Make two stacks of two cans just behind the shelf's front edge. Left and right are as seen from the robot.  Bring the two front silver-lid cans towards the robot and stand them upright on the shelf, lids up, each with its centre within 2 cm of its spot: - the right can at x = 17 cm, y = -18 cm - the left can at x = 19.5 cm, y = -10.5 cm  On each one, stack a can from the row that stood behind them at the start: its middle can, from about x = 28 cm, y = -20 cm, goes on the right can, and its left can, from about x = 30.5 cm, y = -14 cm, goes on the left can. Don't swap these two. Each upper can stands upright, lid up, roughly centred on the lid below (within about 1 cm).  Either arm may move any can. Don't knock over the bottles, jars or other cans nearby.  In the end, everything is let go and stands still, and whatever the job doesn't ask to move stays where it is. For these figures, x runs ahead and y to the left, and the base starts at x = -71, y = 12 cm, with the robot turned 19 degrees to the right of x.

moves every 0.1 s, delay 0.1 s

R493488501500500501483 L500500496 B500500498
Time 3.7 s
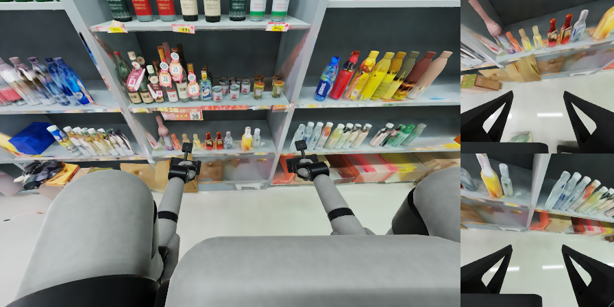C546 R583655385514564575597476503090e574604267 L444657383488565575598520498089e454605265

R487474502501500502483 L499499493
R478456504503500504492 L498499487
R472448504503500505500 L497500482
R468446503503500505500e482503505 L497502480
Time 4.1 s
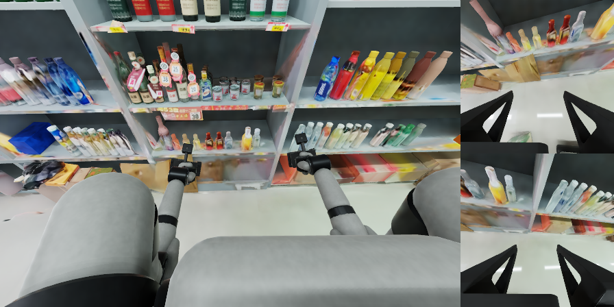C546 R578643386512564576598480502072e573604267 L445656381489565576598520498089e454606262

R468447503502500505500e478503509 L497502480
R467446504502500506500 L496501480
R467446504502499506500 L495500481e503506480
R468440506504500506500 L496501480e504506480
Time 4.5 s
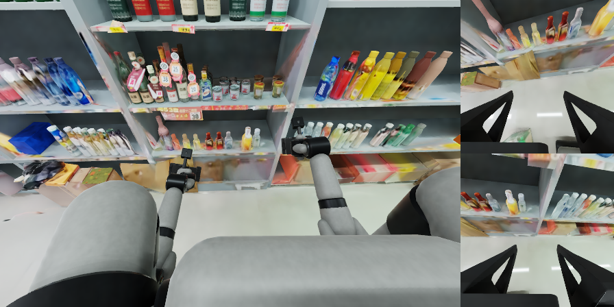C546 R565623386507564577599488501072e565605271 L445656373489565575598520498089e453608255

R468440506504500506500 L497502480
R467441505504500505500 L499501481
R468440505504500505500e467486526 L496500481
R474451504503500504500e470487521 L497500484
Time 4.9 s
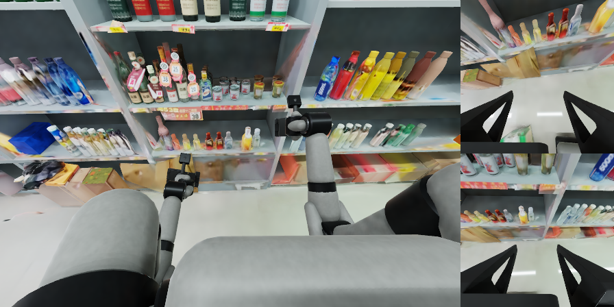C546 R554601388503562579600496499072e557602279 L444656366488565575598520499089e454610248

R478462504503499504500 L498501488
R488481502 L498500494
R497493501 L497499498
R500497500 L497498499
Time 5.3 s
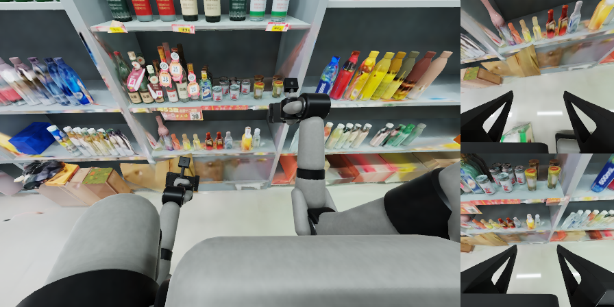C546 R546589389499559580600501500072e549598284 L444657362488565575598520498089e454610244

R500498499 L497498500
R501498499 L498499499
R500498500
R500498500
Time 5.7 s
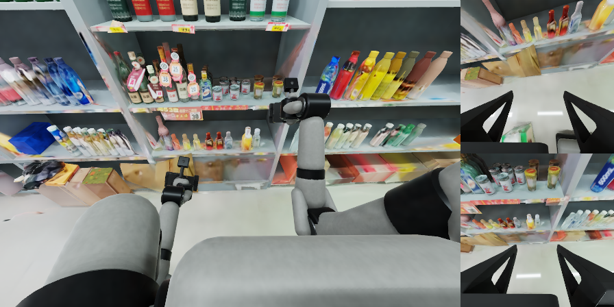C546 R546589389499559580600501500072e549598284 L444657362487565575598520499089e454610244

R500498500
hold
B504502499
B508504499
B513507500
B515508500
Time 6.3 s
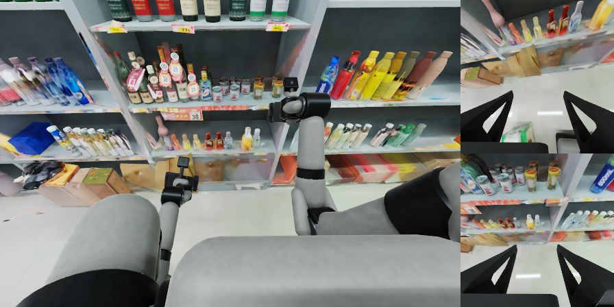C546 R546589389499559581600501500072e549598285 L443657362488565575598520499089e454610244

B517509500
B517509500
B517509500
B517510500
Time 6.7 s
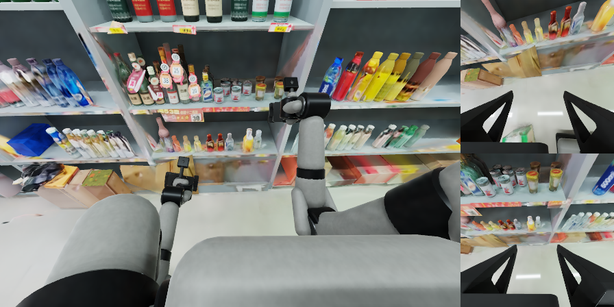C546 R549588388498559581600501501072e553597284 L446656360487565575598520500089e458610242

B516510500
B516510500
B516509500
B517509500
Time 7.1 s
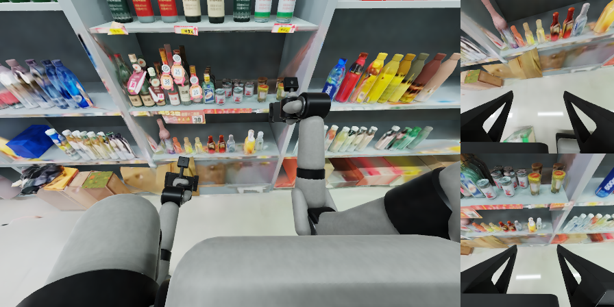C545 R551589390500559581600500500072e553598286 L448657363488565575598520498089e458611245

B517509500
B517509500
B517509500
B517509500
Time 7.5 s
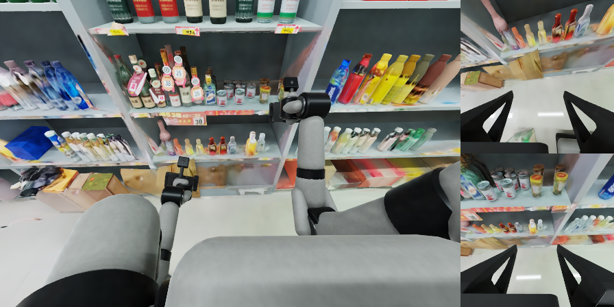C545 R555586392499559581600500501072e558595287 L452654364487565575598520499089e463608245

B516509500
B516509500
B516510500
B517510500
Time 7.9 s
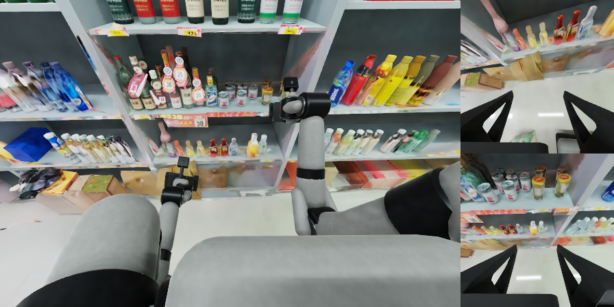C546 R548587389500559581600500500072e551596285 L446655363488565575598520498089e455608244

B517510500
B517509500
B517509500
B517509500
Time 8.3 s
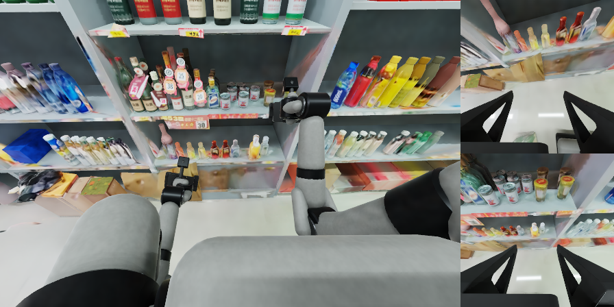C545 R547588393499559581600500501072e550597288 L445656365487565575598520499089e455609247

B517509500
B517509500
B516509500
B516509500
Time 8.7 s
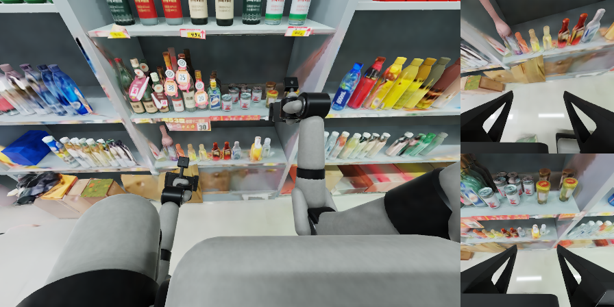C546 R548586392499559581600500501072e552595288 L446654365487565575598520499089e457608246

B516510500
B517510500
B517510500
B517509500
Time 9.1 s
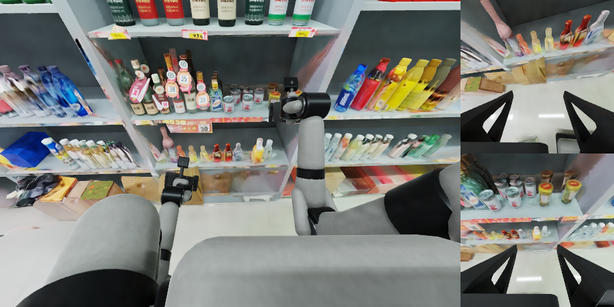C546 R552586391500559581600500500072e554595286 L449654365488565575598520498089e459608246

B517509500
B516509500
B516509500
B516509500
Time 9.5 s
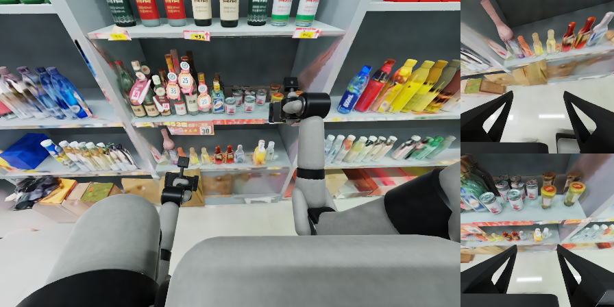C546 R549591389500559581600500500072e552600284 L447659362488565575598520498089e457613244

B517509500
B517509500
B517510500
B517510500
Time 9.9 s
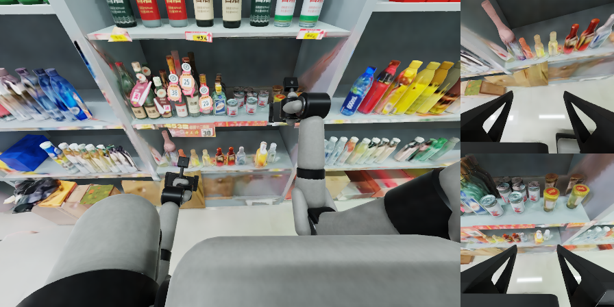C546 R551590392500559581600500500072e553599287 L448658365488565575598520498089e458612247

B517510500
B517509500
B517509500
B516509500
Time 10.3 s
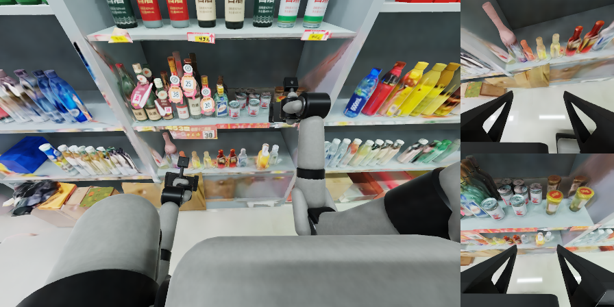C546 R550589390500559581600500500072e552598285 L447657363488565575598520498089e457610244

B516509500
B516509500
B517509500
B517509500
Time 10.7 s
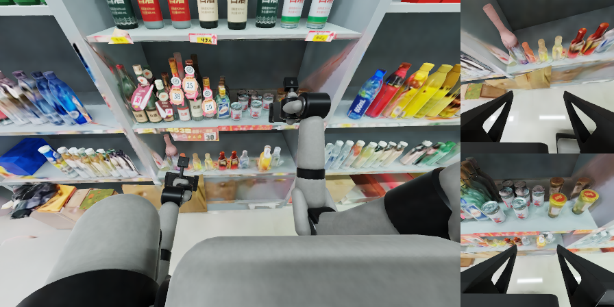C546 R546588391499559581600500500072e549597287 L444656364487565575598520499089e454610245

B517510500
B517510500
B517510500
B517509500
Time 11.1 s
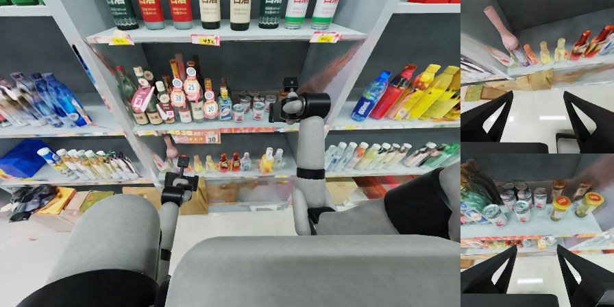C545 R550582391499559581600500501072e553591286 L448650363487565575598520499089e459604245

B516509500
B516509500
B516509500
B517509500
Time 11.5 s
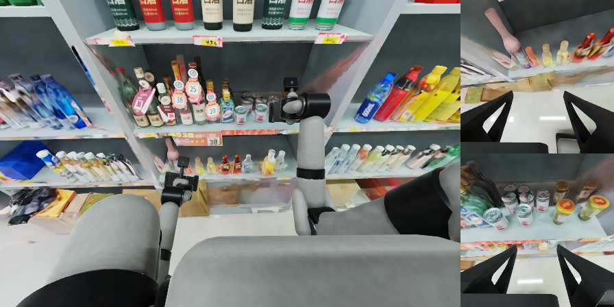C545 R549590391498559581600500502072e554599287 L447658363486565575598520500089e459611244

B517509500
B517509500
B517510500
B516510500
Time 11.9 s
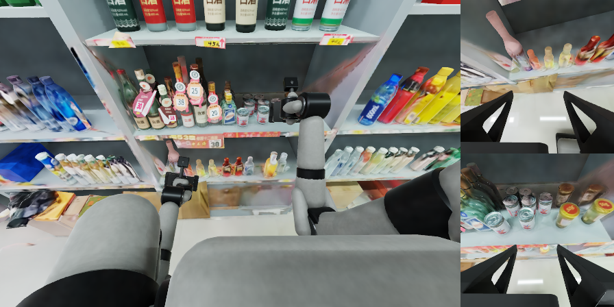C545 R547583393499559581600500501072e550592288 L444651365487565575598520499089e455604247

B516510500
B516509500
B517509500
B517509500
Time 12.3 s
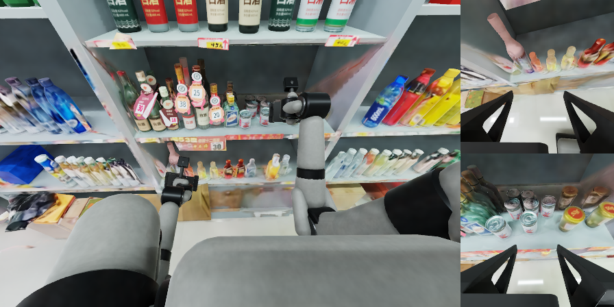C546 R547587392499559581600500501072e550596288 L444655364487565575598520499089e456609246

B517509500
B517509500
B517509500
B516509500
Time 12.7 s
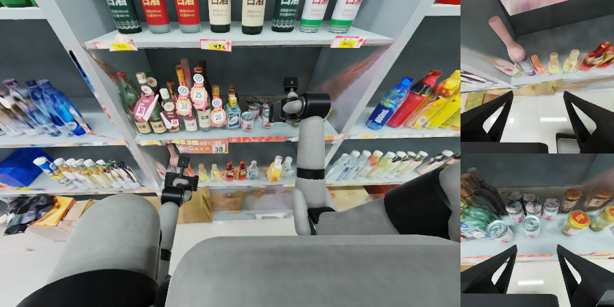C546 R549588385499559581600500501072e552598280 L446656357487565575598520499089e457610239

B516509500
B512507500
B508505500
B504503500
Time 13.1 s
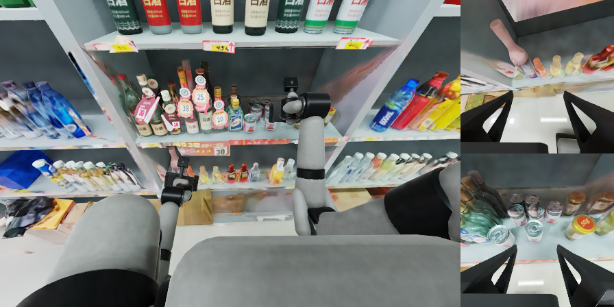C545 R553587394499559581600500500072e556596289 L450655366487565575598520499089e461609248

hold
hold
hold
R498509512498499501500
R496517524497497501500
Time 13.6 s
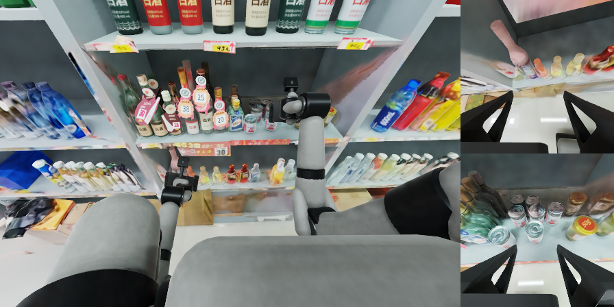C545 R553587394499559580600500501072e556596289 L450655366487565575598520499089e461609248

R495522531497497501500
R497512521
R498514518
R499520522
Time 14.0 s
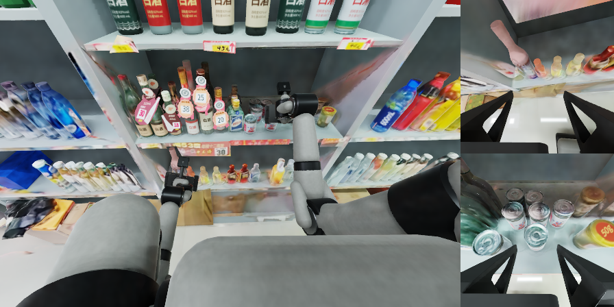C545 R552595403498562578600499503072e557593293 L450655366487565575598520499089e461609248

R498518515
R500514510
R500511514
R500513512e493496504
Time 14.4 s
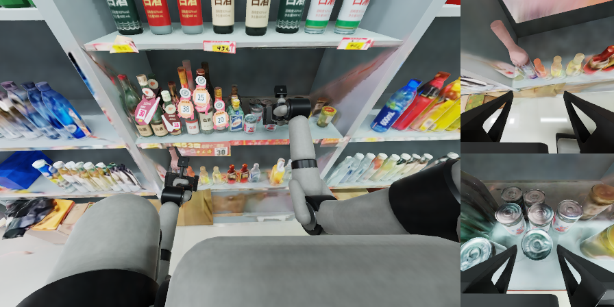C545 R551601409498562579600500503072e556592294 L450655366487565575598520499089e461609248

R500508506e493497502
R498501504
R499502502
R500502502499499501473
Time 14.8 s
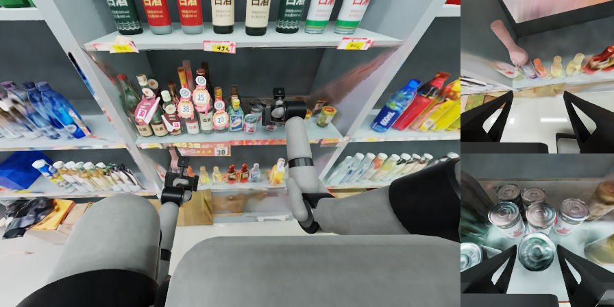C545 R551604411498562579600500503072e554591295 L450655366487565575598520499089e461609248

R500501502500499501473
R500500501500499501485
R500500501500500501493
R500501501500500501493
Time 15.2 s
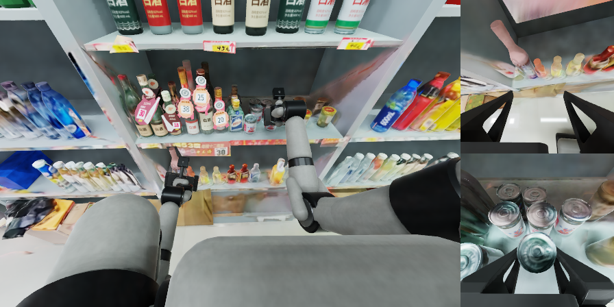C545 R551604412497562578600500504052e554590295 L450655366487565575598520499089e461609248

R501501500500500501493
R502495497
R504489493
R508491486
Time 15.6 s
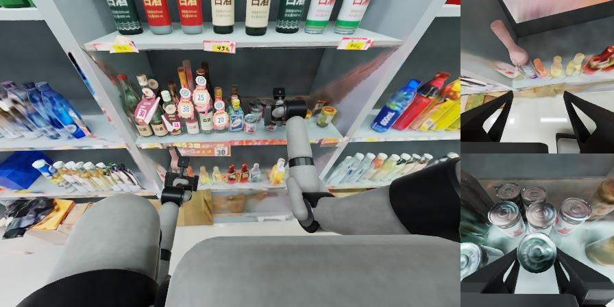C545 R551603411497562578600501504052e555591295 L450655366487565575598520499089e461609248

R509497484
R507506483
R503507485
R501502489
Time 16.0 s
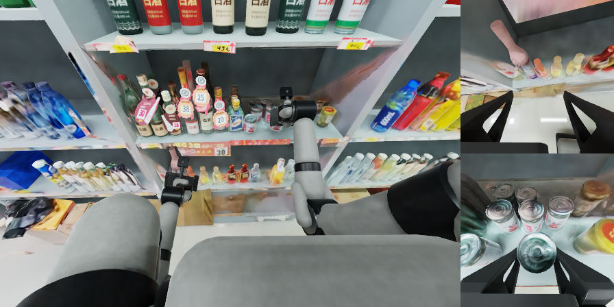C545 R556602406498562578600501502052e557594292 L450655366487565575598520499089e461609248

R500501491
R500500492
R499501492
R499502492
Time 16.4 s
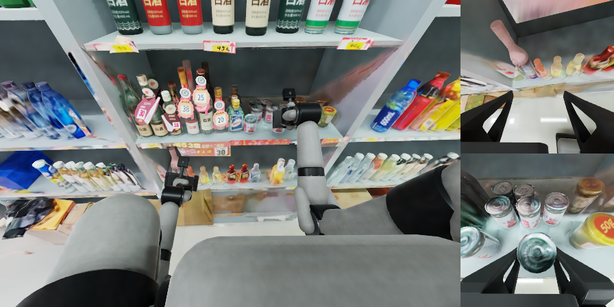C545 R558601403498562579600501502052e559596290 L450655366487565575598520499089e461609248

R499502492
R498501495
R496501498
R495501499
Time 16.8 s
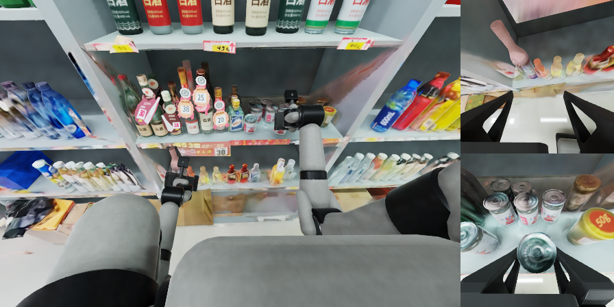C545 R559602401498562579600500502052e559597288 L450655366487565575598520499089e461609248

R495500499
R495500499
R496500499
R497500499
hold
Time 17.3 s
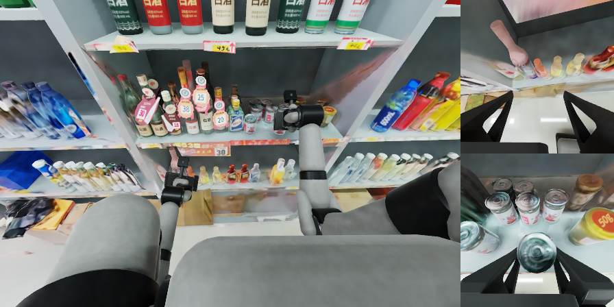C545 R558602401497562578600501503052e559597288 L450655366487565575598520499089e461609248

hold
hold
hold
R500505499
R499510499500499499490
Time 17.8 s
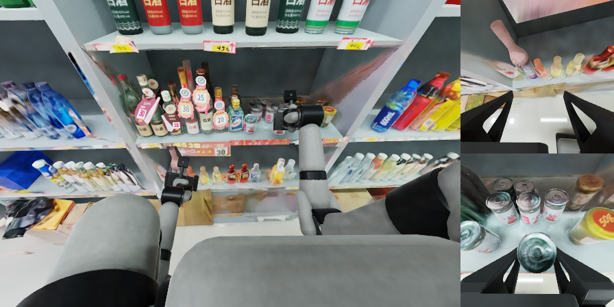C545 R558602400497562578600501503052e559597288 L450655366487565575598520499089e461609248

R500509500
R501505501
R501502501501500500521
R501501501501500500521
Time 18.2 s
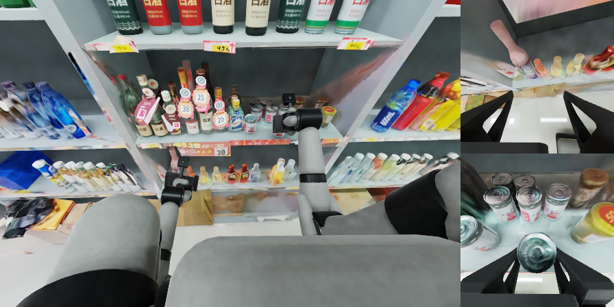C545 R558604400497562578600500504054e560598287 L450655366487565575598520499089e461609248

R501502500500500500515
R501503500
R501503500
hold
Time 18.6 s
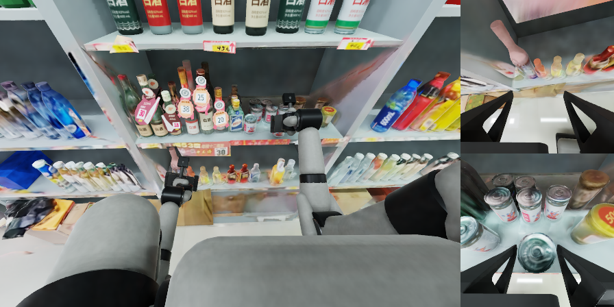C545 R558604400496562579600500504071e560598287 L450655366487565575598520499089e461609248

hold
R501479496
R501457492
R486458497502501500493
R470473503502500500493
R466492502
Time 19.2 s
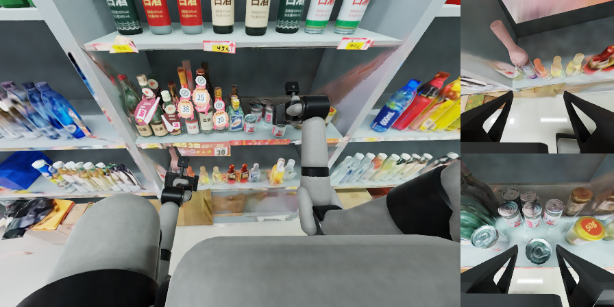C545 R554593398496561579600501505066e559596290 L450655366487565575598520499089e461609248

R474498501499494499500
R475501500500488499500
R483501500500491499500
R487500501500492499500
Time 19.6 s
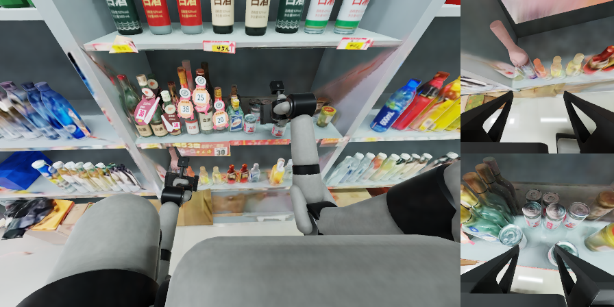C545 R542593398487562578599501515064e557594291 L450655366487565575598520499089e461609248

R482498501501490499500
R480499501501489499500
R489499501500494499500
R493498502500496499500
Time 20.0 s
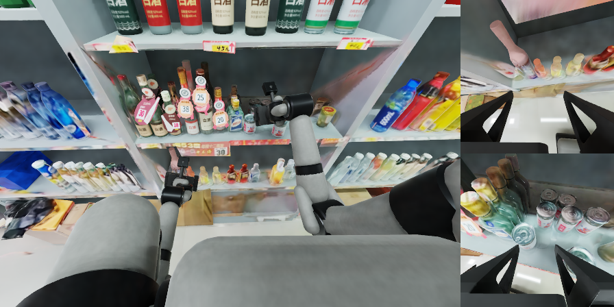C545 R536594398478562575596501527064e561594291 L450655366487565575598520499089e461609248

R490498501500495499500
R489498501501494499500
R491498501501495500500
R492499501500496500500
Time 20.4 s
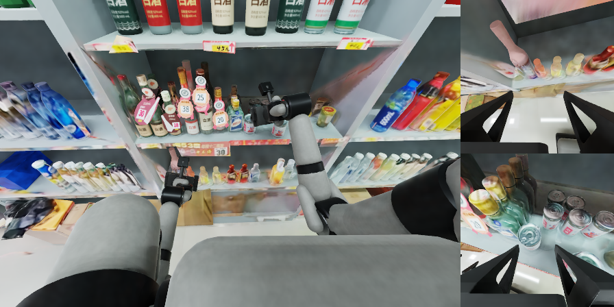C545 R532594398473562574594501534064e563593292 L450655366487565575598520499089e461609248

R492499501500496499500
R491498501501495499500
R494497501501497500500
R498498501
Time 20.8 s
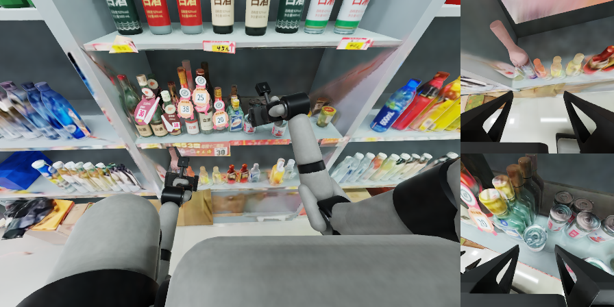C545 R530594398469562572592501539064e564592293 L450655366487565575598520499089e461609248

R499498501e505497503
R499498501e505497503
R504497502
R502497502
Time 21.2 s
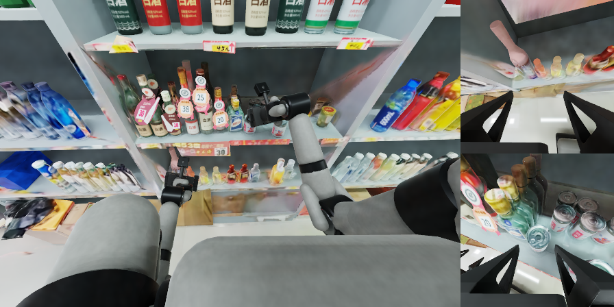C545 R528594398468562572592502540064e566592293 L450655366487565575598520499089e461609248

R499498500
hold
hold
hold
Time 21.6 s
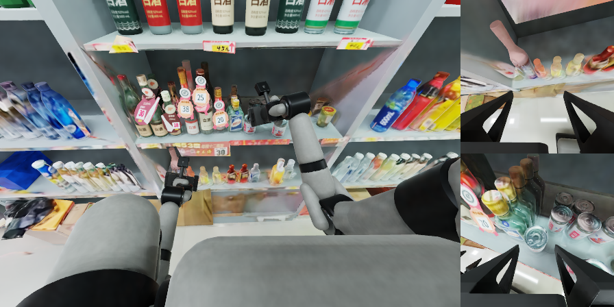C545 R529594398469562572592501539064e566592293 L450655366487565575598520499089e461609248

hold
hold
hold
R496512509
R493524518
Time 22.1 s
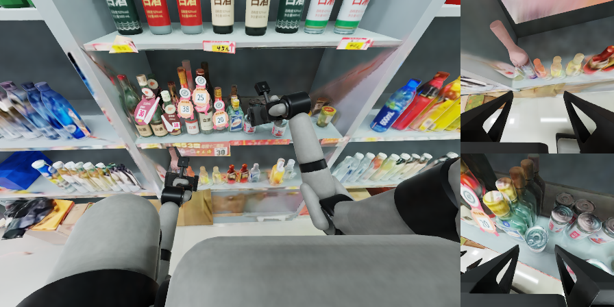C545 R529594399468561572592501539064e566592293 L450655366487565575598520499089e461609248

R494520512
R494512508
R493508512
R495512509
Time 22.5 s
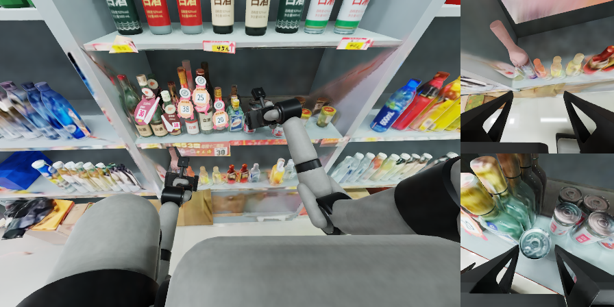C545 R527602404469562572592501539064e564591294 L450655366487565575598520499089e461609248

R497508505
R497502503
R497499503
R498500501500500500481
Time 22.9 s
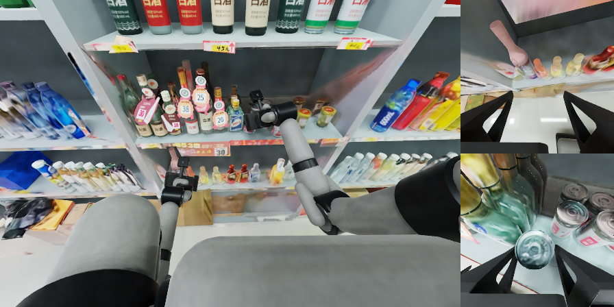C545 R526605406469562572592501539064e563590295 L450655366487565575598520499089e461609248

R498500501500500500481
R499499500500499500491
R499499500500499500493
R499499500500500500493
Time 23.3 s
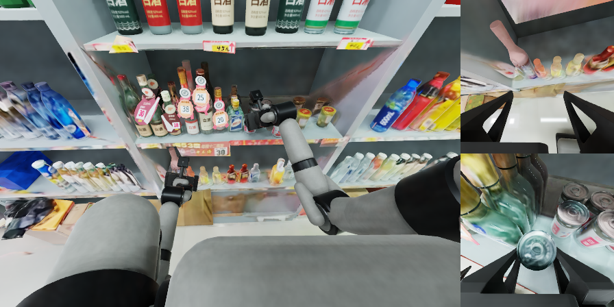C545 R526605406469562572592501539052e563590295 L450655366487565575598520499089e461609248

R499499500500500500493
R502494498
R505488496
R510490493500506500490
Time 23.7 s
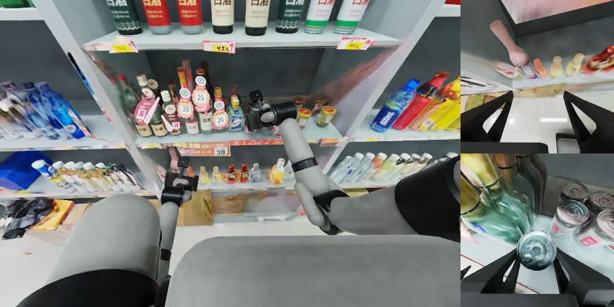C545 R526604405469563572592500539052e563590295 L450655366487565575598520499089e461609248

R515495492501514500490
R517503491500517500490
R514507491499514501490
R513503494499512501490
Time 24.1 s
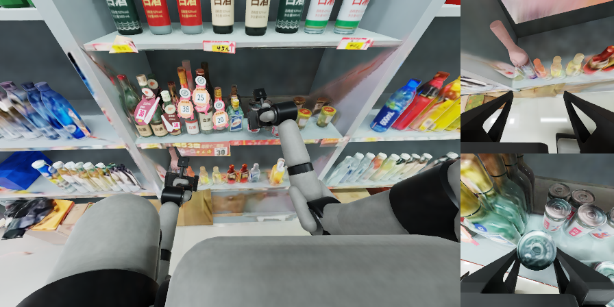C545 R530602403481562576597499525052e558593292 L450655366487565575598520499089e461609248

R509501496499507501490
R508501496500506501490
R510501496500508500490
R511503495499509500490e478504492
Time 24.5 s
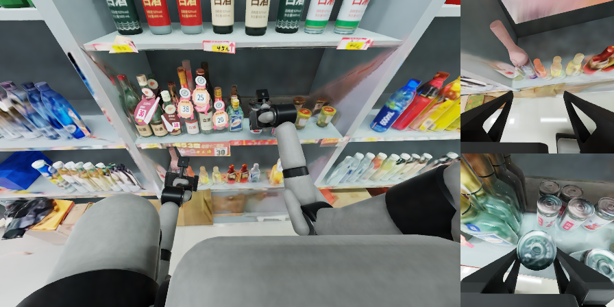C545 R533601401488562578599499515052e553595290 L450655366487565575598520499089e461609248

R510502495499509501490e477503492
R505502495500507502490
R504503497500504501490
R504503498
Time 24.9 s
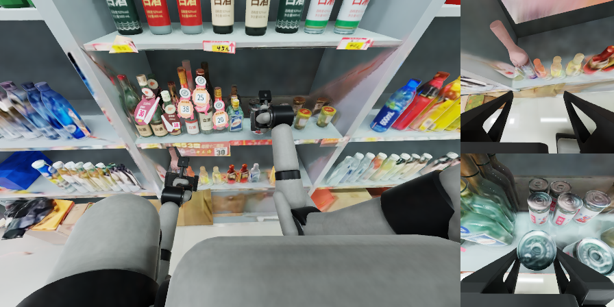C545 R535602400496562578600500506052e547596288 L450655366487565575598520499089e461609248

R503500499
R503500500
R503501500
R503501500
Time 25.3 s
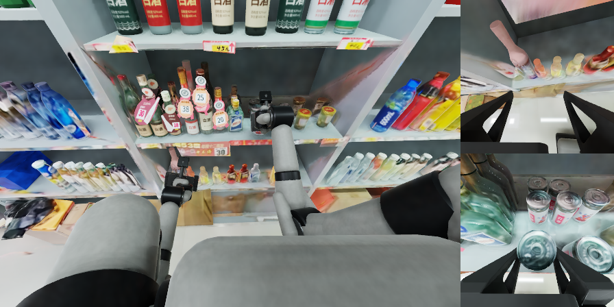C545 R536602400496562578600500505052e547596288 L450655366487565575598520499089e461609248

R502501499
hold
hold
hold
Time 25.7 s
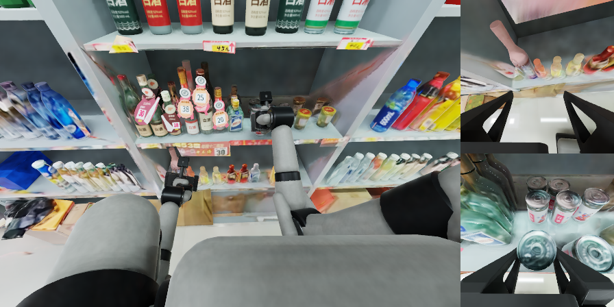C545 R536602399496562578600500505052e547596287 L450655366487565575598520499089e461609248

hold
R501503499
R501508497499501500490
R501509497
R500506499
R499502500500500500521e492500497
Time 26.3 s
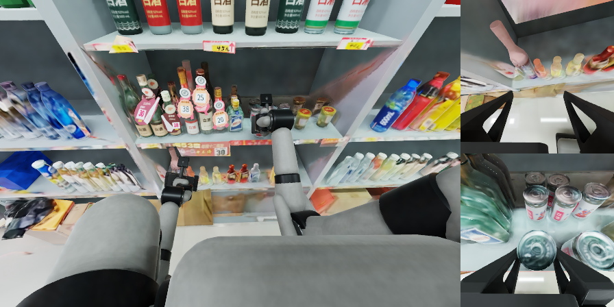C545 R536605399497563578600500504052e546597286 L450655366487565575598520499089e461609248

R499502500500500500521e492500498
R496502499500499502516
R496503499
R496503499
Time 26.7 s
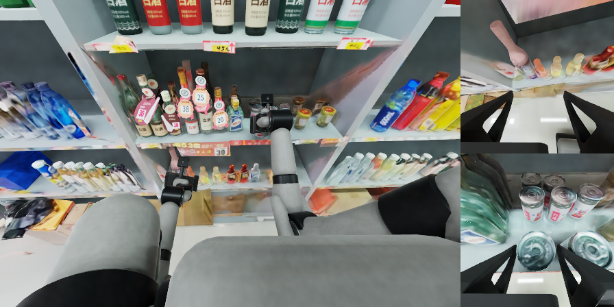C545 R538604399499562579600499502072e545597286 L450655366487565575598520499089e461609248

R498502500
R498502500
R499480499
R499458500
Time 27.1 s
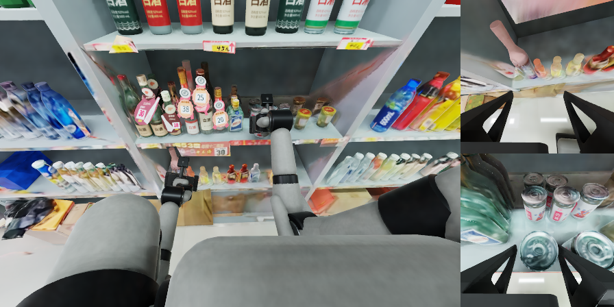C545 R537605398498563578600500503072e545596287 L450655366487565575598520499089e461609248

R511455508501499500489
R523466515502499500489
R531485512500501499495
R525493515498501499500
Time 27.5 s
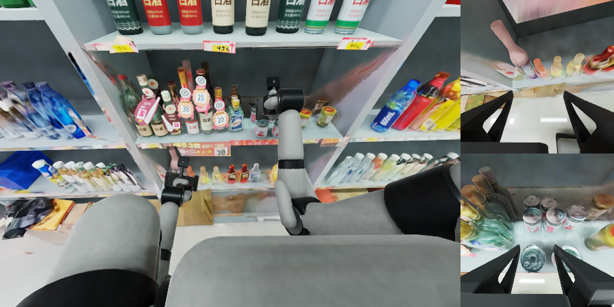C545 R542590402496561579600501504061e547591293 L450655366487565575598520499089e461609248

R520495522496500499500
R523490527497500499500
R521488526498500500500
R513490517
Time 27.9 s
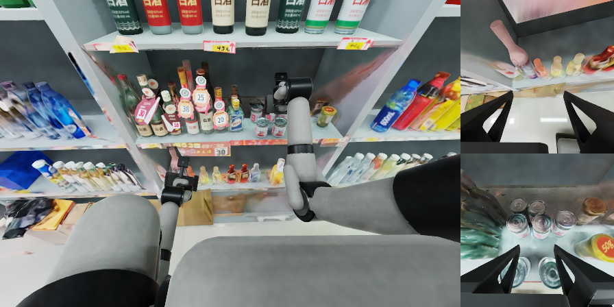C545 R551590410497566575600501504061e552585300 L450655366487565575598520499089e461609248

R505499513
R499508513
R500512512
R501508511
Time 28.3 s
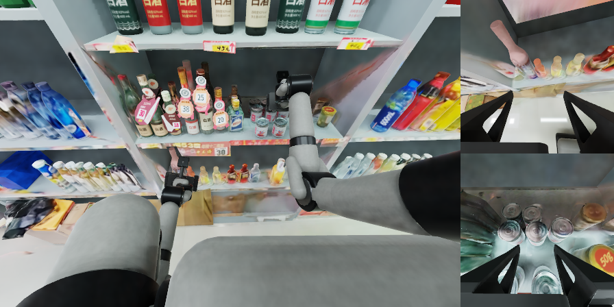C545 R553592415497566575600500504061e553581303 L450655366487565575598520499089e461609248

R501502510
R501501508
R502502507
R501502506
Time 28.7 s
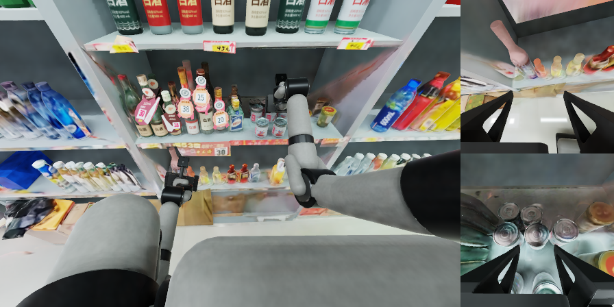C545 R553595418497566575600500504061e553579304 L450655366487565575598520499089e461609248

R502502506
R501501506
R502499504
R502497503
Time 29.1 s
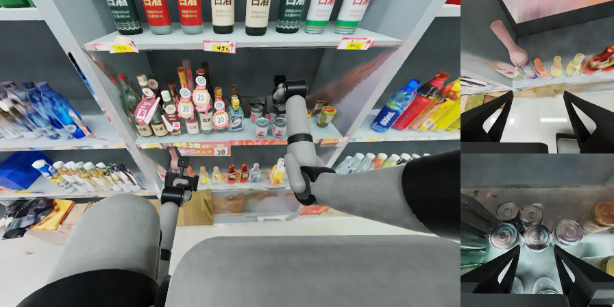C545 R552597420496566575600501504061e552578305 L450655366487565575598520499089e461609248

R502496502
R502497501
R503497501
R502498501
R502498501
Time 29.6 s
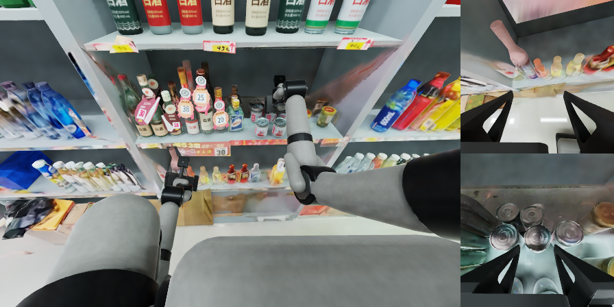C545 R552597420496566575600501504061e552578305 L450655366487565575598520499089e461609248

R501498501
hold
hold
hold
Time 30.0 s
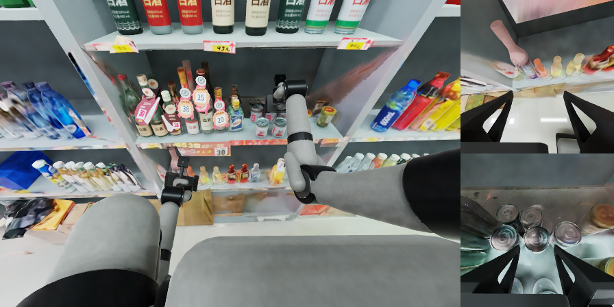C545 R553596421497566575600501504061e552577306 L450655366487565575598520499089e461609248

hold
R500507506
R499514512500500499500
R498515512
R499510511
R500504509
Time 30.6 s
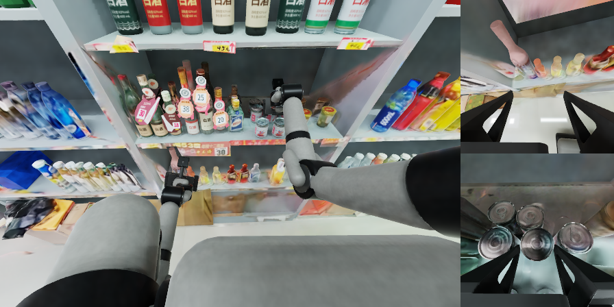C545 R552602425497566575600500504061e552575307 L450655366487565575598520499089e461609248

R500504507
R500503504
R500502503
R501500502
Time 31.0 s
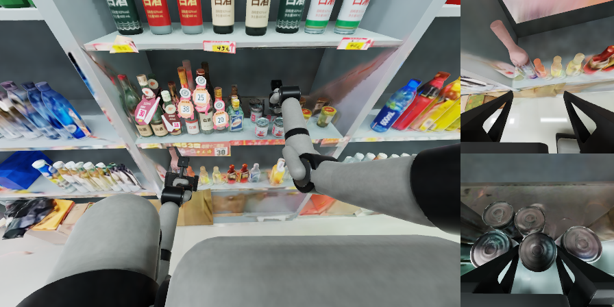C545 R552604427497566575600500504061e551572309 L450655366487565575598520499089e461609248

hold
R501499500500500500484
R501499500500500500484
R501499500500500500492
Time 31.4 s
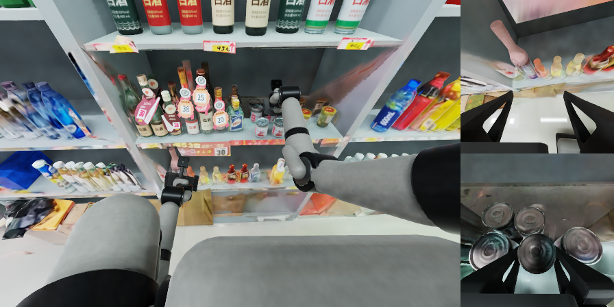C545 R552604428497566575600500504053e551572309 L450655366487565575598520499089e461609248

R500499500500500500493
R500500500500500500493
R500500500500500500493
R501484495
R501469490
R501458484
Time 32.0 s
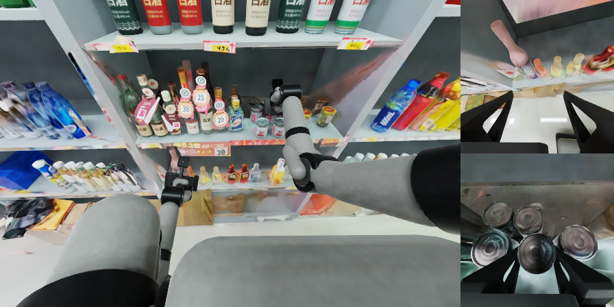C545 R553601426498567574600500503052e552572308 L450655366487565575598520499089e461609248

R503461476
R509466468
R515469464
R509483479
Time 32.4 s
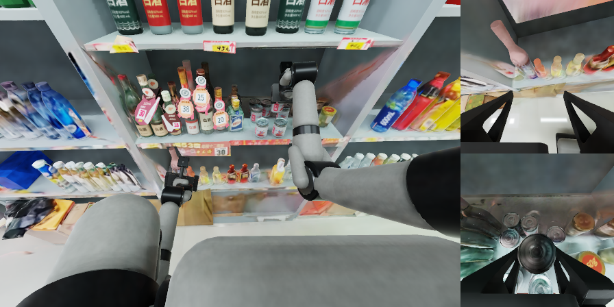C545 R556582416498566575600500503052e554576307 L450655366487565575598520499089e461609248

R500497494
R495506499
R495504499
R494503500
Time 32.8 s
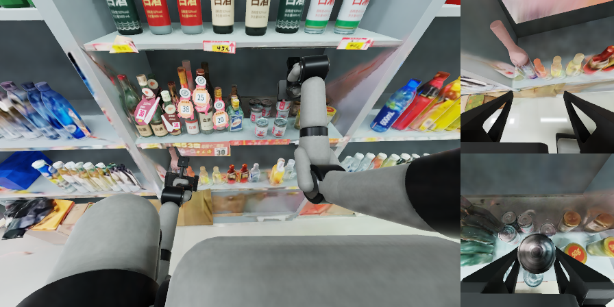C545 R559579412499566575600499502052e557578306 L450655366487565575598520499089e461609248

R494503500
R497502500
R498502500
hold
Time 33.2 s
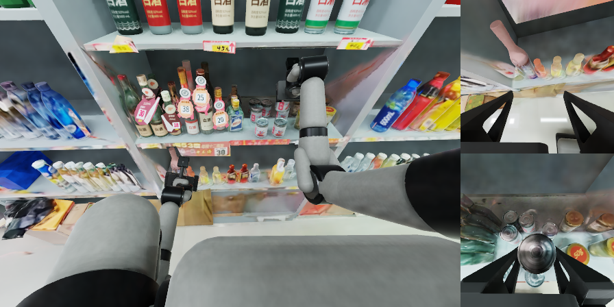C545 R558579412498566575600500503052e557578306 L450655366487565575598520499089e461609248

hold
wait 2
R501502489
R501503480
R502506477
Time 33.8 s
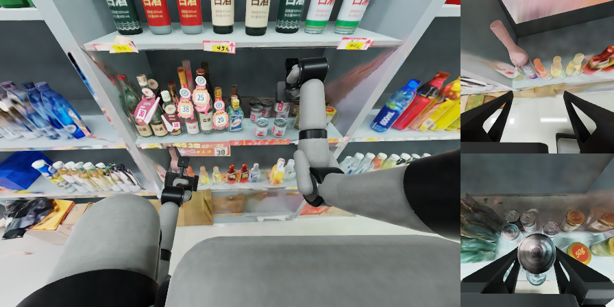C545 R557579410497565576600500504052e557580304 L450655366487565575598520499089e461609248

R505507481
R503505488
R502505491
R502506492
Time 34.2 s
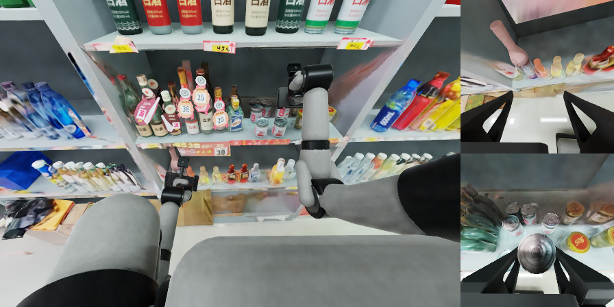C545 R558581404497566575600501504052e558585301 L450655366487565575598520499089e461609248

R502506492
R502508492
R502506493
R503505494
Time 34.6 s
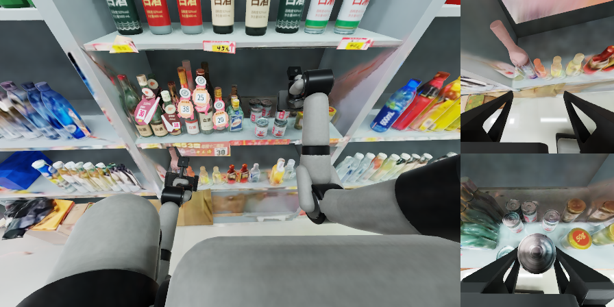C545 R557583402496566575600501505052e559587299 L450655366487565575598520499089e461609248

R503505496
R502505498
R502503498500501499519
R503501499500501499519
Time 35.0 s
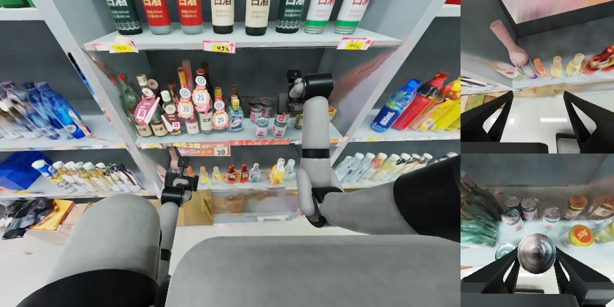C545 R557585400496566575600501505055e559588298 L450655366487565575598520499089e461609248

R504501499500501499513
R504501499
R504501499
R503501499
R503501499
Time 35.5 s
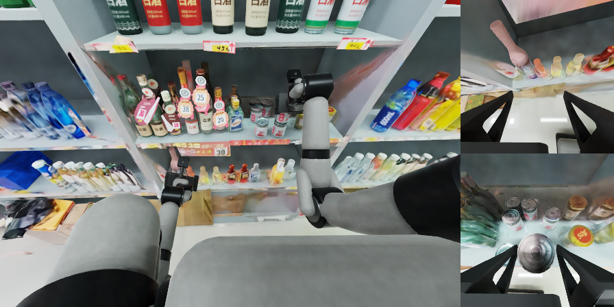C545 R557585400496566575600501505070e559589297 L450655366487565575598520499089e461609248

R502501499
hold
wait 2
R501481501504500500500
R501461501509500501500
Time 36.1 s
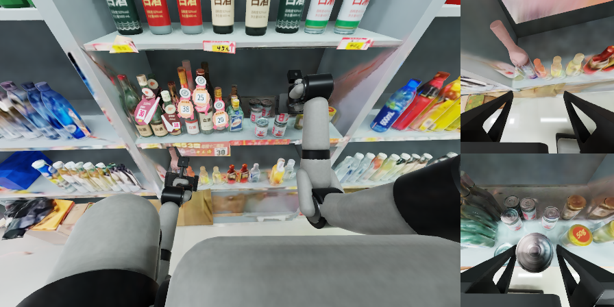C545 R558584400497565576600500504070e558589297 L450655366487565575598520499089e461609248

R487467502508502501495
R473482503505504500495
R462493504503503501500
R464496503502503501500
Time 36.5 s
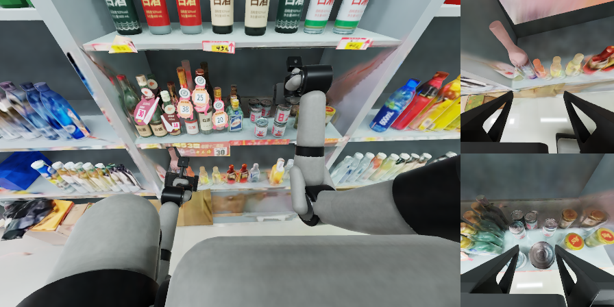C545 R552574401500558582600499500064e552587298 L450655366487565575598520499089e461609248

R469504506500504501500
R467511509498504501500
R469516509496504501500
R468515509496504501500
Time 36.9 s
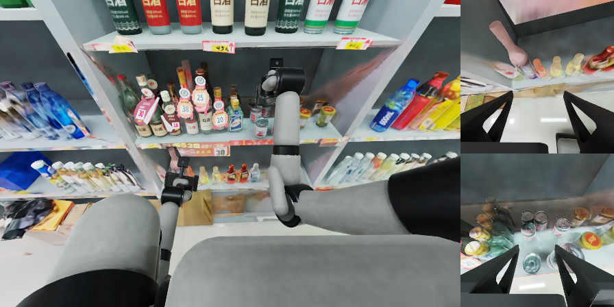C545 R540577403505559581600499494064e540585297 L450655366487565575598520499089e461609247

R481518515496502501500
R493524521496500502500
R505525522496500501500e495486509
R500514515e494488507
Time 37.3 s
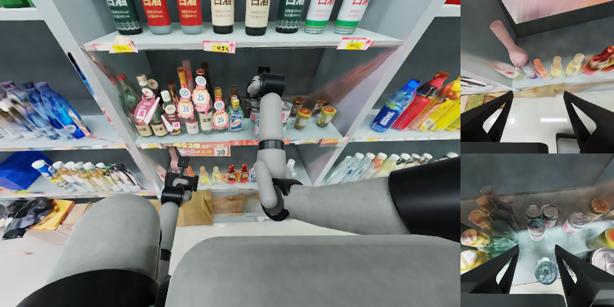C545 R535587409508564576600500491064e533580298 L450655366487565575598520499089e461609248

R494505514
R496504516
R498509514
R498507511
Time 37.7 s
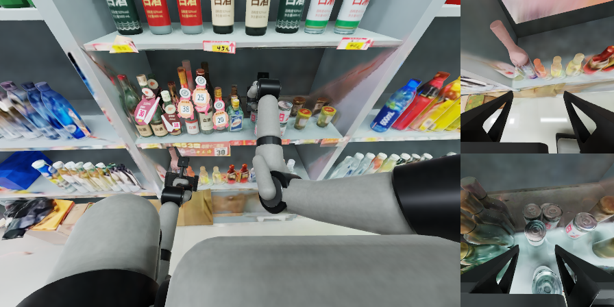C545 R535593415508565576600499491064e532577300 L450655366487565575598520499089e461609248

R497503510
R497500509
R497501508
R497501507
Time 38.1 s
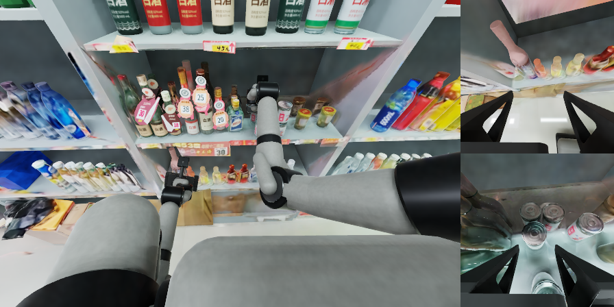C545 R536596418508565576600499491064e533576302 L450655366487565575598520499089e461609248

R497502507
R496501508
R496499505
R496496503e505497504
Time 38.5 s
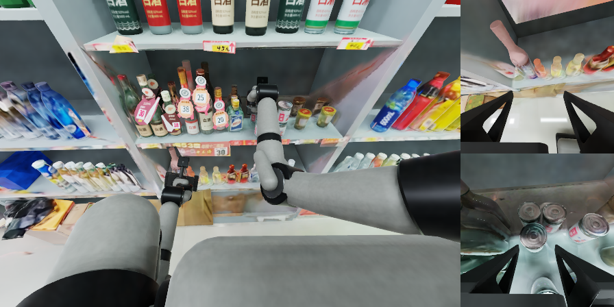C545 R536598419508565576600499491064e533574303 L450655366487565575598520499089e461609248

R495496502e505498503
R500496502
R499498501
R498497501
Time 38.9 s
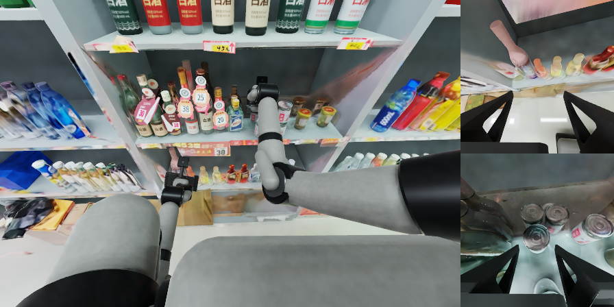C545 R535597420506565576600501491064e534574303 L450655366487565575598520499089e461609248

R498497501
R499498501
hold
hold
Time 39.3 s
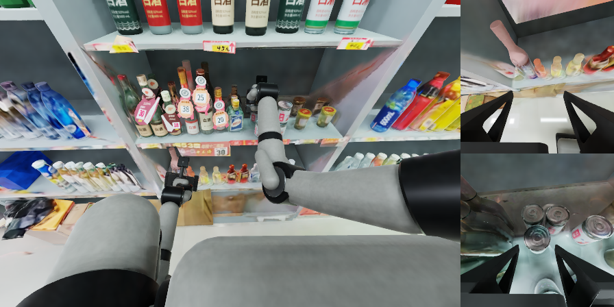C545 R535597420506564576600501492064e534574304 L450655366487565575598520499089e461609248

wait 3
R500507506499500500500
R501513513
R504513514
R503508512
R502504510
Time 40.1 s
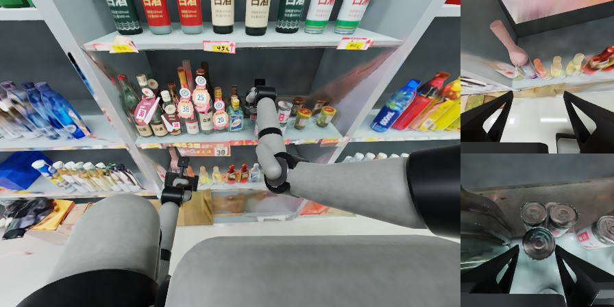C545 R534602424505565575600500493064e535569306 L450655366487565575598520499089e461609248

R503504507
R504503505
R503501503
R503501502
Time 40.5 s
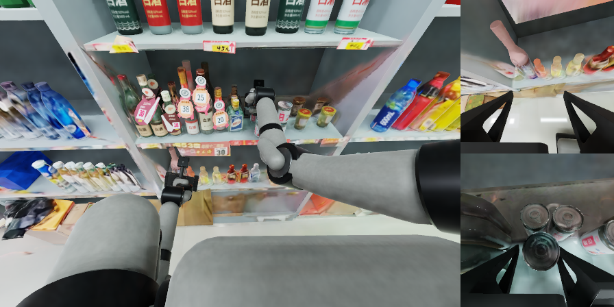C545 R534603427505565576600500493064e536566309 L450655366487565575598520499089e461609248

R503501501
R504501500500501501480
R503501500500501501480
R502503500499501501491
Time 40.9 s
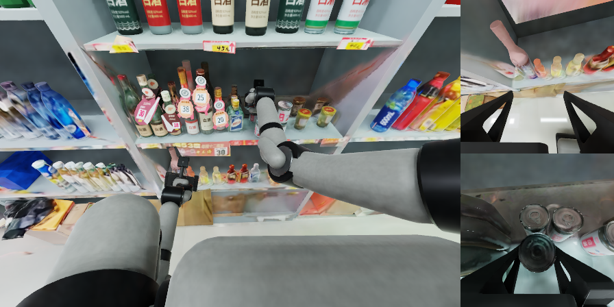C545 R534603427505565576600500493052e537565309 L450655366487565575598520499089e461609248

R502502500499501501494
R502501500500501500494
R501501500500500500494
R500485495500500500504
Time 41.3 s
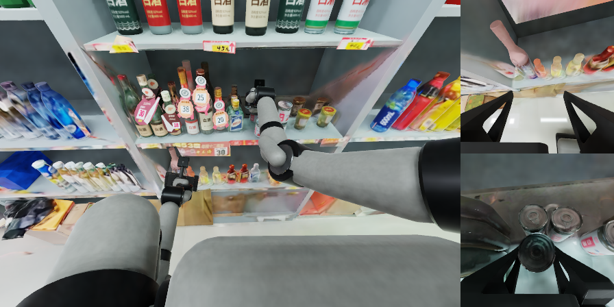C545 R534603428505565576600501492051e537565309 L450655366487565575598520499089e461609248

R500470490
R500460482
R495457476
R499460469
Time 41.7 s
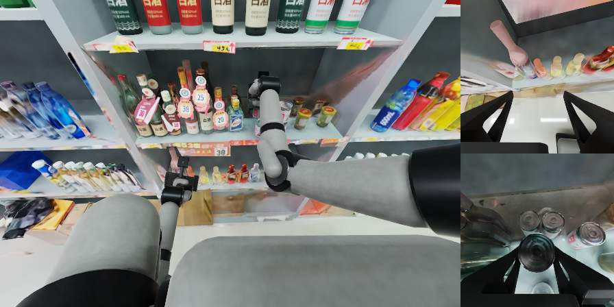C545 R537591422507565575600500491051e535569306 L450655366487565575598520499089e461609248

R504466464
R502480479
R501496494
R499504500
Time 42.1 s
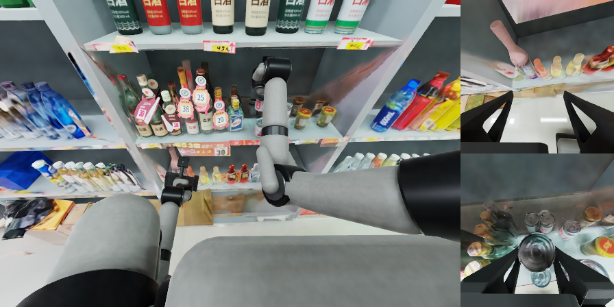C545 R537578412506565576600501491051e534575303 L450655366487565575598520499089e461609248

hold
hold
hold
hold
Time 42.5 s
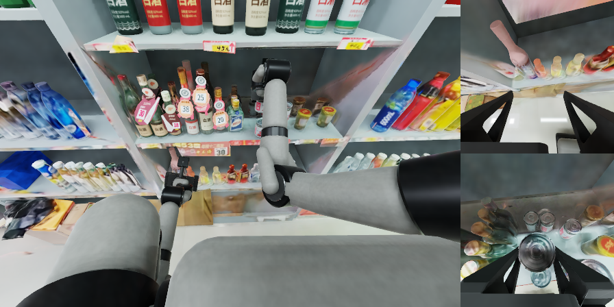C545 R537580412506565576600501492051e534575302 L450655366487565575598520499089e461609248

R501501489
R501503479
R500503477
R501505481500500499500
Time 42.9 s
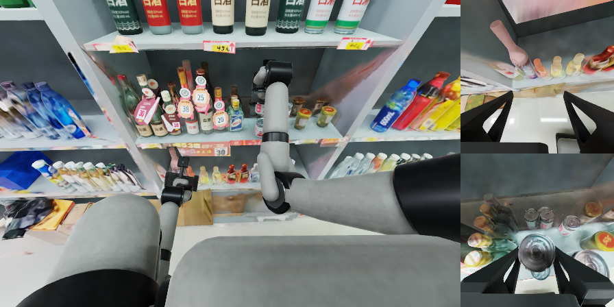C545 R537580407505565576600502492051e534578300 L450655366487565575598520499089e461609248

R502502488
R501504492
R500505493
R499504492
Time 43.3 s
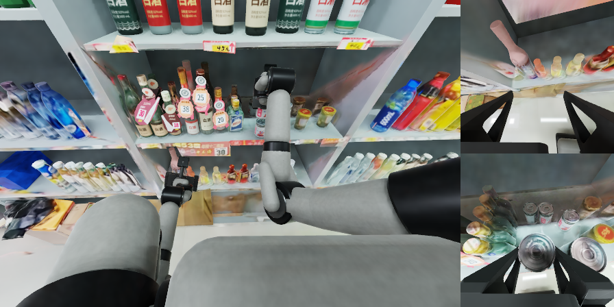C545 R537582402505565576600501493051e535583297 L450655366487565575598520499089e461609248

R500504493
R500504493
R500502494
R500502497
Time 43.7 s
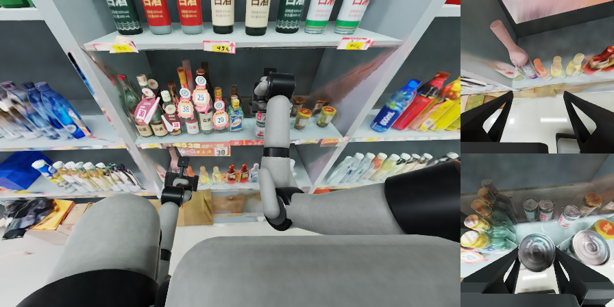C545 R537584400505565576600501493051e535585295 L450655366487565575598520499089e461609248

R500502499e494501496
R500502499500500499520e494500497
R497501499500499501520
R497501500500499501513
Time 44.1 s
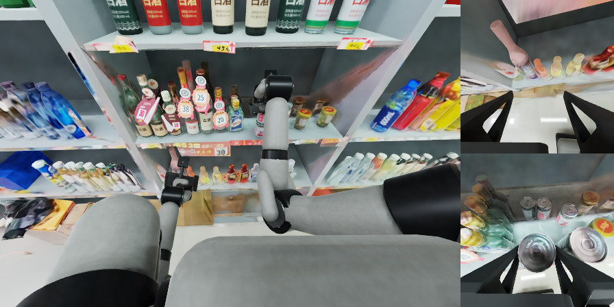C545 R538585399507565576600499492063e534586294 L450655366487565575598520499089e461609248

R498500500
R498499500
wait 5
R498489484504500499500
R497480468507501499500
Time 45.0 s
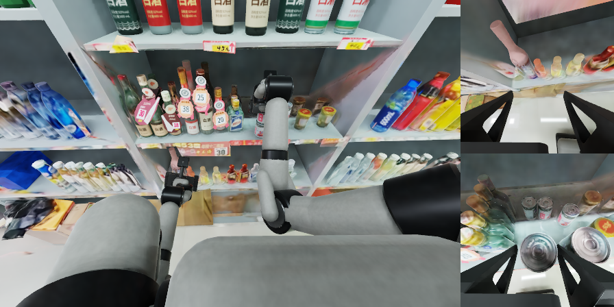C545 R537584398505564577600501493070e534587293 L450655366487565575598520499089e461609248

R501487467506500499519
R508504475503500498519
R508508481502499498510
R502504485502498499500
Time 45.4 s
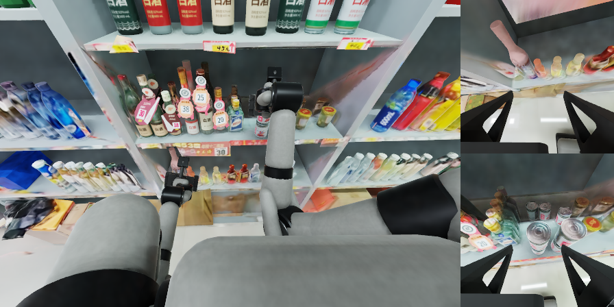C545 R537578388504556583600501494088e536593286 L450655366487565575598520499089e461609248

R503501488502499499500
R500502490502499499500
R501503492
R502502493501499500500
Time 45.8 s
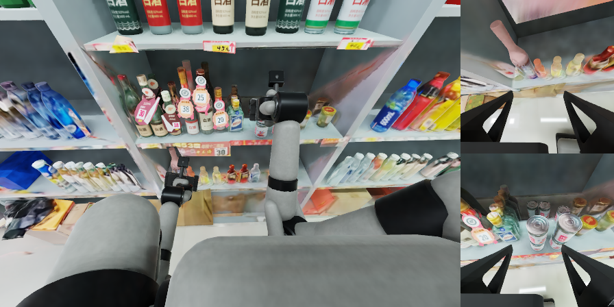C545 R537578383503553584600500496088e538597282 L450655366487565575598520499089e461609248

R502500493
R501501492501499499500e500505491
R499503494e498503492
R501504497
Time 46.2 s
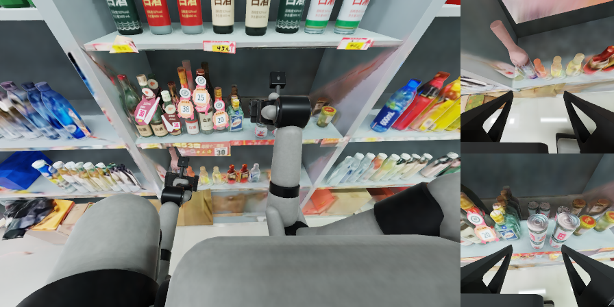C545 R537577380502551586600500498088e539598280 L450655366487565575598520499089e461609248

R502502500
R502501500
R502501500
R502501500
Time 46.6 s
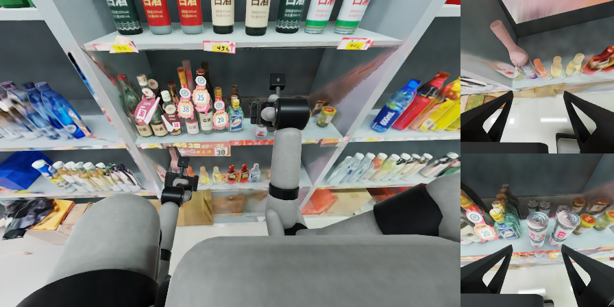C545 R537578380502552586600500498088e539599279 L450655366487565575598520499089e461609248

R502501500
hold
hold
hold
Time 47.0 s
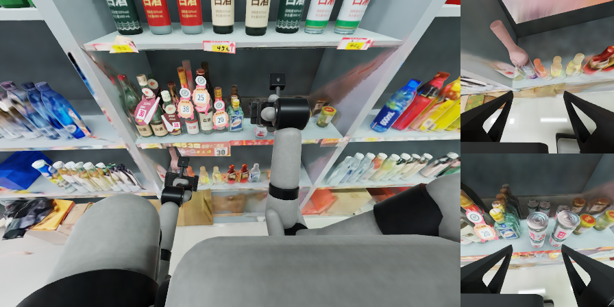C545 R537578380502552586600500498088e539599279 L450655366487565575598520499089e461609248

hold
hold
hold
hold
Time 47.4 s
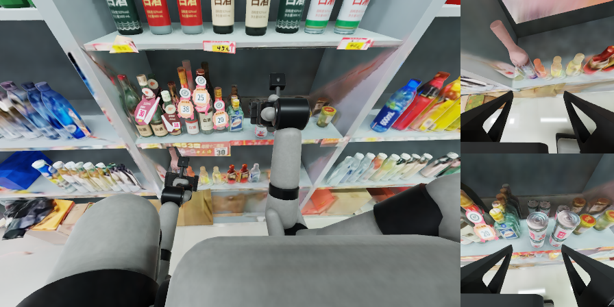C545 R537578380502552586600500498088e539599279 L450655366487565575598520499089e461609248

hold
hold
hold
hold
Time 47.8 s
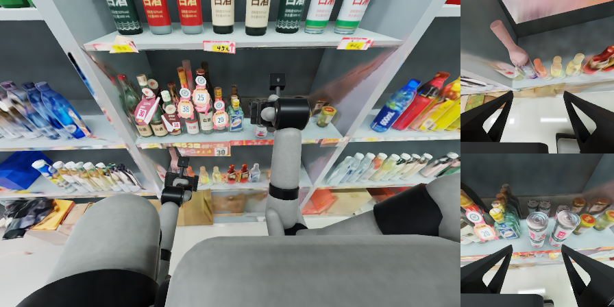C545 R537578380502552586600500498088e539599279 L450655366487565575598520499089e461609248

done
